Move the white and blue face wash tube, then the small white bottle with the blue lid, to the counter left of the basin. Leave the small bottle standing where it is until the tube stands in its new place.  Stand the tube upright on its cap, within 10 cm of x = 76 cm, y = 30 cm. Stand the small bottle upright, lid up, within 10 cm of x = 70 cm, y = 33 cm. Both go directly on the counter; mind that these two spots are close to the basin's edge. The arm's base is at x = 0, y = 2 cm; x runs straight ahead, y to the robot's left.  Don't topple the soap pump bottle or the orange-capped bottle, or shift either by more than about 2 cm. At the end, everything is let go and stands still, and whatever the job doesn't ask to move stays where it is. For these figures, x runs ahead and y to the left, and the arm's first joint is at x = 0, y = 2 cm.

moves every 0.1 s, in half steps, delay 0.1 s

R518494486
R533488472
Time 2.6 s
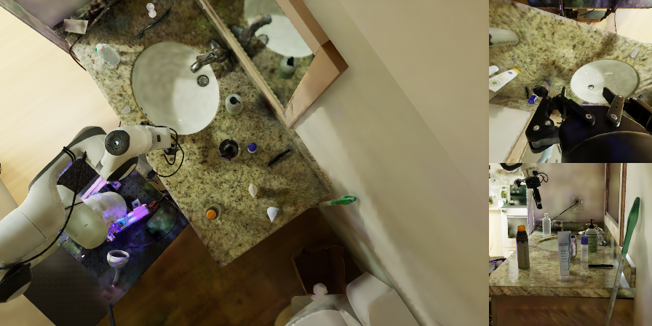C588 R428836283518597514426504567088e334744191

R563480450500498500500
R587470431501496498500
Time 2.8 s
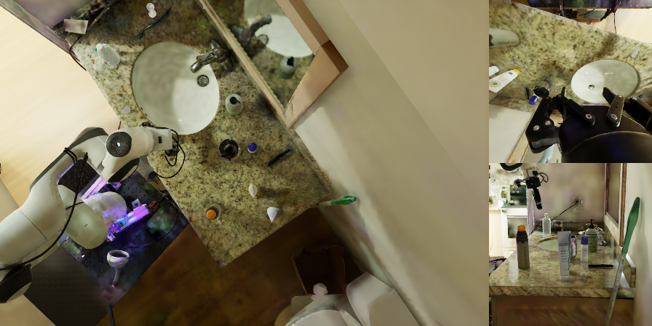C588 R430835281518597515426503567088e334744191

R616462409502492497500
R631460396502490497500
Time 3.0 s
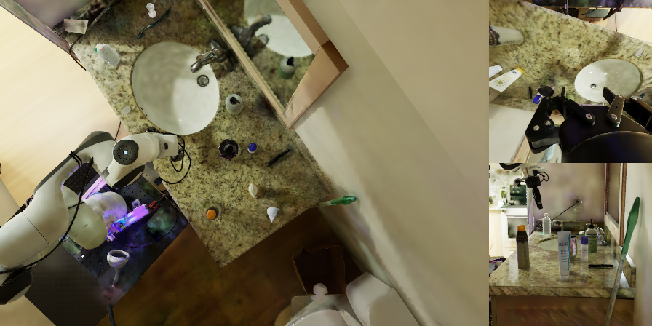C588 R437833276518597517425502566088e335744190

R643464387500488497500
R648470386500488497500
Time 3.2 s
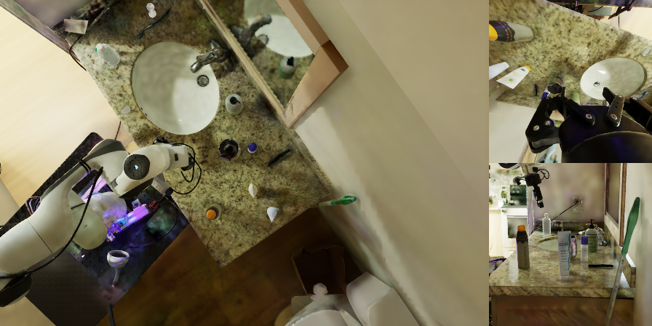C588 R446830267519596520423501564088e336744190

R653480387498486499500
R654486388498486499500
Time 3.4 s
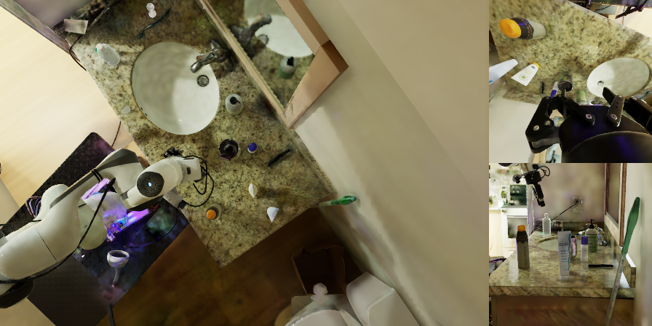C588 R457828258519596522421502562088e340743190

R653494390497486500472
R653496397500486503472
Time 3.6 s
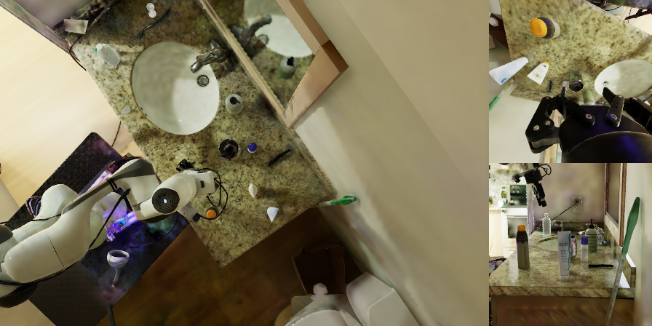C588 R468828248520595523420502559087e345742192

R652502404502486501473
R655506404502486501489
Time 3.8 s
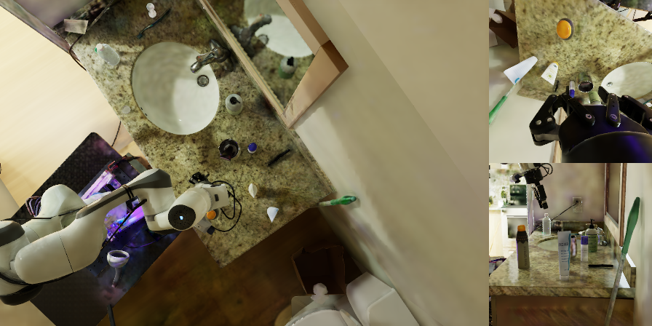C588 R478828239519595525418501557059e352740195

R656514402502486501500
R657518401500486500500
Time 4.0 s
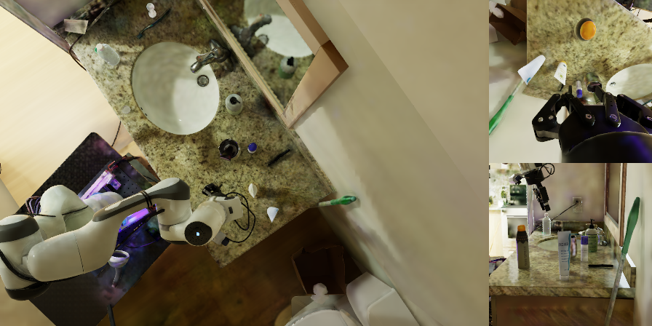C588 R487829231518594529416500554060e360740200

R657522401497488500500
R656528402496488499500
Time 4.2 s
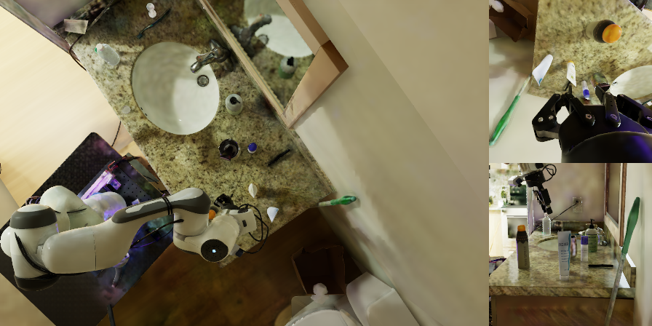C588 R497831223518593532415498552060e369740208

R642532414493490500500
R630536420492490501500
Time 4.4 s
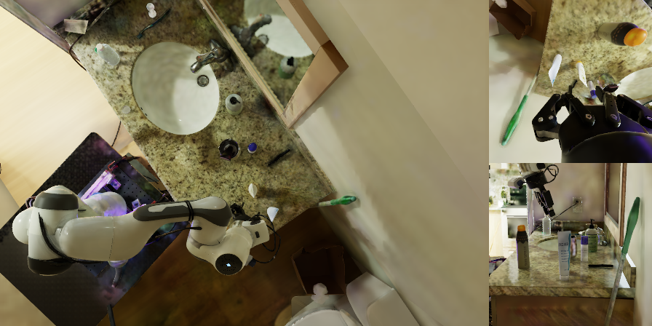C588 R507832216518593533414499550060e380743217

R604534438493494502500
R584524455496494502500
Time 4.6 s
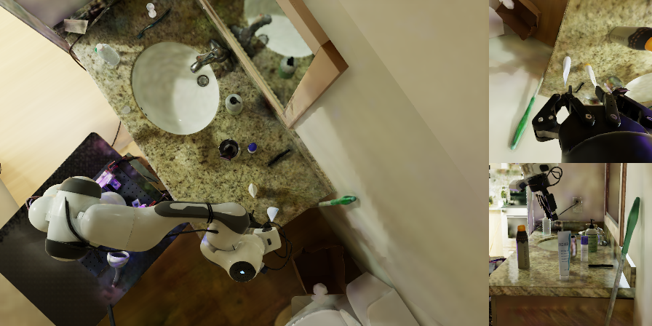C588 R514836210517594530413500549060e390748223

R555510477
R534496491
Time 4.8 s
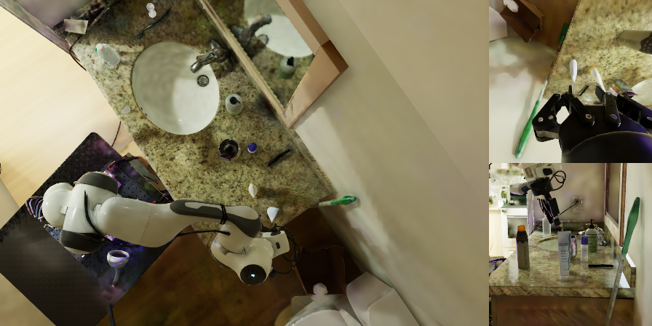C588 R519838207516594529413500549060e396751225

R520488500
R514484505
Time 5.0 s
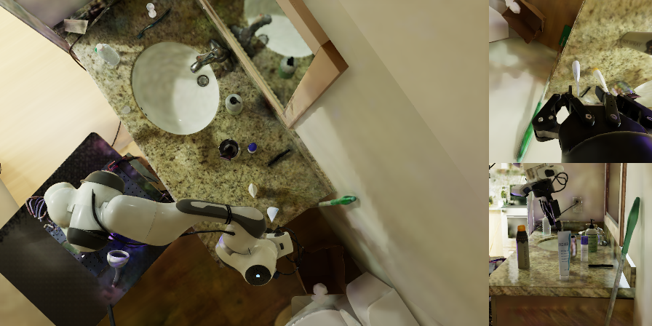C588 R520839207516595528413500549060e398752225

R511486506
R509490502
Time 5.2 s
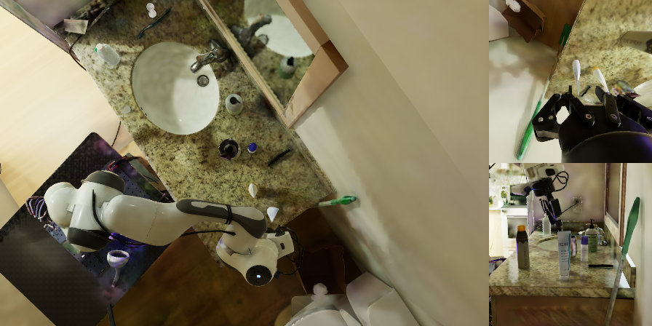C588 R521837208516594529412500548060e398753225

R506498499
R504502498
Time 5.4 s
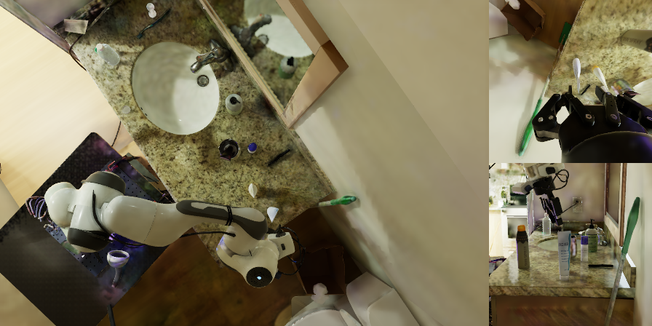C588 R521836208516594530412500547060e398753225

R503506500
R503506500
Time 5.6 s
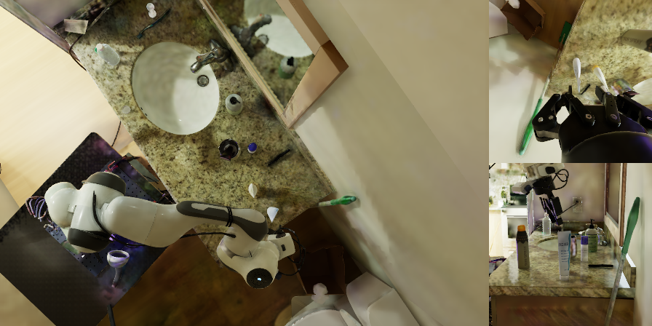C588 R521836207516594531412500547060e398753225

hold
hold
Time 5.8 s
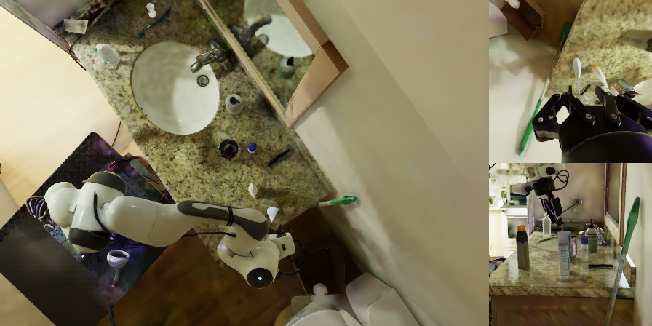C588 R521837208516594530412500547060e399753225

hold
hold
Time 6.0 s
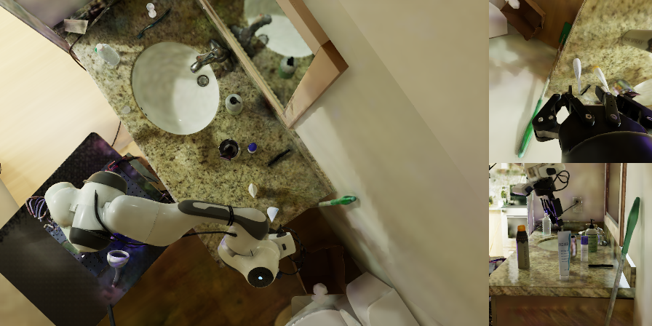C588 R521837208516594530412500547060e399753225

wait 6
R502522507
R506546512
R511576518
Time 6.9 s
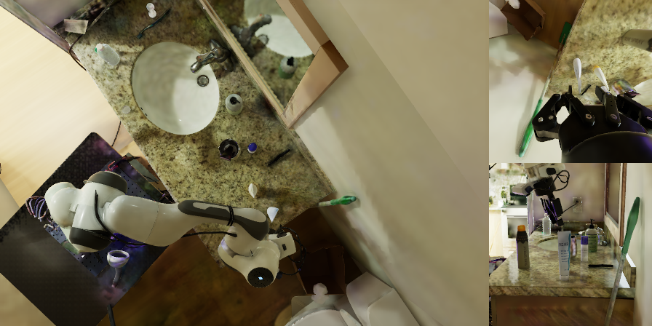C588 R522838208516594531412499547060e399754225

R516598522
R516598519
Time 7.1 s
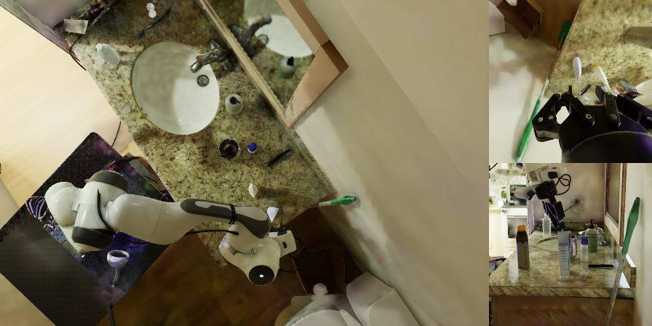C588 R523843210516594532412499547060e401755226

R512586517
R507560510
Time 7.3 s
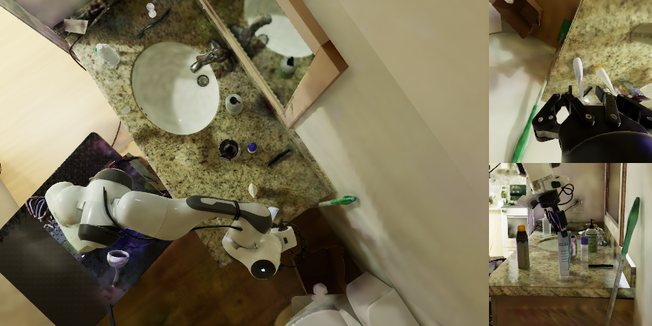C588 R524851212515594531412499547060e404757228

R504538505
R502522501
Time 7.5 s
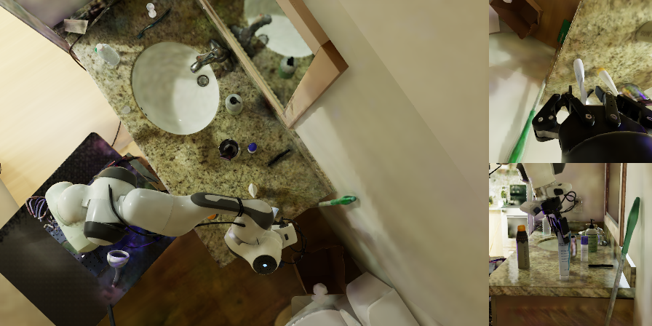C588 R525855213515594530412499547060e405759229

R502516501
R500512500
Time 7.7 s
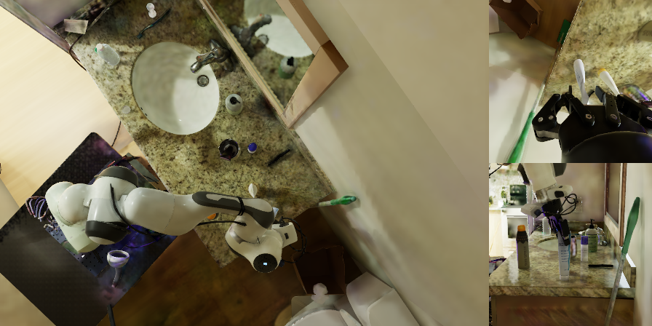C588 R525855213515594531412499547060e406759229

R500510500
R498510499
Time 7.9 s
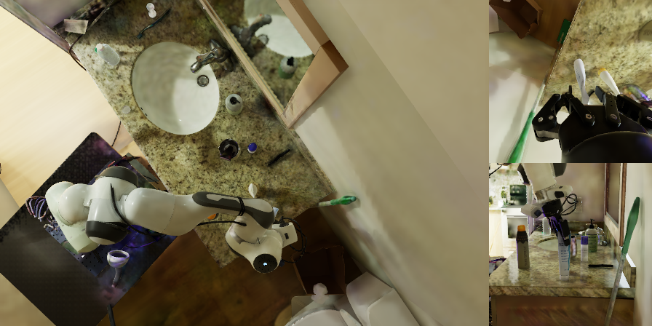C588 R525856213515594531412499547060e406759229

R498508499
R498508499
R498508499
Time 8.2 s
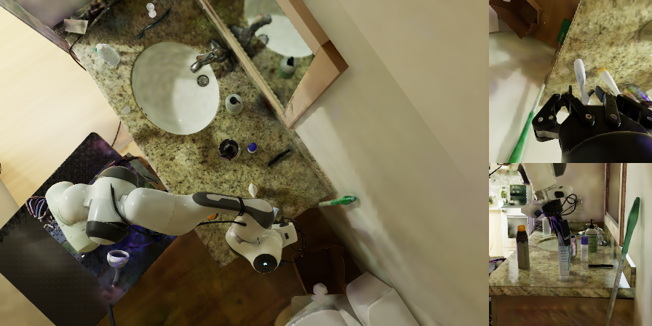C588 R525856213515594531412499547060e406759229

R497508500498502499460
R496506502498502499460
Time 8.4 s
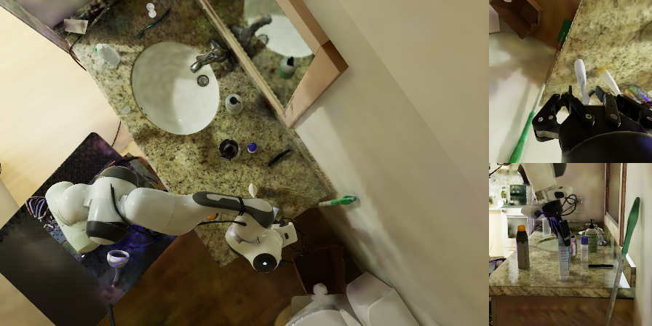C588 R525857213516594530412500547058e406759229

R496502502500500500460
R496498502500500500460
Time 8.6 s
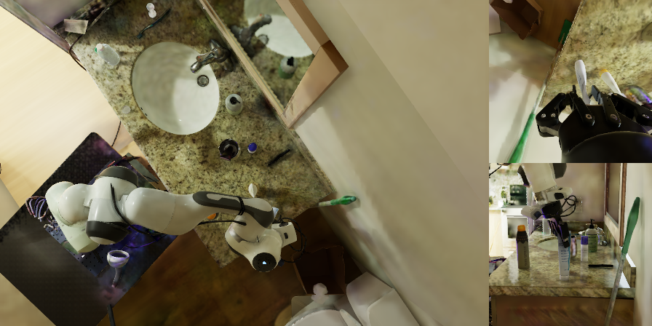C588 R525857213516594530412500548028e406759229

R498494503500500500472
R498494503500500500482
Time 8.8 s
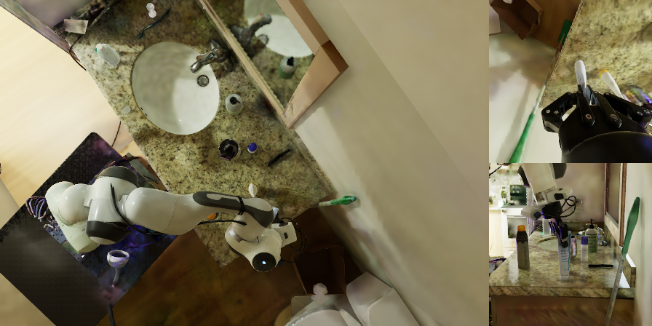C588 R525857213516594530412500548013e406759229

R498494503500500500486
R498494503500500500486
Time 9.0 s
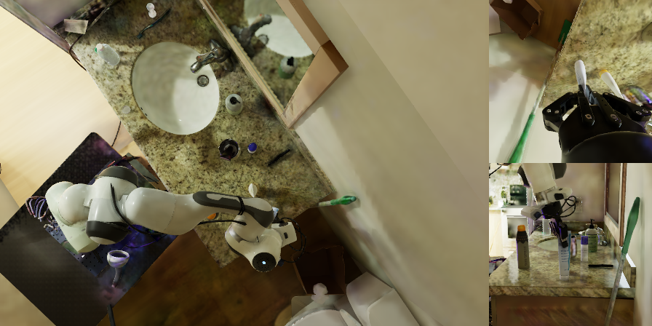C588 R525857213516594530412500548013e406759229

R498494503500500500487
R497494500
R497494500
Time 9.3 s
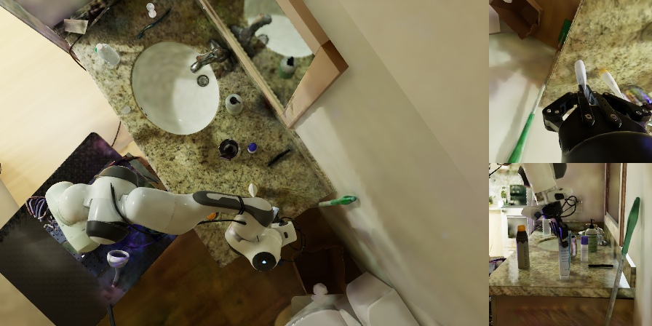C588 R525857213516594530412500547013e406759229

R497494498
R497496498
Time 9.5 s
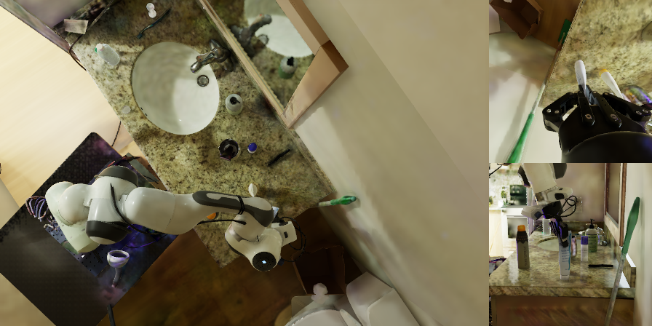C588 R525857213516594530412500547013e406759229

R497484498
R497472498
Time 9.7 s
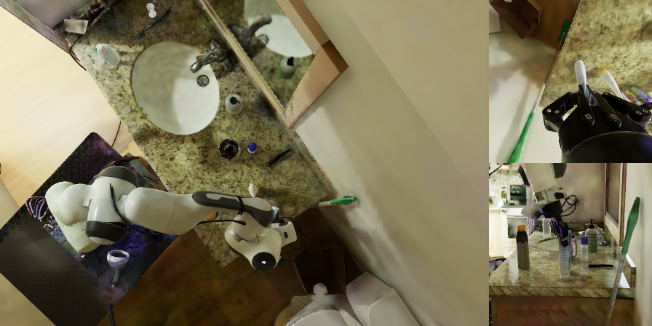C588 R525856213516594530412500548013e405759229

R497448498
R496430499
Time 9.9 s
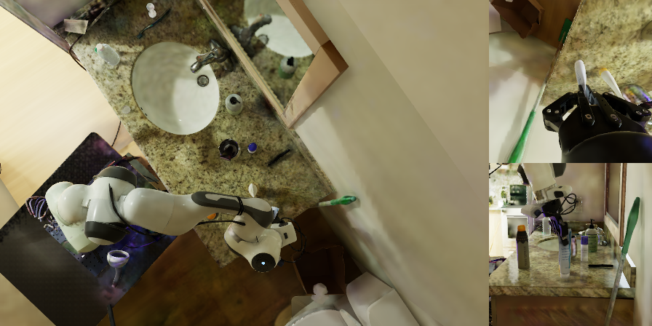C588 R526854213518594530412501548013e404758228

R493422500
R496420499
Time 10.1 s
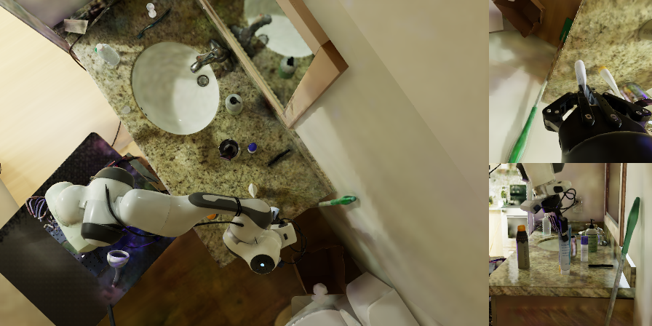C588 R525849213518593531412501547013e402756227

R498444499
R501468498498502506490
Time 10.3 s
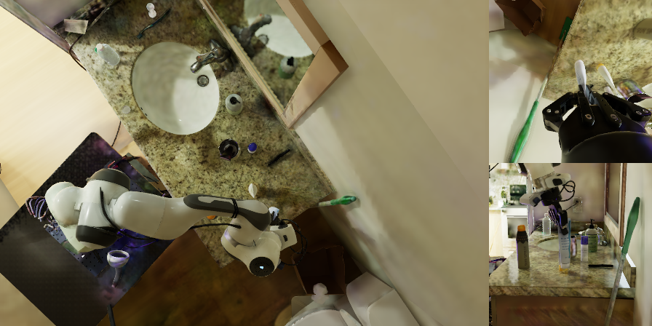C588 R525843213518593532412501547013e400755226

R502490497495502506490
R502502497495502506490
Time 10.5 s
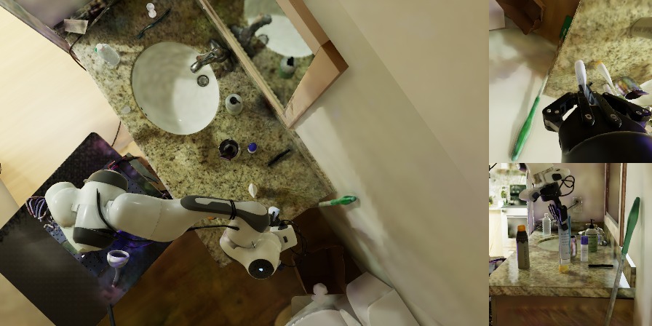C588 R524841214519593532412501547013e400754226

R502504497495502506490
R502504497495502506490
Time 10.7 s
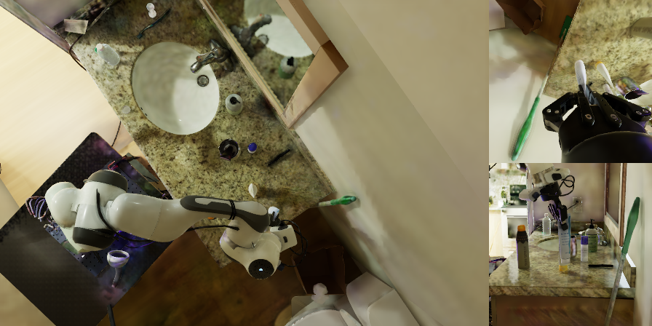C588 R524841214518593532412501547013e400754226

R505502496495502506490
R507502498
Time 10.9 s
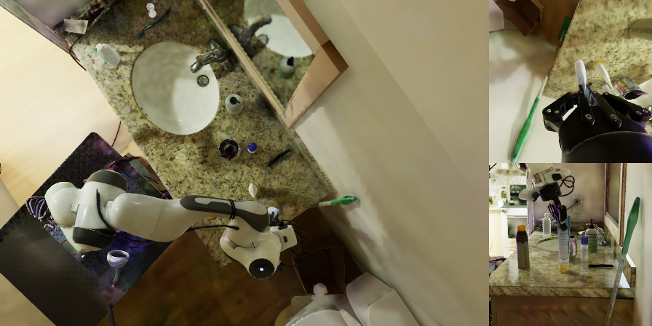C588 R524841213517594531412500548013e400754226

R510504497
R508506496
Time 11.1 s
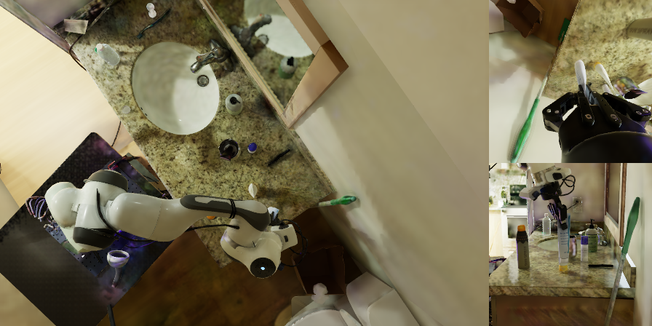C588 R524841214516594531412500548013e400754226

R506508495
R502504494
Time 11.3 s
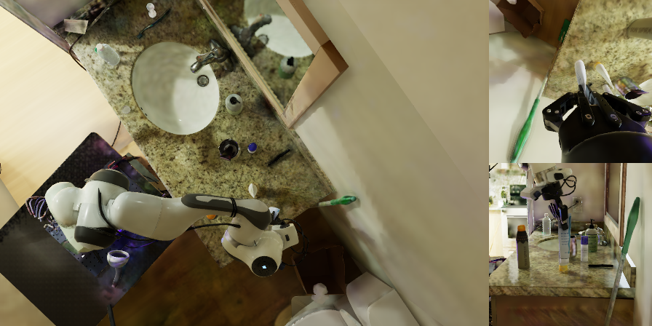C588 R525842214516594530412500548013e401755227

R502500494
R500496497
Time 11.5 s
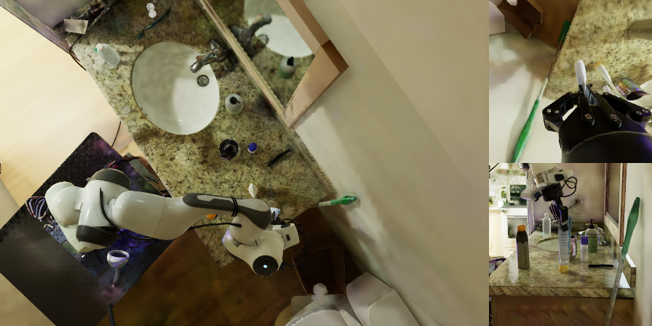C588 R525842213515594529412500548013e401756227

R500496500
R499496502
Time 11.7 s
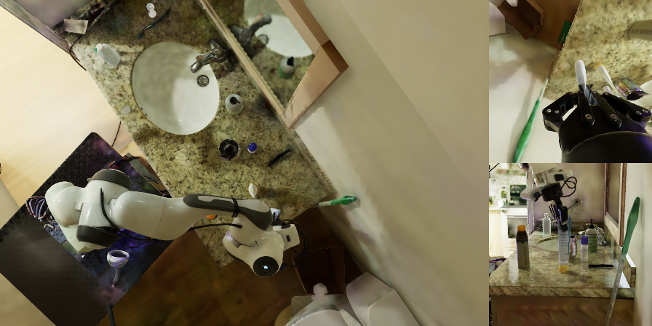C588 R525842213516594529412500548013e402756226

R499498504
R499498504
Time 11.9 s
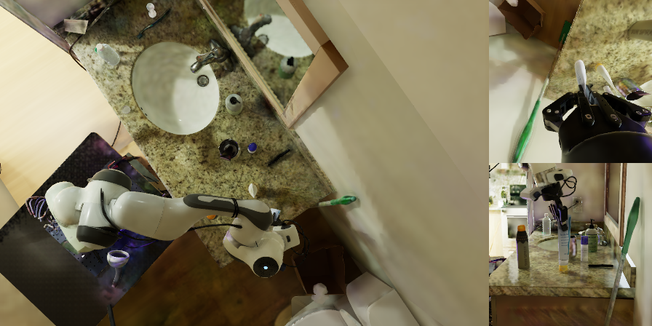C588 R525842213516594529412500548013e402756226

R499498504
R498498503
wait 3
R496480515
R494462528
R488442559
R481430588
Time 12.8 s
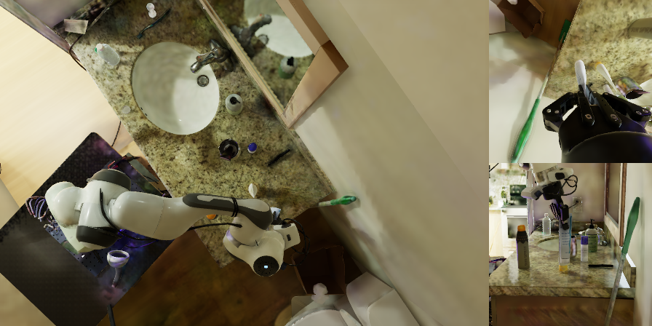C588 R525839215516594530412500548013e400755227

R473422625
R468422649500498500490
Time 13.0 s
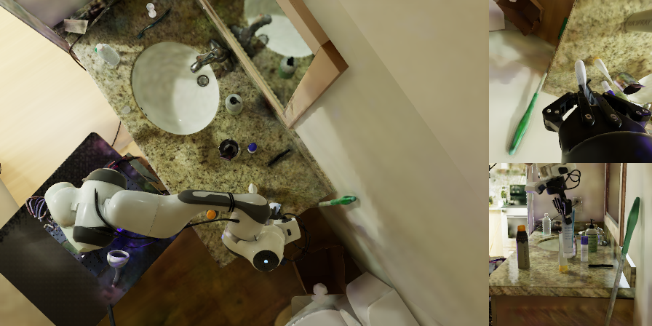C588 R525833223516594530412500548013e398753227

R463428662
R462436664
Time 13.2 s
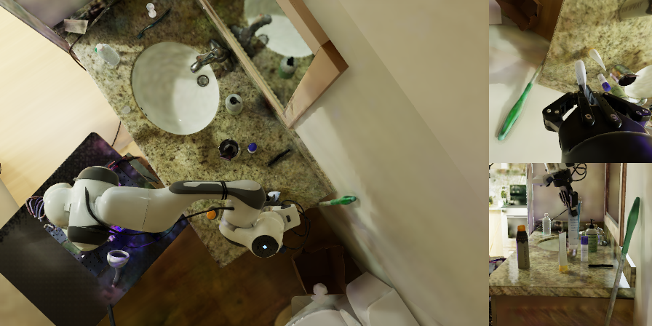C588 R523827236515594530412500547013e394751229

R463442662500498500490
R467446660
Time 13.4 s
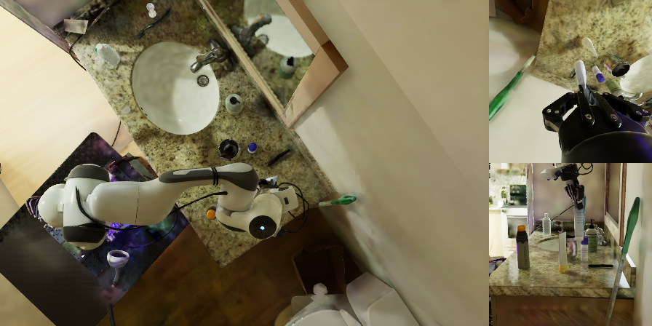C588 R520822250514594531411499546013e390749230

R471448661
R474450661498498496490
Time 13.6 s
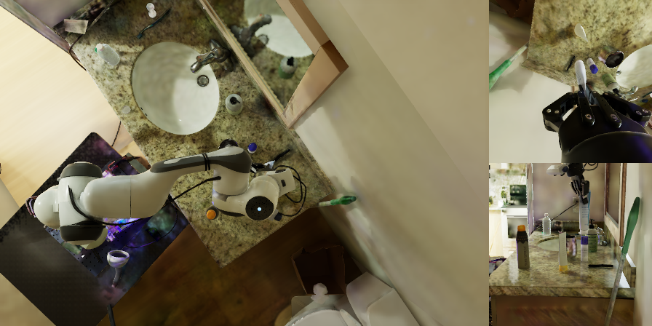C588 R517818262514594531411498545013e388748232

R473452662
R470454663
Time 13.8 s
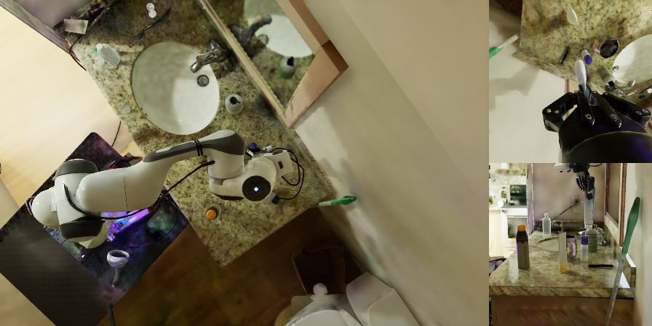C588 R515814276514594531410499544013e387748234

R464460664497498498490
R460464663
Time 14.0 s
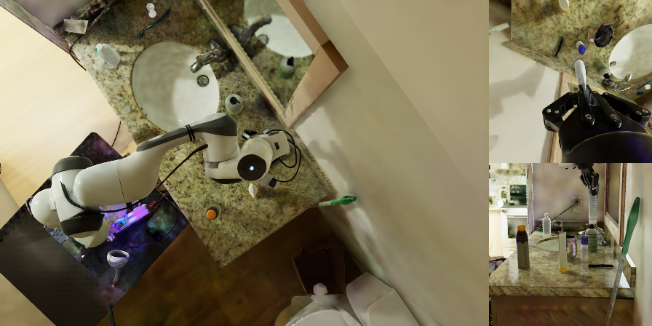C588 R511810289514594532410499543013e386748236

R454474661
R453482660496500499490
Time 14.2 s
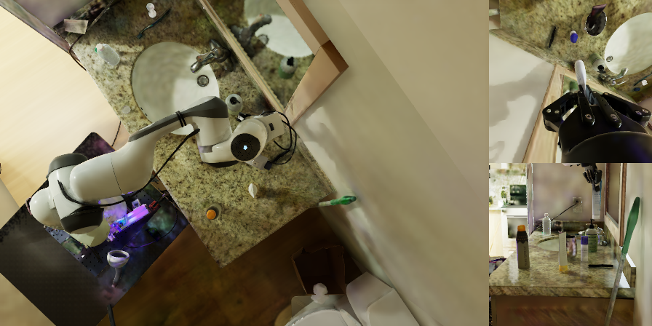C588 R507806301514593533410499543013e385749238

R445492659
R443498659494498498490
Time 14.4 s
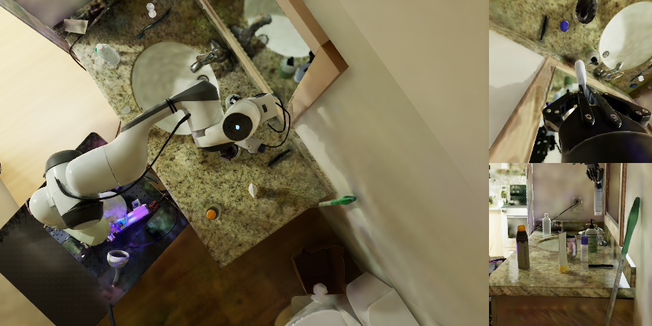C588 R502804314513593533409498542013e384749241

R434506658494498498490
R429510657494498498490
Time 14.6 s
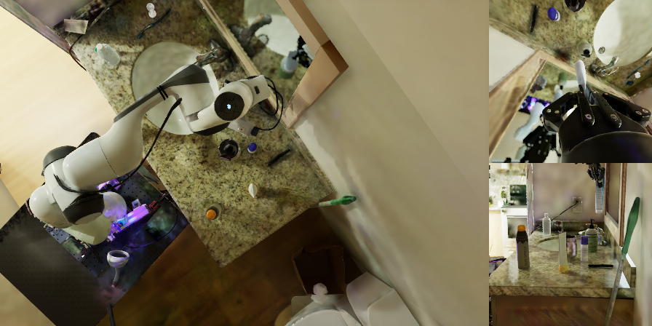C588 R495803326513594533409498541013e383750244

R423516652495498496490
R419520651495500496490
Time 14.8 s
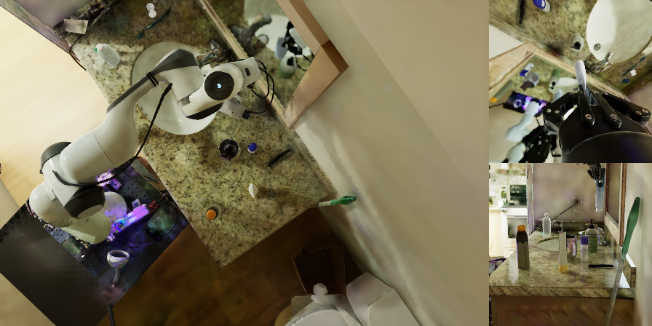C588 R488803337511594533408497540013e382751247

R414526648496500495490
R409530644496500495490
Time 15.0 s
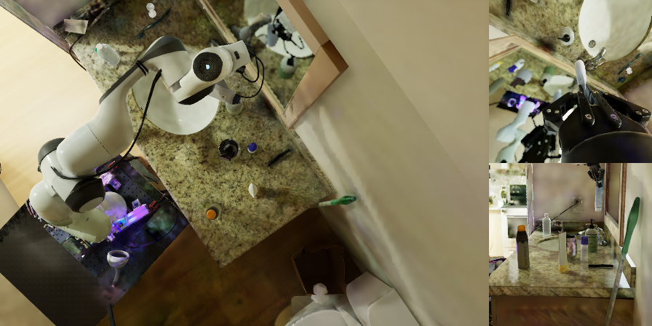C588 R480804348511594532408497539013e380752251

R403536639498498493490
R398540636498498493490
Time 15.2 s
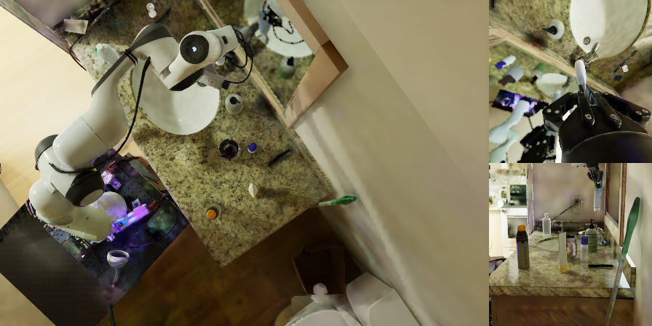C588 R471806359511594532408497539013e378753254

R395546633499498494490
R393552629
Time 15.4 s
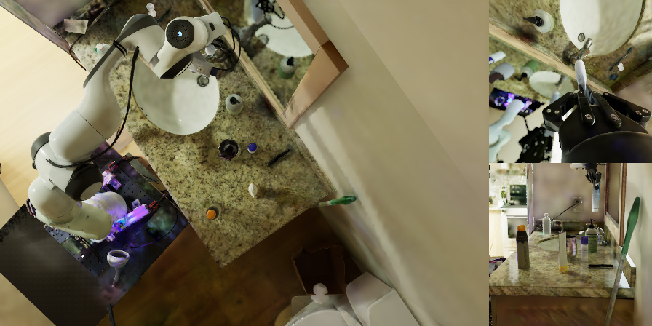C588 R462809368511594532407498538013e376754257

R394558628
R395564629498500493490
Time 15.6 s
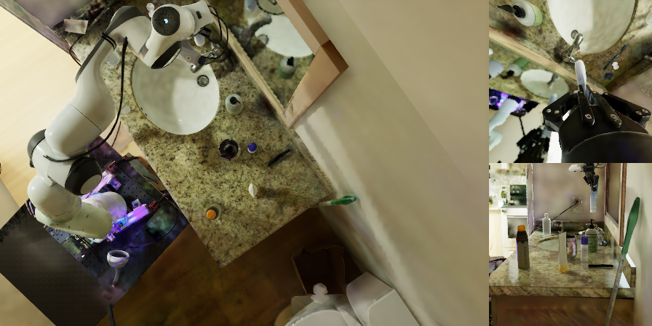C588 R452812377510594532407497537013e374755260

R397574627498498493490
R398584629499498494490
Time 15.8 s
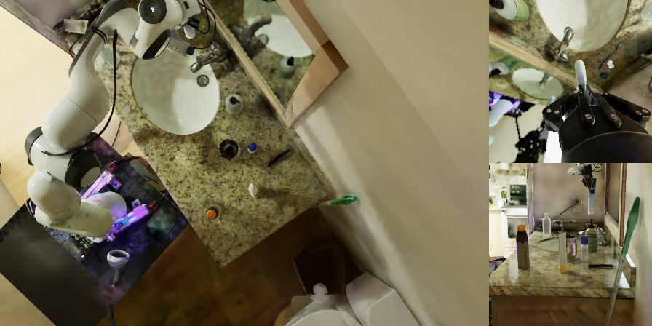C588 R443816386510594532407497536013e372758263

R406600622499498494490
R412614617500500493490
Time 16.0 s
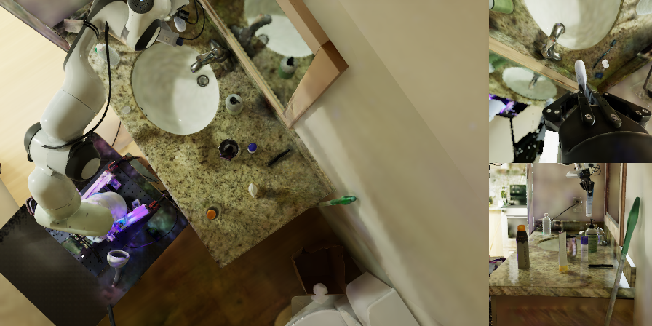C588 R434822394509594532407497535013e370761268

R433626599500500493490
R447634583500500493490
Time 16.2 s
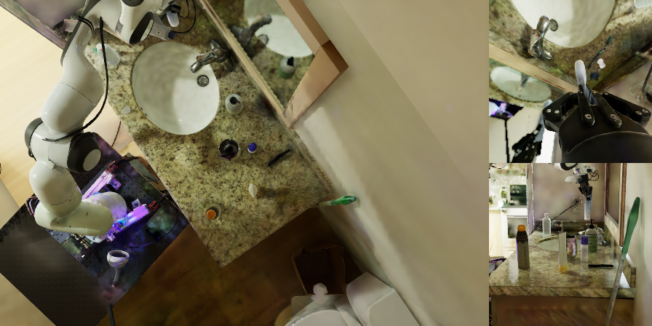C588 R427831402509594532406497535013e369765272

R472624557500502493490
R490612537499502494490
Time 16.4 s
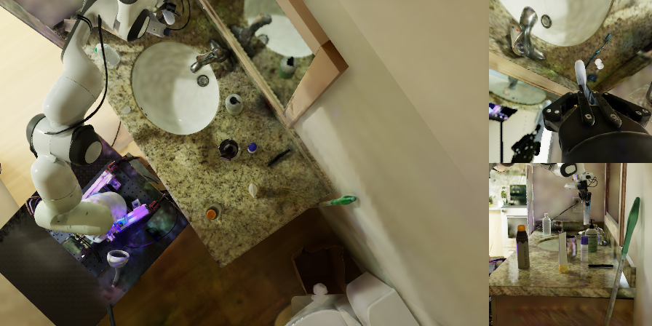C588 R423841406510594532406498535013e368769276

R500584523
R502562514
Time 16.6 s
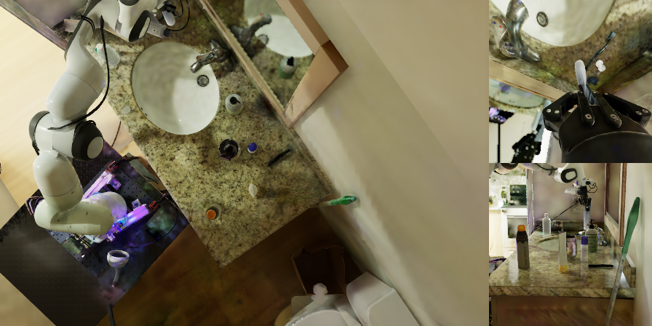C588 R423848408510595531407499536013e368772278

R502544511
R500538510
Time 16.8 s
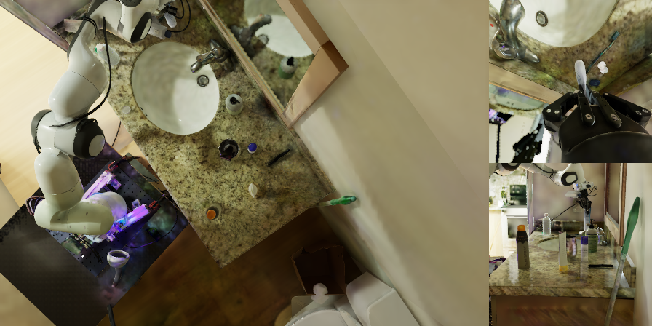C588 R423851408511595530407499536013e368773279

R498536509
R497540508
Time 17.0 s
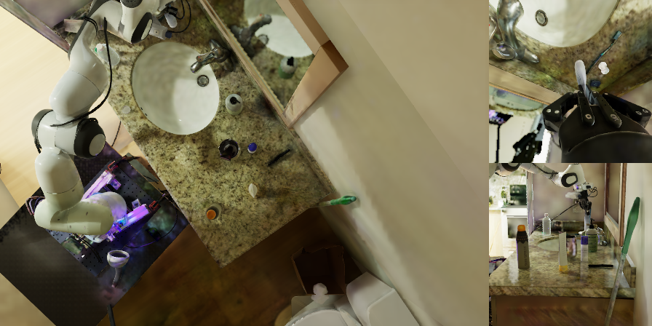C588 R423853408511595531407499536013e368774280

R498534506
R498528506
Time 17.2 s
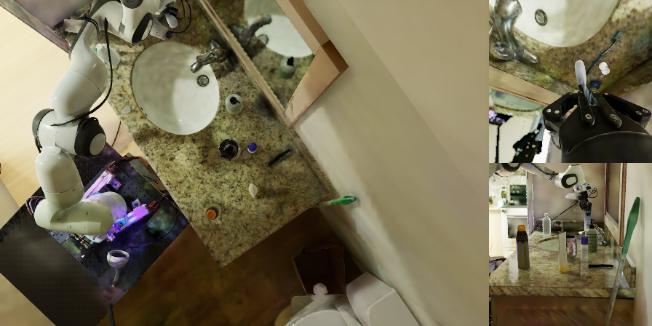C588 R423854408511595531407499536013e368774280

R496522505
R496518505
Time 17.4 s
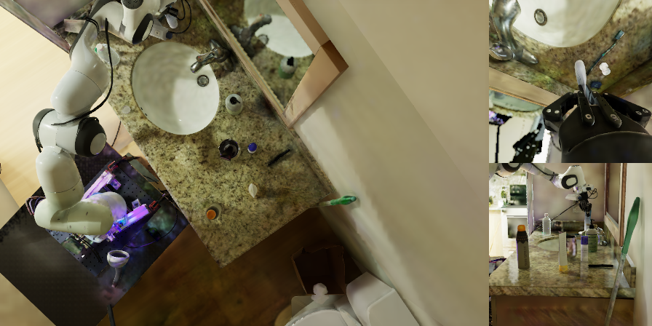C588 R423855408511595531407499536013e368775280

R496518505
R496518505
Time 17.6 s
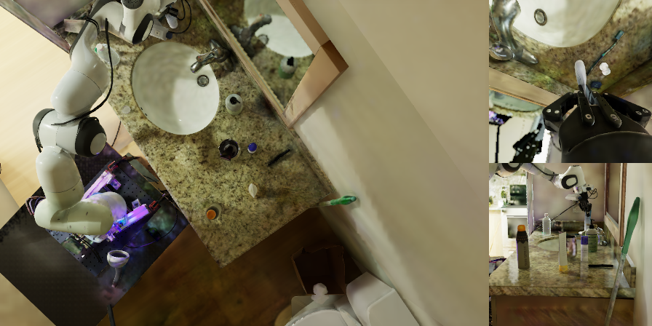C588 R423855409511594531407499536013e368775280

R498516503
R499512502
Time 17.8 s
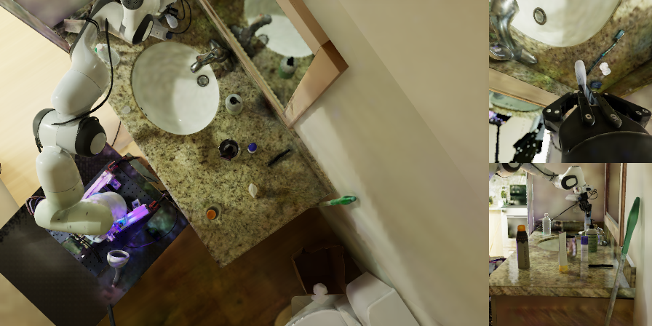C588 R423856409511594531407499536013e368775281

R500506500
hold
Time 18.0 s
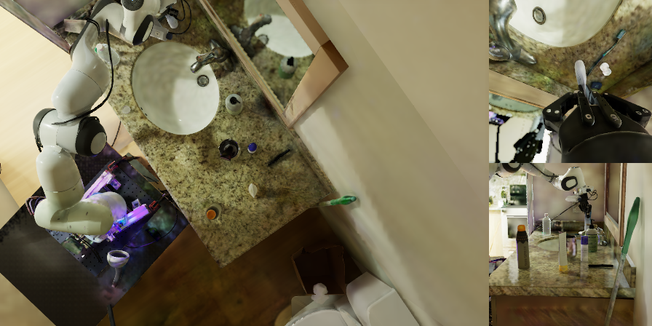C588 R423857409512594531407500536013e368775281

hold
R498496499
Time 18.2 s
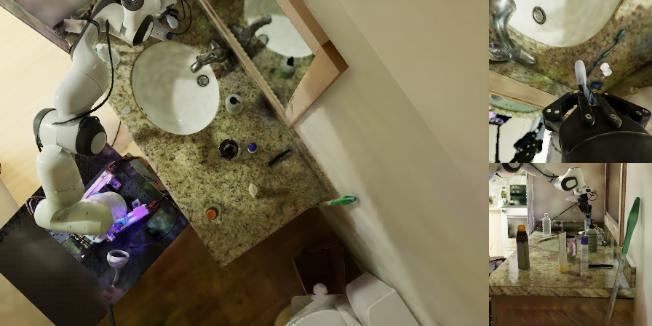C588 R423858409512594531407500536013e368775281

R498496499
R498496499
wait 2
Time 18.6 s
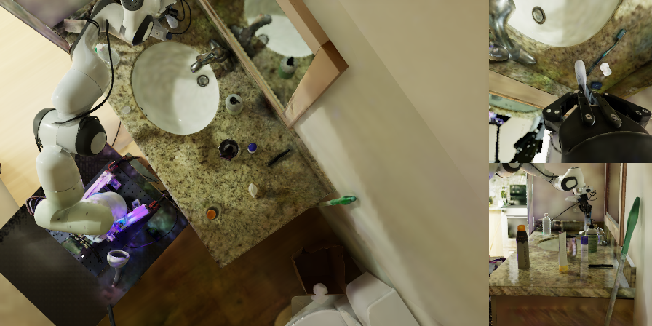C588 R423858409512594531407500536013e368775281

R501496498
R501496498
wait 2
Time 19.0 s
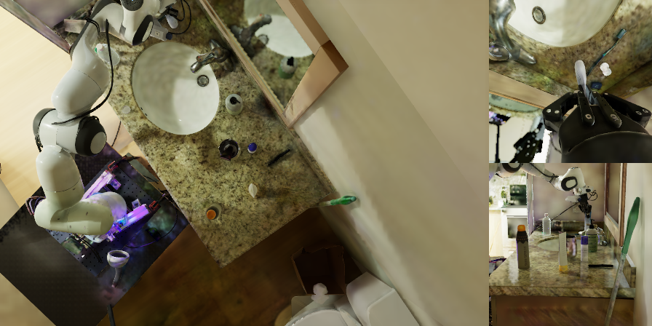C588 R423857409512594531407500536013e368775281

hold
hold
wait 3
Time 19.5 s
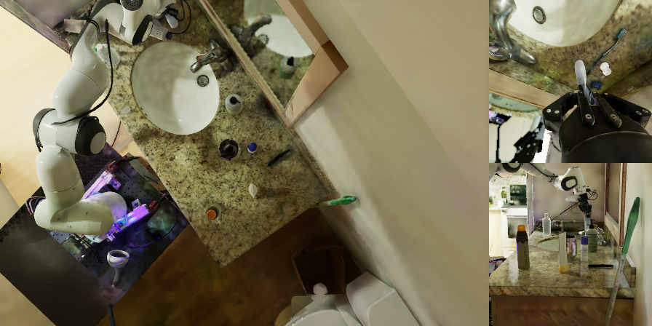C588 R423857409512594532407500536013e368775281

hold
R500502497500500500540
R500500497500500500540
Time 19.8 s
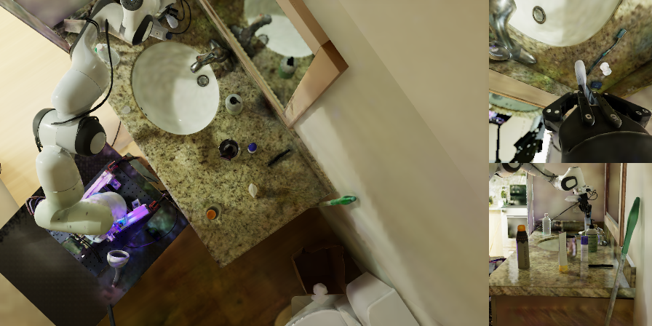C588 R423857409512594532407500536013e368775281

R500500497500500500540
R500502497500500500532
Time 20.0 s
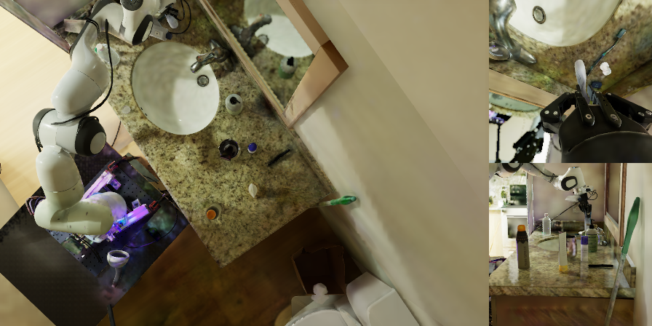C588 R423856409512594532407500536036e368775281

R496492492500500500520
R495480486500500500508
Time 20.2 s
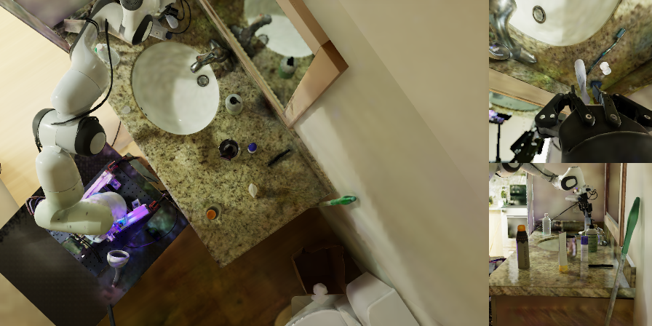C588 R423856409512594532407500536056e368775280

R492452477
R490426467
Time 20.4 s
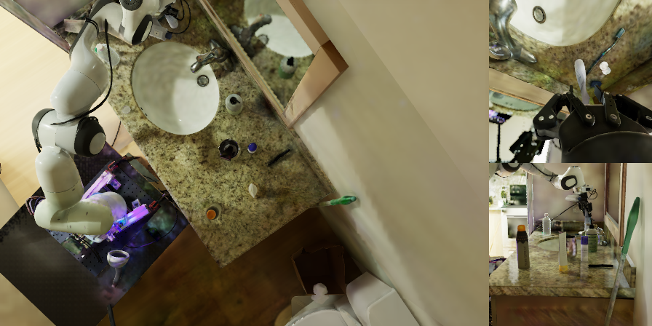C588 R423854409512594533407500536056e367773280

R493416430
R499416394497502500500
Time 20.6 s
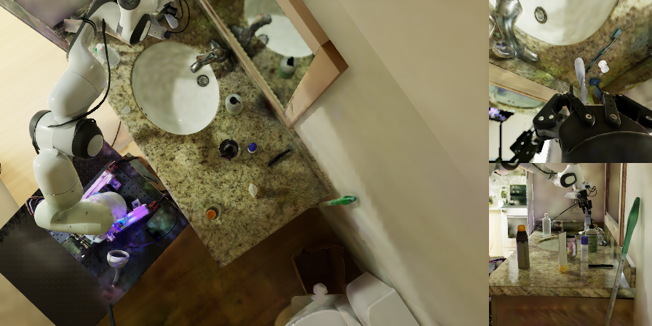C588 R423847407513593533407500536056e367769277

R511440353496508502500
R518464323495514504500
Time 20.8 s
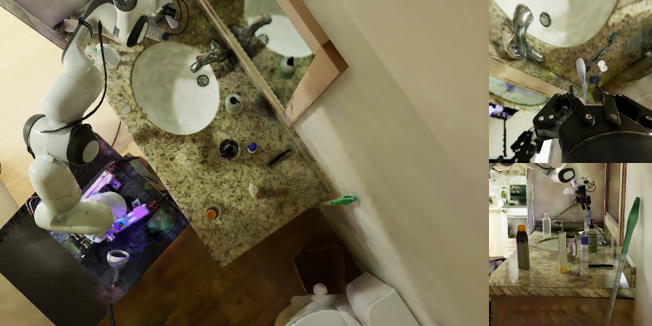C588 R424841399514594532407501537056e366763271

R523488310496520505500
R524504305498526503500
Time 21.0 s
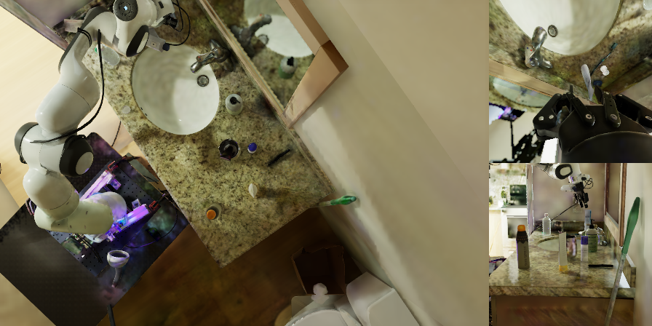C588 R428838386514594530409501542056e365755262

R526516309500528503500
R527518315500528503500
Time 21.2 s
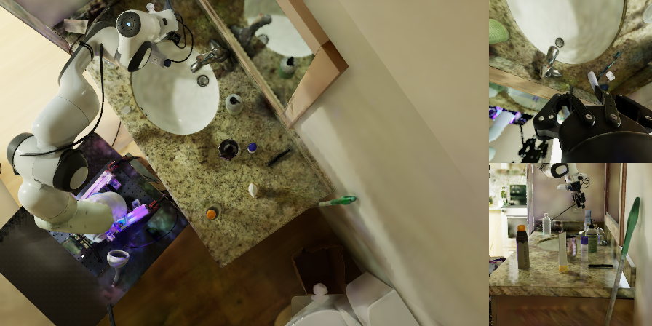C588 R432839372517595527413501549056e365749253

R535518324500528503500
R545516331500528503500
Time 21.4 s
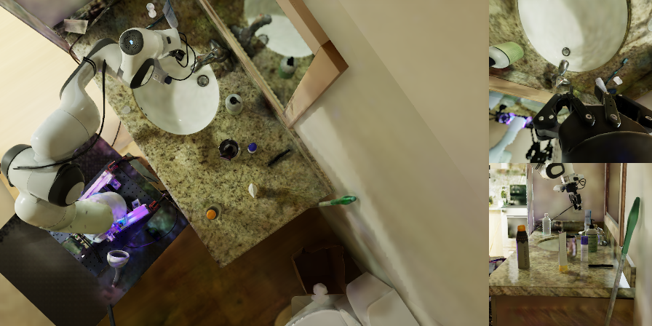C588 R435841358518595525417501556056e365745245

R559514339503528502516
R571512346503528502516
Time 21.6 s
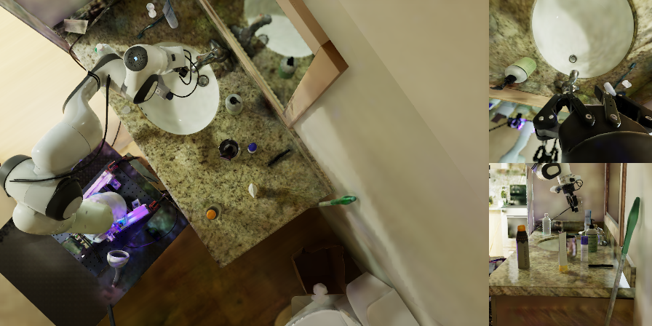C588 R440843346519596523422501563056e365743237

R585510351502528501515
R591508356503530500500
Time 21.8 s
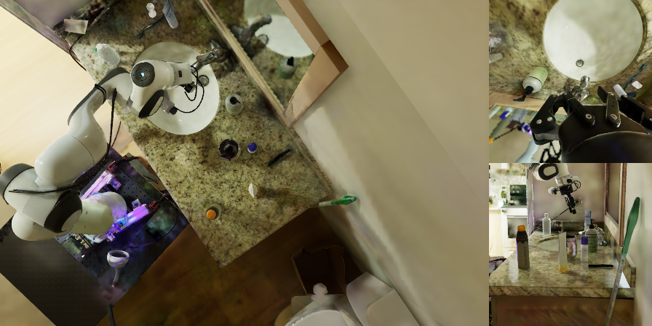C588 R446845333520596521427500568072e366741232

R601506363503530500500
R604506368503530500500
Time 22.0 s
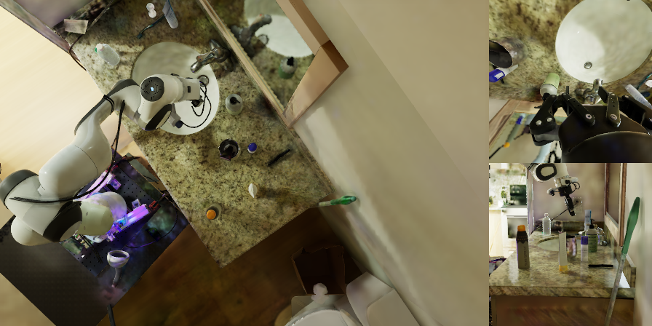C588 R454846322521596519433500574072e367740227

R611506373501530498500
R615506377501528498500
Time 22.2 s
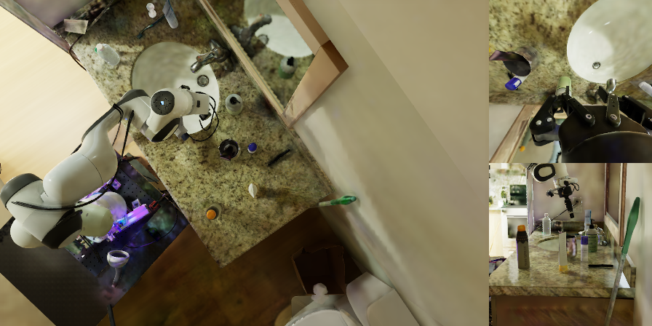C588 R462847311521596517440499580072e368740225

R620508380500526497500
R626510382500526497500
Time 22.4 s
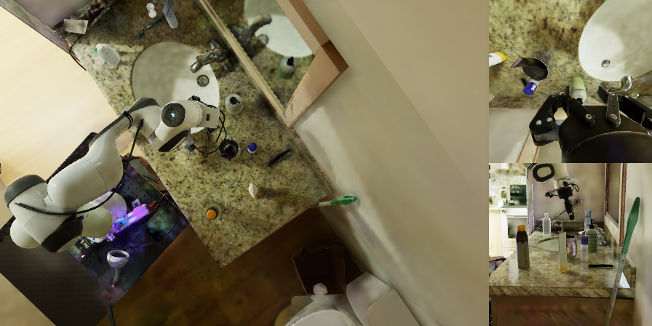C588 R470848301522596515447499585072e369740224

R629512389500522497500
R634516398500520497500
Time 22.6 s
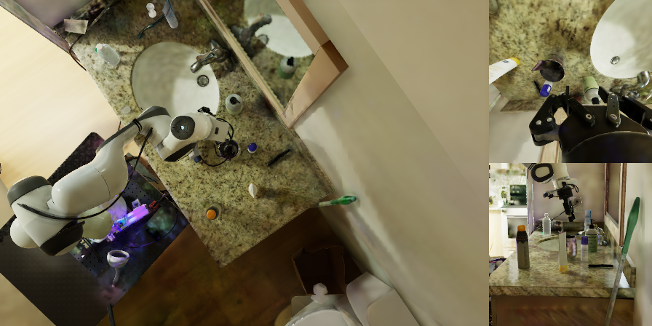C588 R477848291523596514454498589072e370740223

R630514417498512496500
R625514434496506495500
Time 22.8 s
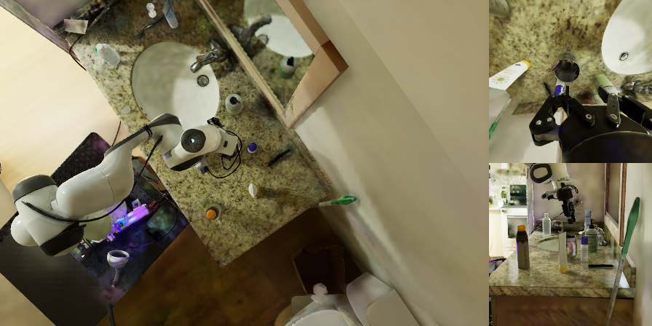C588 R484849282523596513459498591072e372741224

R606512455496502495500
R590510467
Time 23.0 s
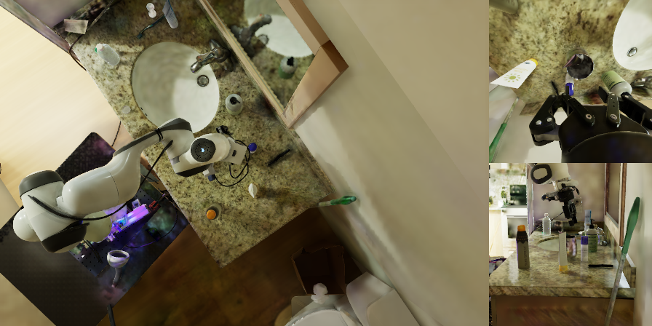C588 R491850277524596512461498592072e374742227

R565506487
R547502500497496498500
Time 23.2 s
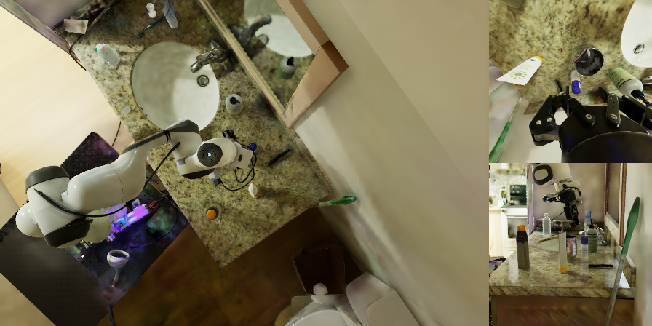C588 R495851274524596511461499592072e376743229

R534498508498494499500
R526496512498494499500
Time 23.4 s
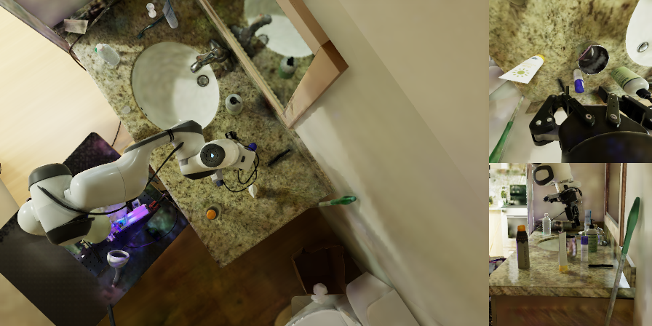C588 R496851274525596511461500592071e377743230

R524496511
R524498511
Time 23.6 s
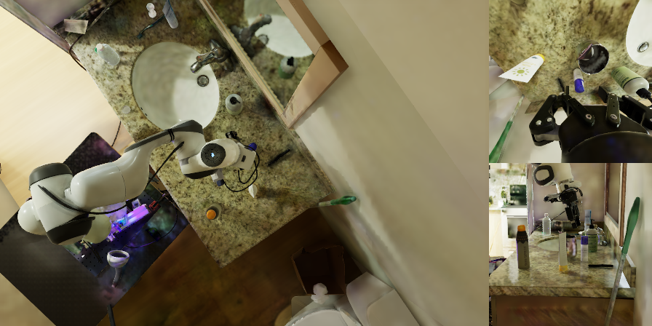C588 R496851274525596511461500592071e377744231

R521500508
R518502503
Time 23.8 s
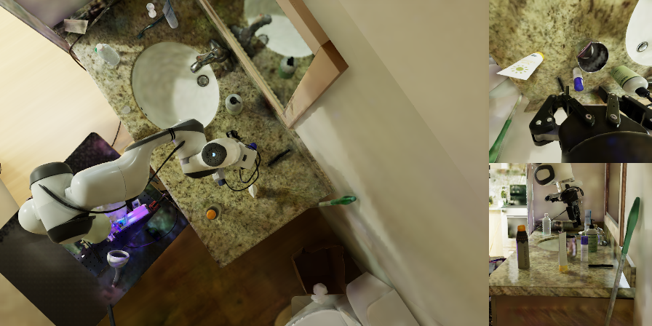C588 R498850275525596511460500591071e378744232

R512504501
R504502501
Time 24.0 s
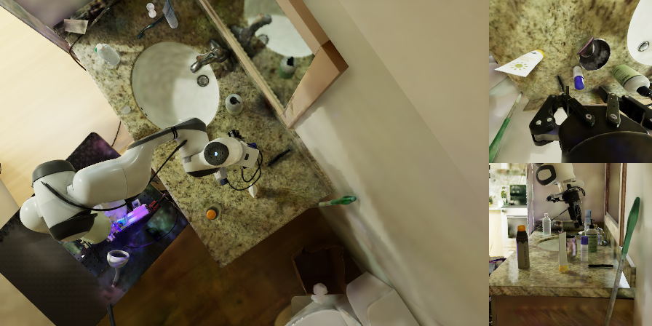C588 R499851275525596511459501591071e379745233

hold
R496496499
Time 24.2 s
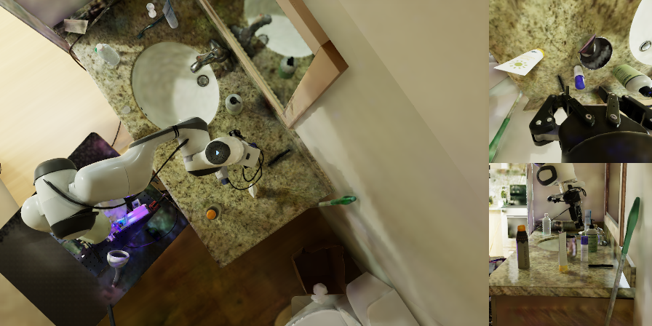C588 R500852275525596510459501591071e379745234

R496496499
R496496499
R496496499
R496496499
R496496499
R496496499
R496496499
R503520502
R511546506
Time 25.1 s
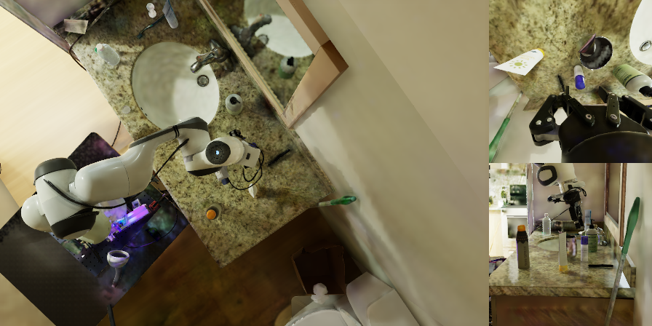C588 R500851275525596511459500591071e379745234

R520578507
R530606507
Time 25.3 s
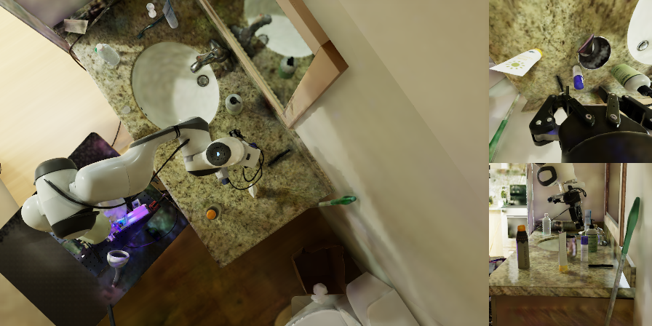C588 R499853276523596513459497591071e380746235

R534610505495502496500
R536604505494502495500
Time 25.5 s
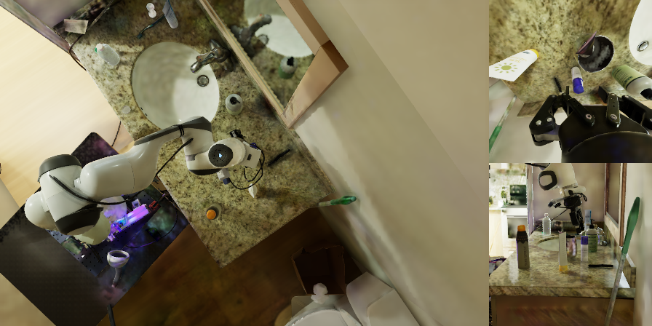C588 R500861277523596514459497591071e383748238

R533578502494500495500
R532552504495500496500
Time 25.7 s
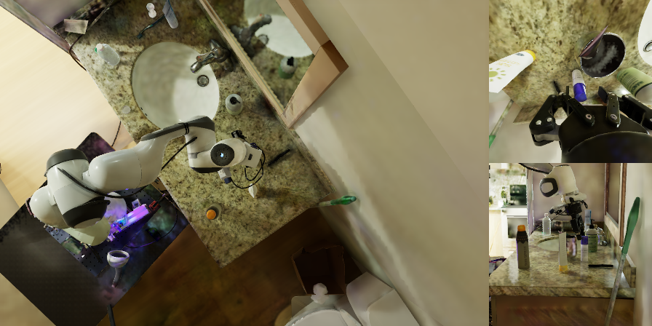C588 R501868277523596513459498591071e386750242

R528532503
R526522502
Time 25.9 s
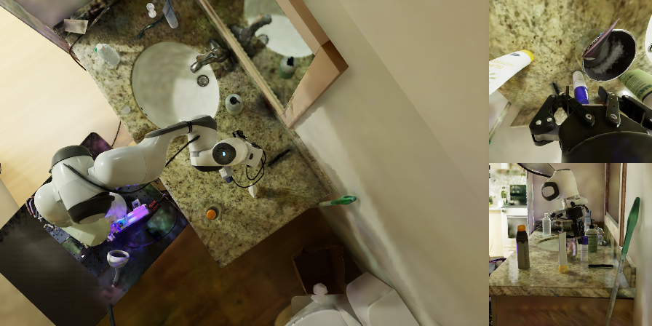C588 R502870277523597512459498591071e387752243

R522518501
R520516500
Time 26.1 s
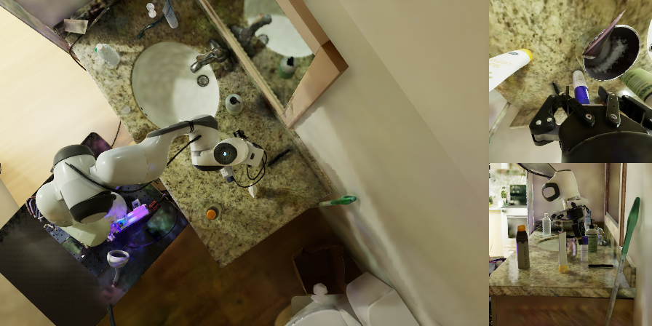C588 R503870277523596513459498591071e388752243

R517516500
R517516500
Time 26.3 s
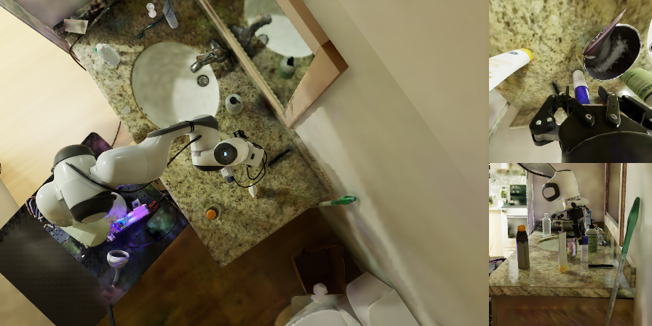C588 R503870278523596513459498591071e388752244

R517516500
R517516500
R516516499495500496460
R511512498497500498460
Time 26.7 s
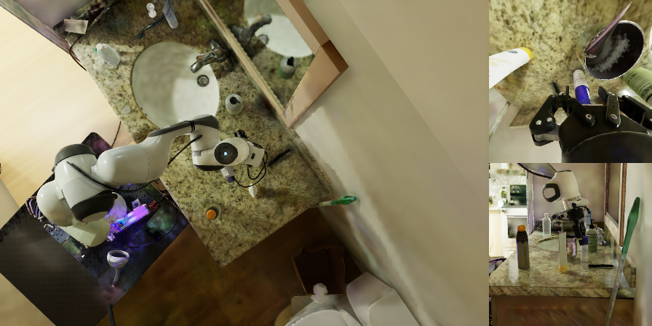C588 R504871277524596512459499591070e389753245

R507506500498500499460
R503500500500500500460
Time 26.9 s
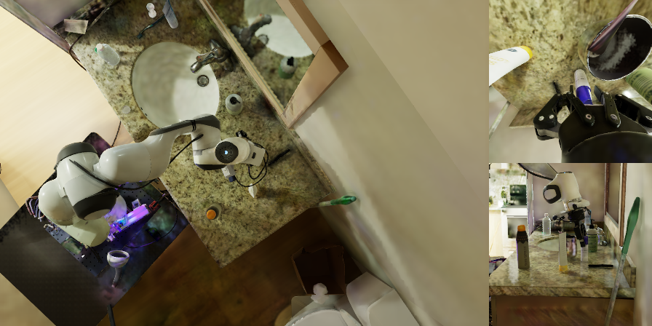C588 R505873277525596511459500591039e389754245

R500494500501500498460
R496496499500500500465
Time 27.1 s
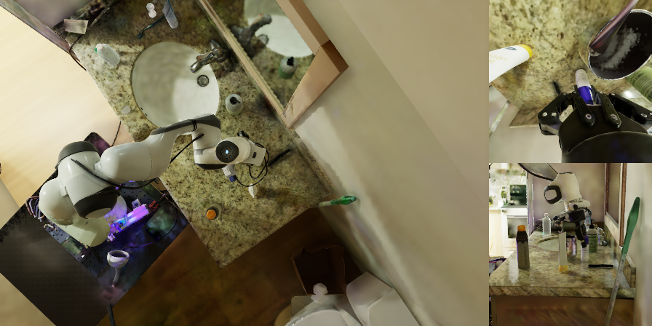C588 R506873277525596511459500591035e390754246

R496496499500500500465
R494496501500500500465
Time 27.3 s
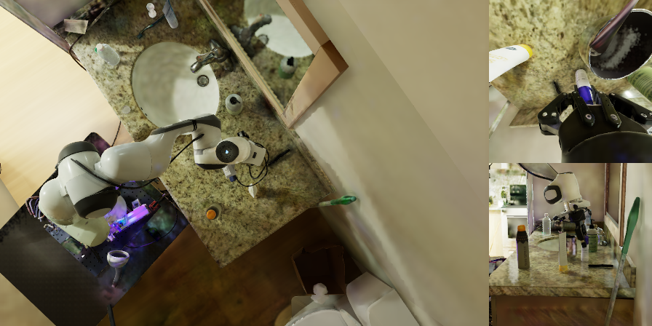C588 R506873278525596511459500591035e390754246

R494496501
R494496501
R494496501
R494496501
R494482501
R496468499
R496444499
R494424495
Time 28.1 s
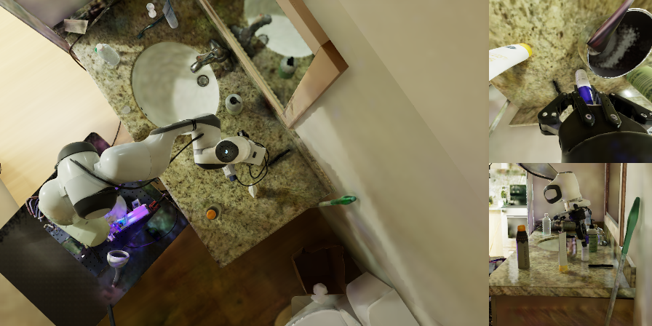C588 R506870278526596511458500591035e389753245

R492416494
R489416494
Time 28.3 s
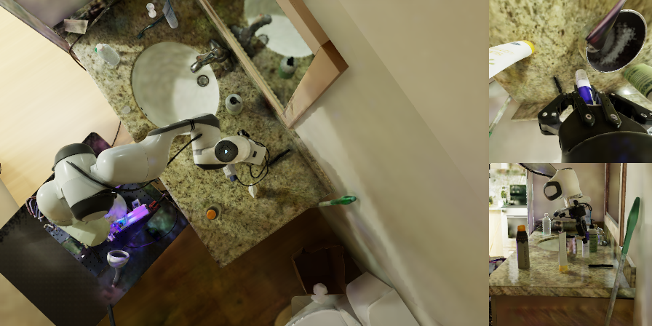C588 R506865278526596512458501591035e387752243

R489440494
R490466493
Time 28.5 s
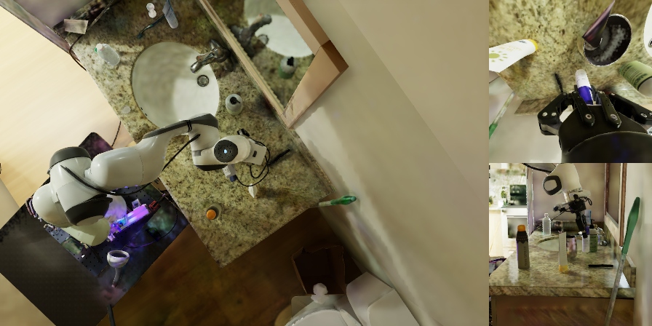C588 R506859278526596513457500590035e385750241

R493488492498504503490
R493500492496504505490
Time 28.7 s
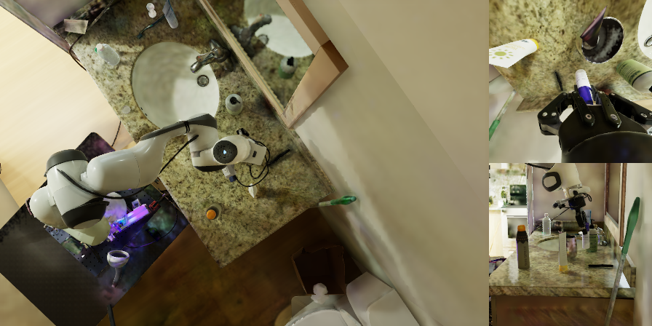C588 R506857278526596513457499590035e384749240

R493504492496504505490
R498502493
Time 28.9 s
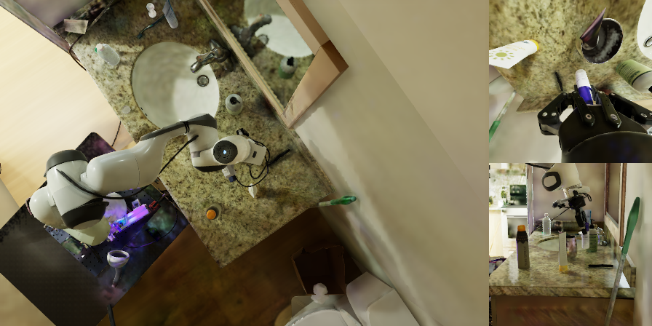C588 R505857278525596512458499591035e384749240

R501498496
hold
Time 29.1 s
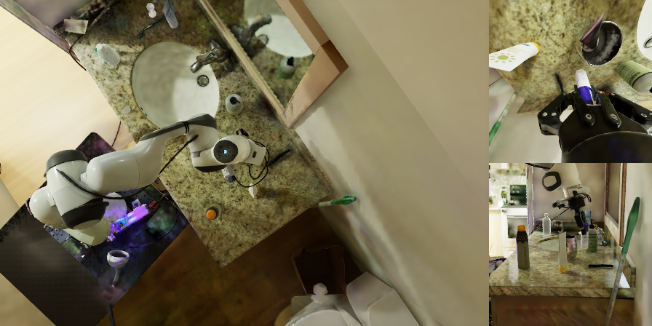C588 R505857277524596512459500591035e384749240

hold
hold
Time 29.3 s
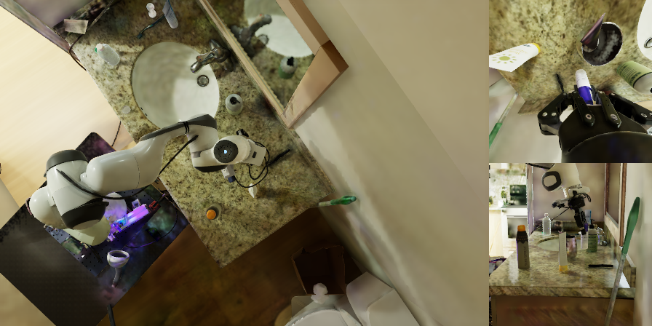C588 R505857277524596511459500591035e384749240

hold
hold
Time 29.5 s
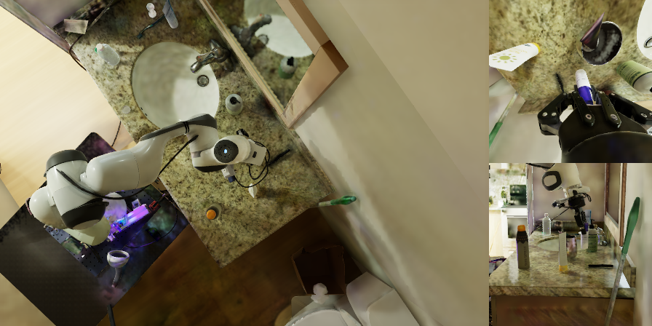C588 R505857277524596511459500591035e384749240

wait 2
R500480500
R500460500
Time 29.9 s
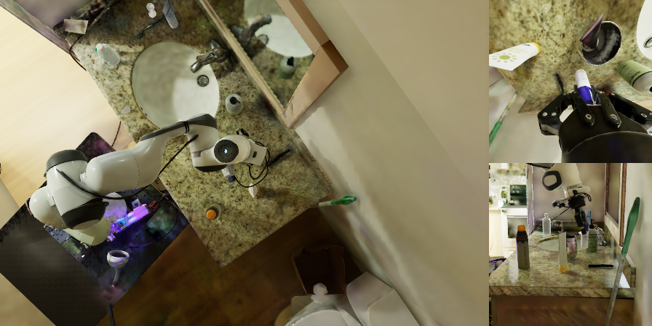C588 R505857277524596511459500591035e384749240

R499422502
R495392504501498498490
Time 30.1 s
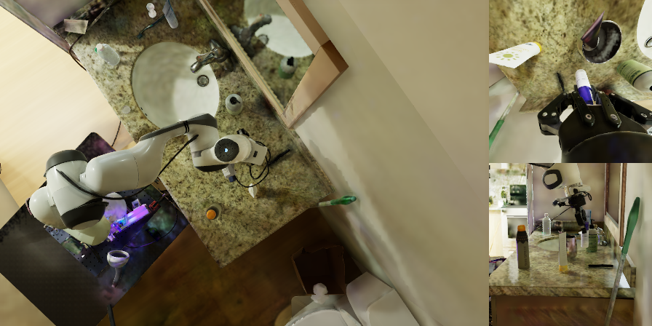C588 R506854277525596510459501591035e384748239

R467370520503496500490
R440360537504492501490
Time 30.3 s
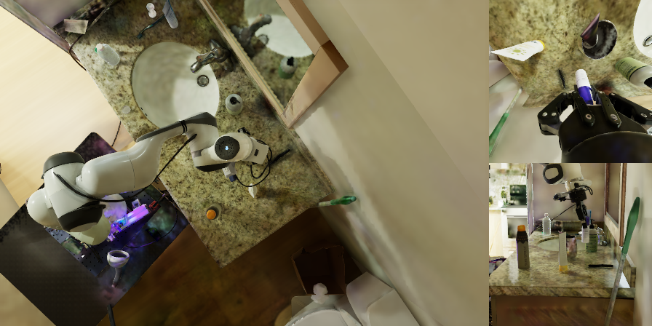C588 R506845278525596509459502591035e381747236

R399388564506490502490
R371418585507488500490
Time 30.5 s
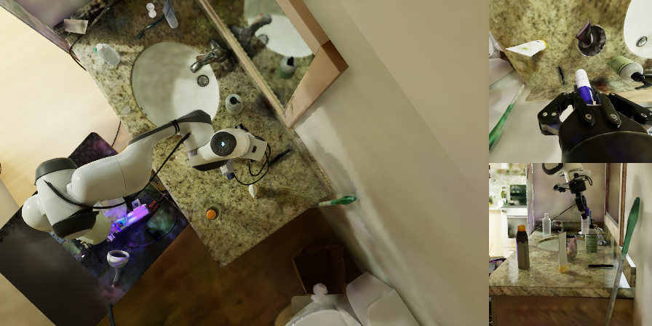C588 R502834281525596509457503590035e377744231

R349464597507488500490
R337498603506486502490
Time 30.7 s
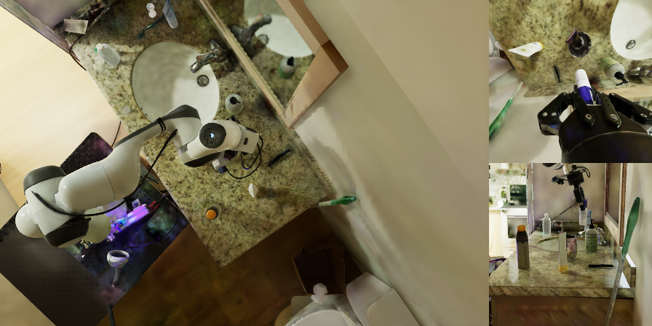C588 R493829288525596510456502590035e373742227

R331522601506486502490
R335532599504484501490
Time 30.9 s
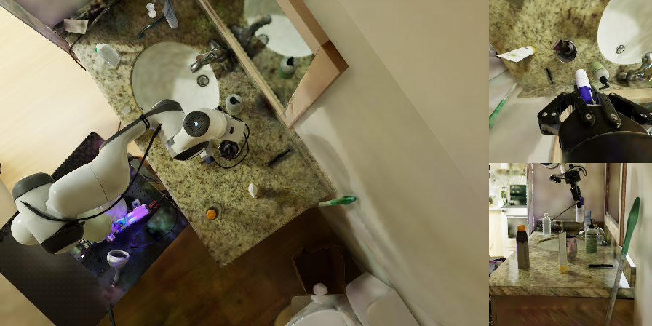C588 R481829296524597510453502588035e370740223

R344534601506484499490
R350536603506484499490
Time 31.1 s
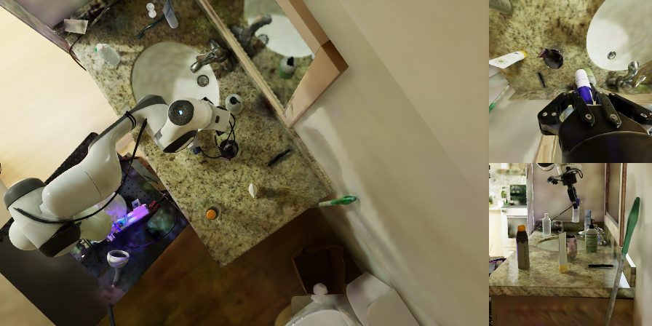C588 R470832304523597511450502587035e367740221

R358534609506486499490
R365534613506486499490
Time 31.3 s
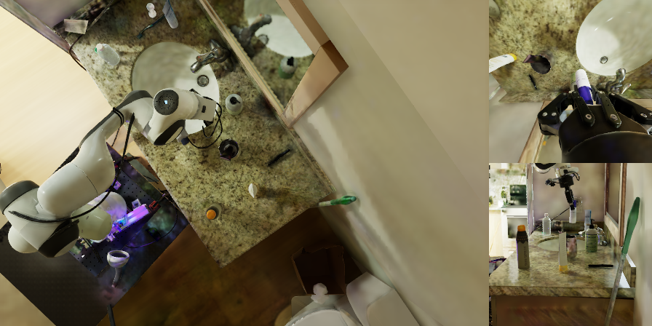C588 R459835313523597512447502585035e366739221

R373534619506486499490
R381536625504486498490
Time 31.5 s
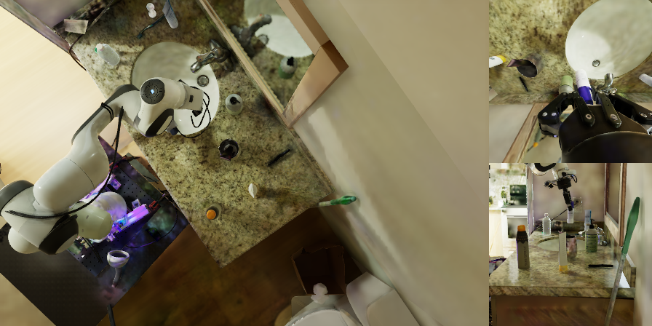C588 R449837322522597513445501583035e364739223

R393542632504486498490
R403548642502486497490
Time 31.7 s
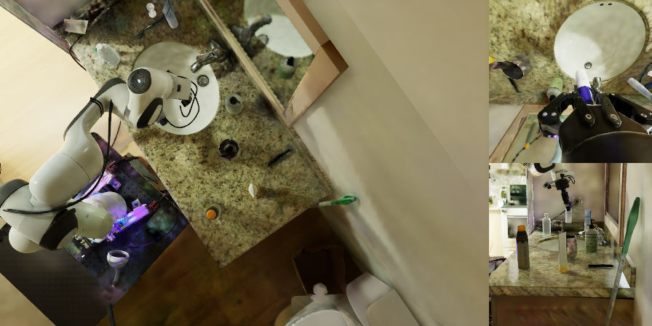C588 R439838330521597515442500581035e364740226

R416548652502488497490
R426546662501488498490
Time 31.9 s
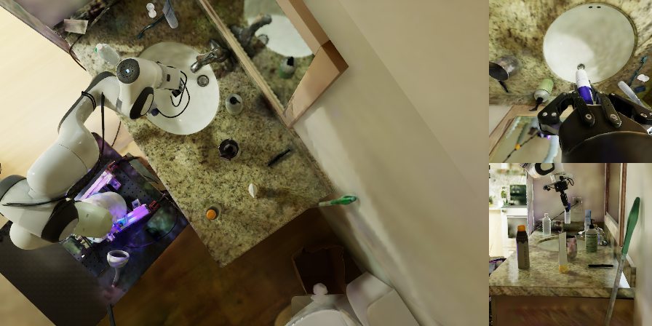C588 R432841340521596516439500579035e363741231

R434546671501488498490
R436546677503488500490
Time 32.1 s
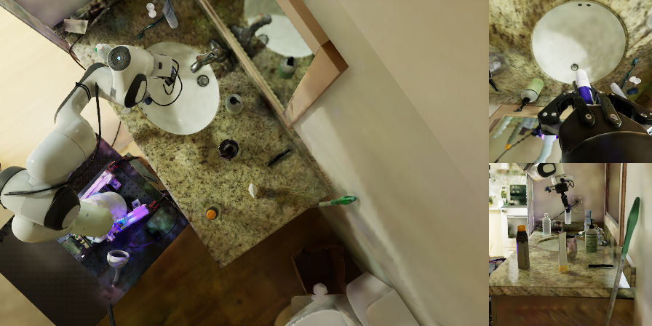C588 R426844351522596516437501578035e364743238

R438550681502488501490
R437552683502488504490
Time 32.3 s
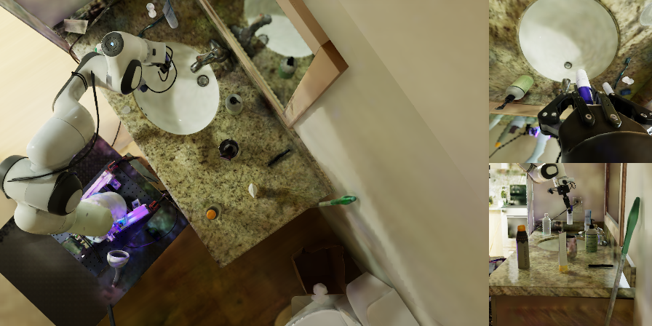C588 R421846362523596517434502575035e364746247

R437558680501490506490
R436564677501492506490
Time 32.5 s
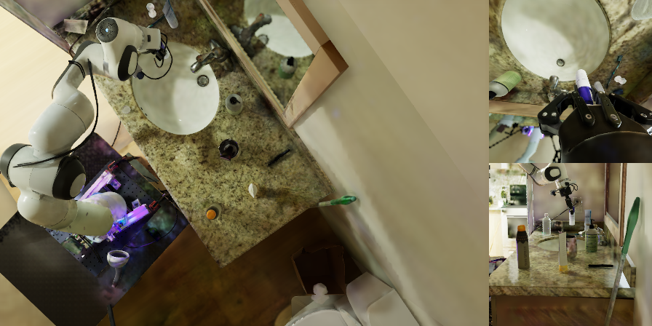C588 R416850374522596518432502573035e364751256

R441570661501496506490
R447578648502496507490
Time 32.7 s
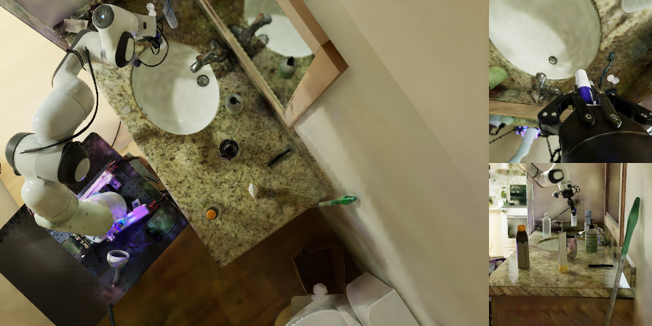C588 R412854386522596518431503572035e364757264

R461582611502498507490
R474582581502500507490
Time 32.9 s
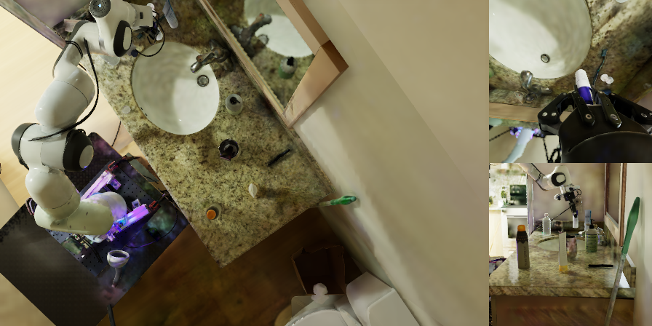C588 R408859394522596518430503572035e364763271

R486570549502500507490
R489554532502500507490
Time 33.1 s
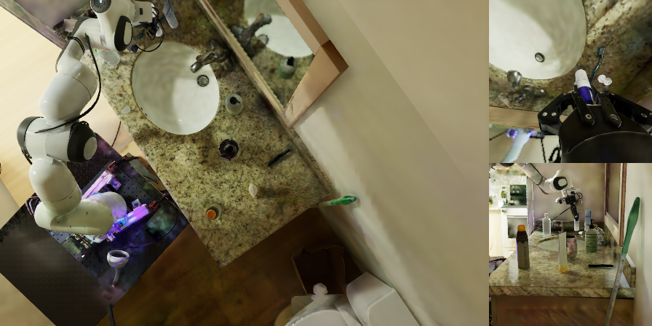C588 R408865398523596517431504572035e364767275

R488540523504500508490
R488534519505500506490
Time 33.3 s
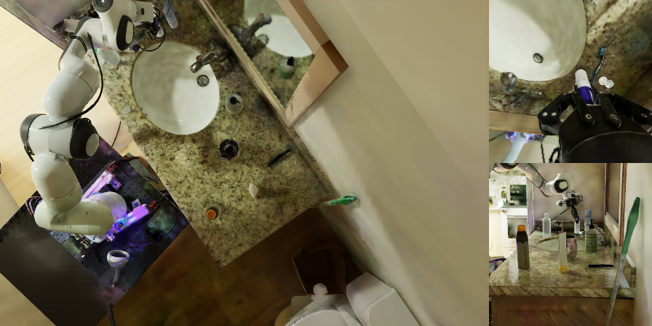C588 R408868398523596516431504572035e364769277

R488532519507500508490
R487534518507500508490
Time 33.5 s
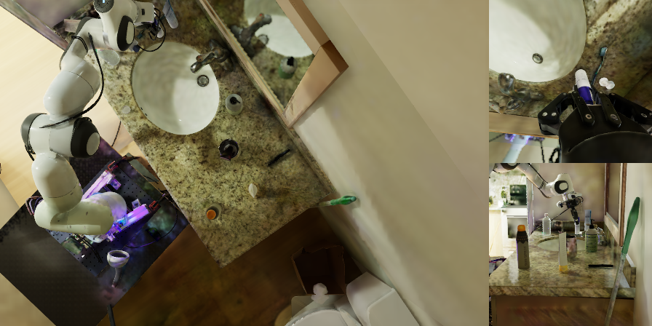C588 R408870398523596516431504572035e364770278

R488530516505500506490
R489524514505500506490
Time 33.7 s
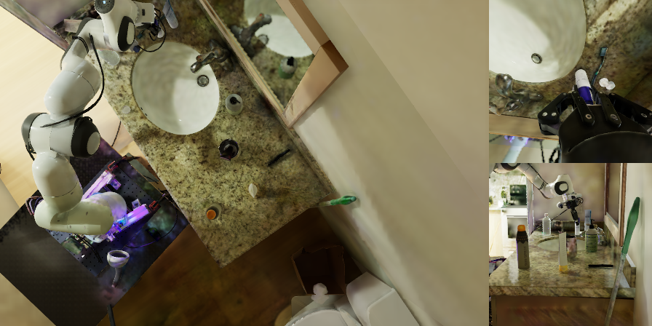C588 R408871399523596517431504572035e364771278

R489516514505500506490
R489512514505498506490
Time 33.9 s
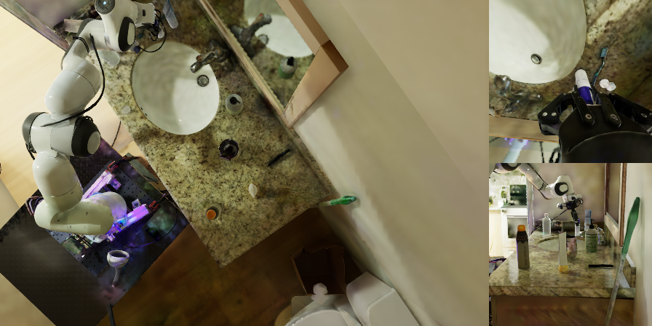C588 R408872399523596516431504572035e364771278

R489510514505498506490
R489510514505498506490
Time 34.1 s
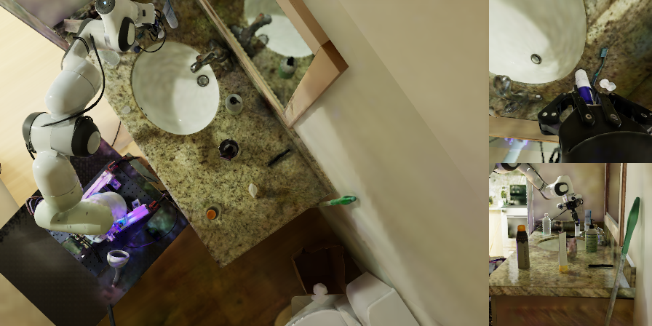C588 R408872399523596517431504572035e364771279

R489510512505498506490
R491510508504498505490
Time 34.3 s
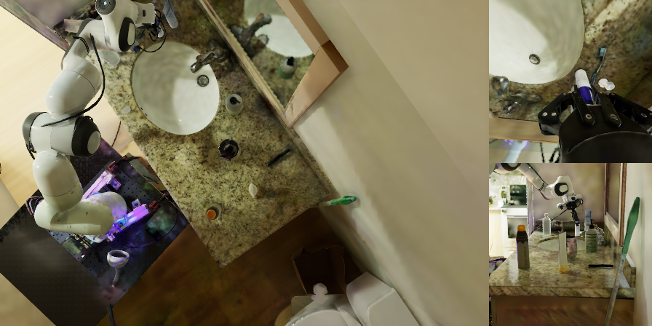C588 R407872400521596518431501573035e364771279

R496506505
hold
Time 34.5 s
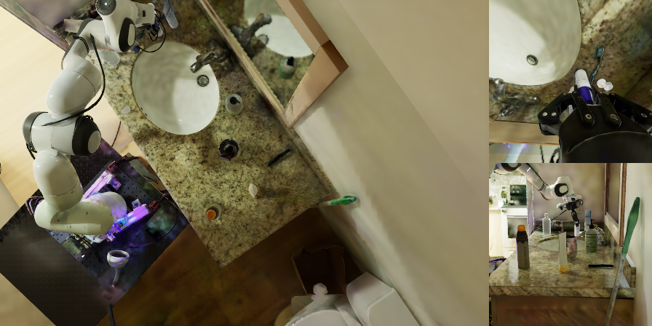C588 R406873401520596519431500573035e364772279

hold
hold
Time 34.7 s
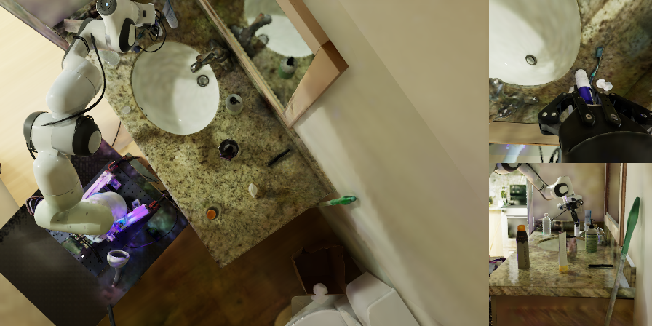C588 R406873401520596519431500572035e365772279

hold
hold
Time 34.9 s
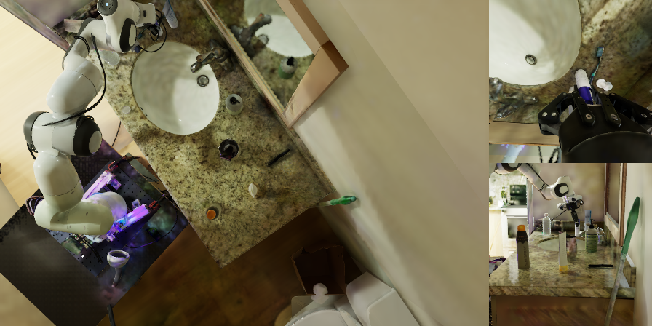C588 R407873401520596519430500572035e365772279

hold
hold
R500500497498500499533
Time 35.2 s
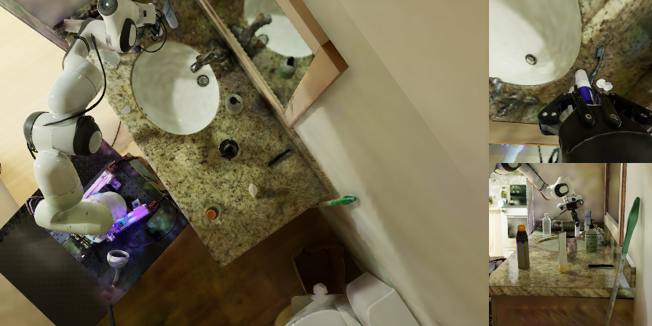C588 R407873401520596519430500572035e365772279

R500500497498500499533
R500500497498500499533
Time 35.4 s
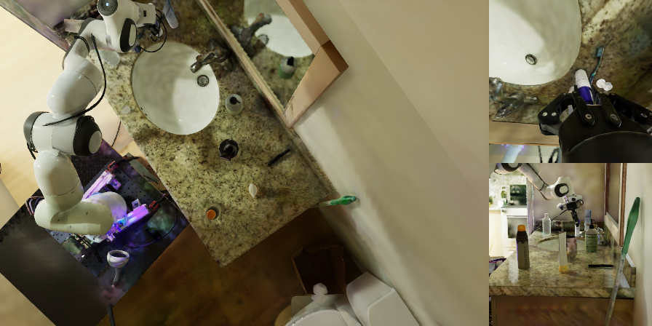C588 R407873401520596519430500572042e365772279

R500500497498500499525
R498488496498500499513
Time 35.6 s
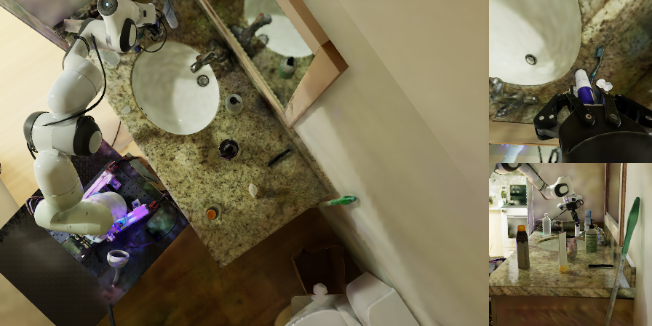C588 R407873401520596519430500572066e365772279

R495476494
R488452489
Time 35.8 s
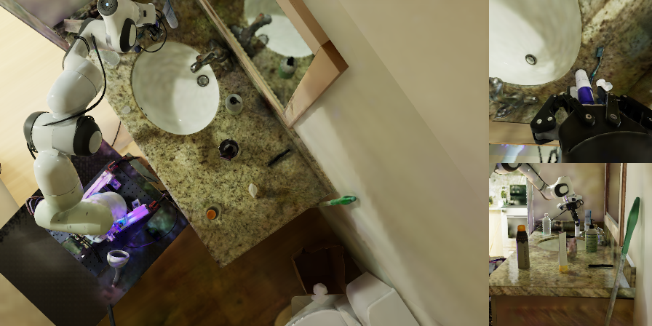C588 R407873401520596520430500572067e365772279

R483428482
R478398473
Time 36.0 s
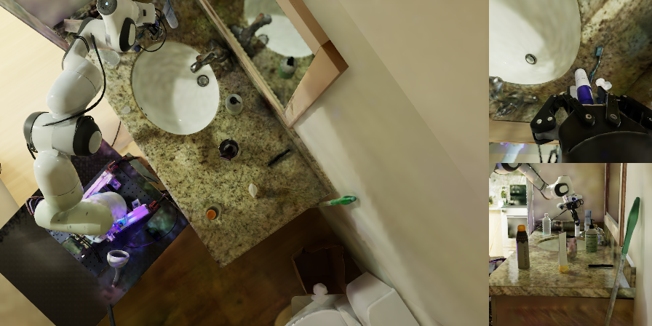C588 R406870401520596520430499572067e365771278

R475378466
R474378461
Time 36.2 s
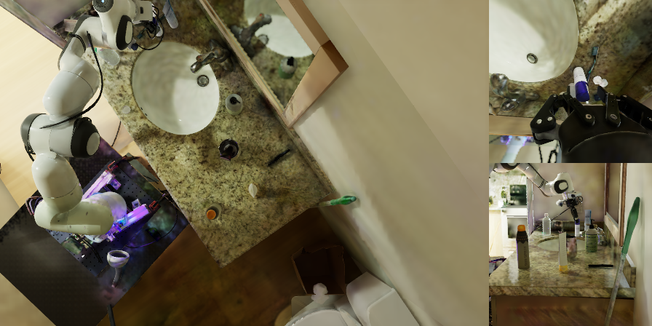C588 R404863401519596520430499572067e364768276

R477386458
R481412458
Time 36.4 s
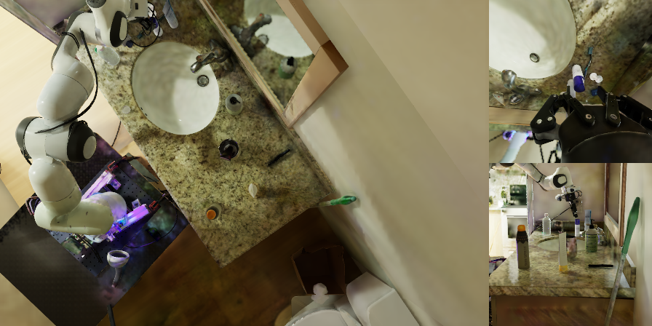C588 R403853400519596520430499572067e363764273

R484436461
R491464466
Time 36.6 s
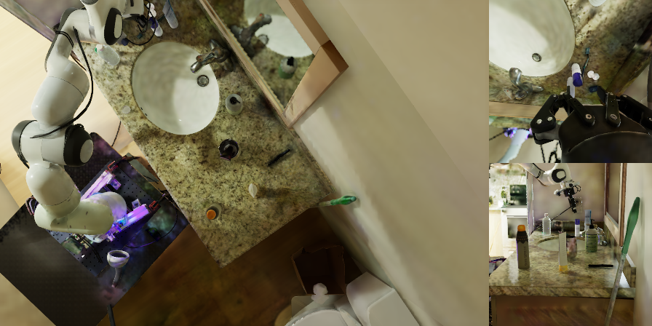C588 R401847399519596520430498572067e362762271

R496484469
R499494474
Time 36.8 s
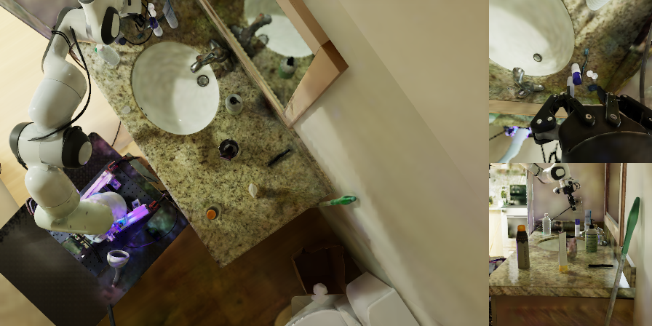C588 R401845398519596520430498572067e362761270

R499498474
R500496477
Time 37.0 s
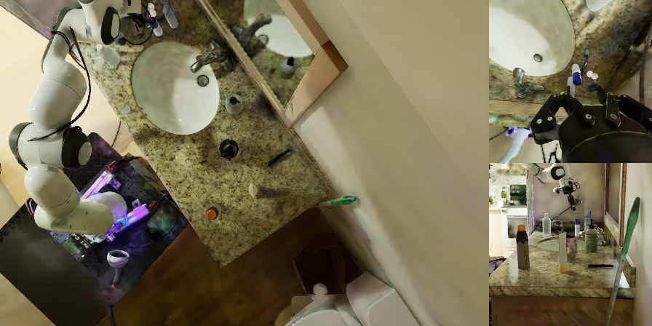C588 R401846398518596520430499572067e362761270

R500494477
R500492480
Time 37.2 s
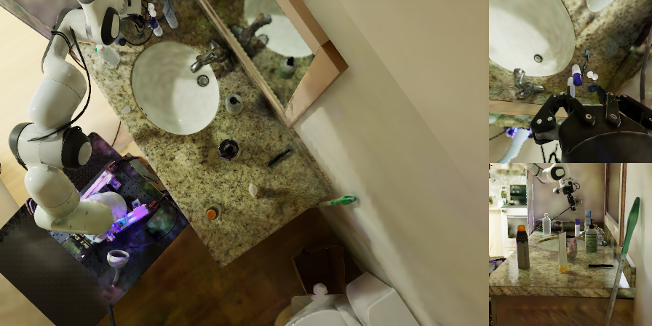C588 R401846397519596519430499571067e362760269

R500492483
R501494488
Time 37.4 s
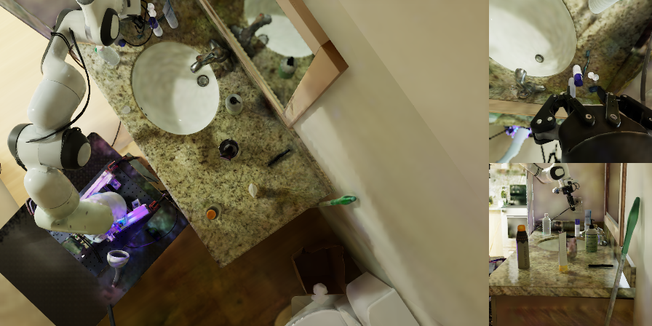C588 R401846396519596519430500571067e362759268

R502498494
hold
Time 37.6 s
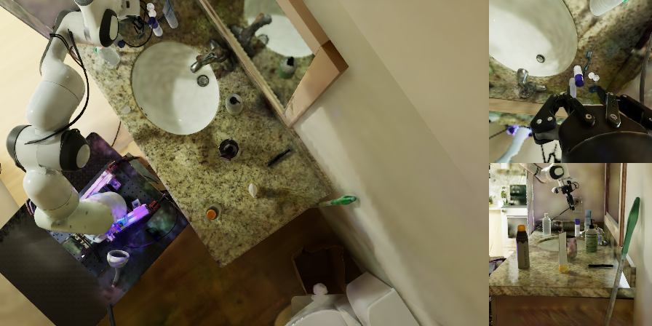C588 R401845394520596519429501571067e361758267

R502502504
R501502506
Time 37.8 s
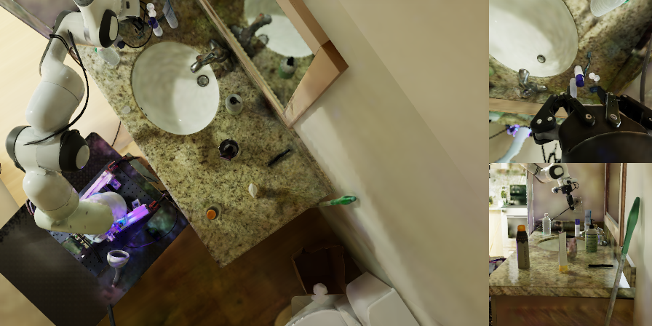C588 R401845394520596519430501571067e361758267

R501502506
R501502506
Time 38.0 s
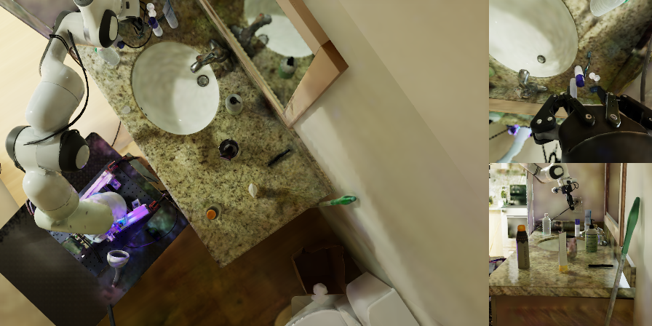C588 R401845394520596519430501572067e361758267

R502502507
R502502507
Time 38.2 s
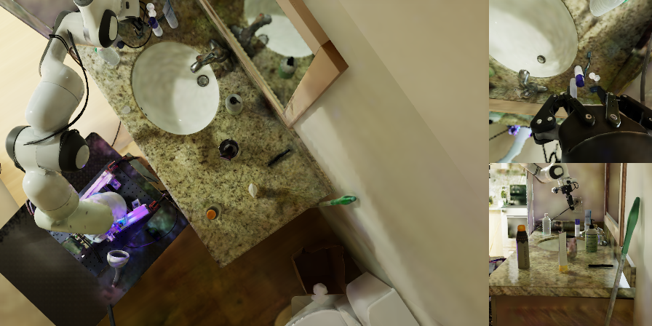C588 R401845394520596518430501572067e361758267

R502502507
R502502507
R502502507
R502502507
R501502506
R501502506
R502500507
R502500507
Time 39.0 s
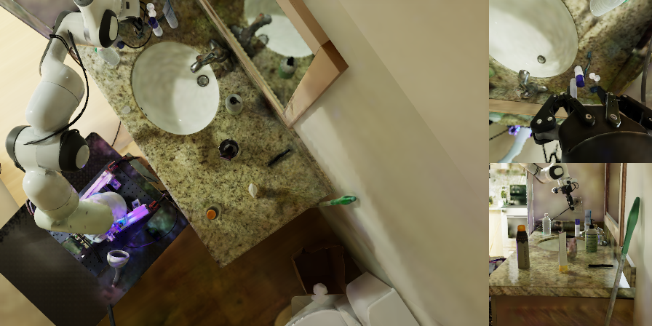C588 R401845394520596518430501572067e361758267

R501498506
hold
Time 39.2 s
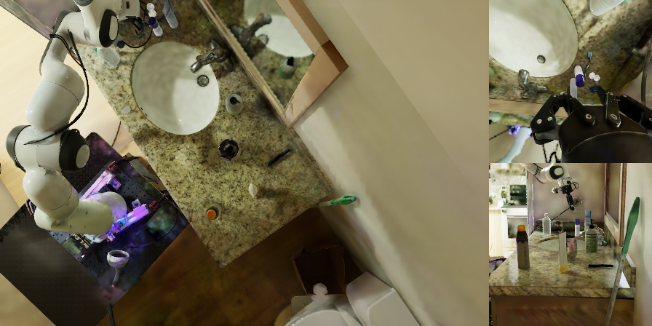C588 R401845395520596519430501572067e361759268

hold
hold
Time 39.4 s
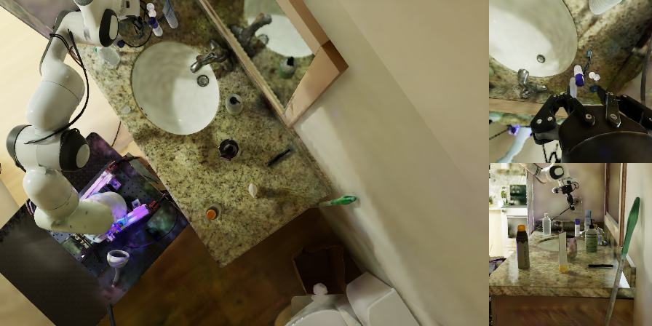C588 R401845395520596519430501572067e361759268

done
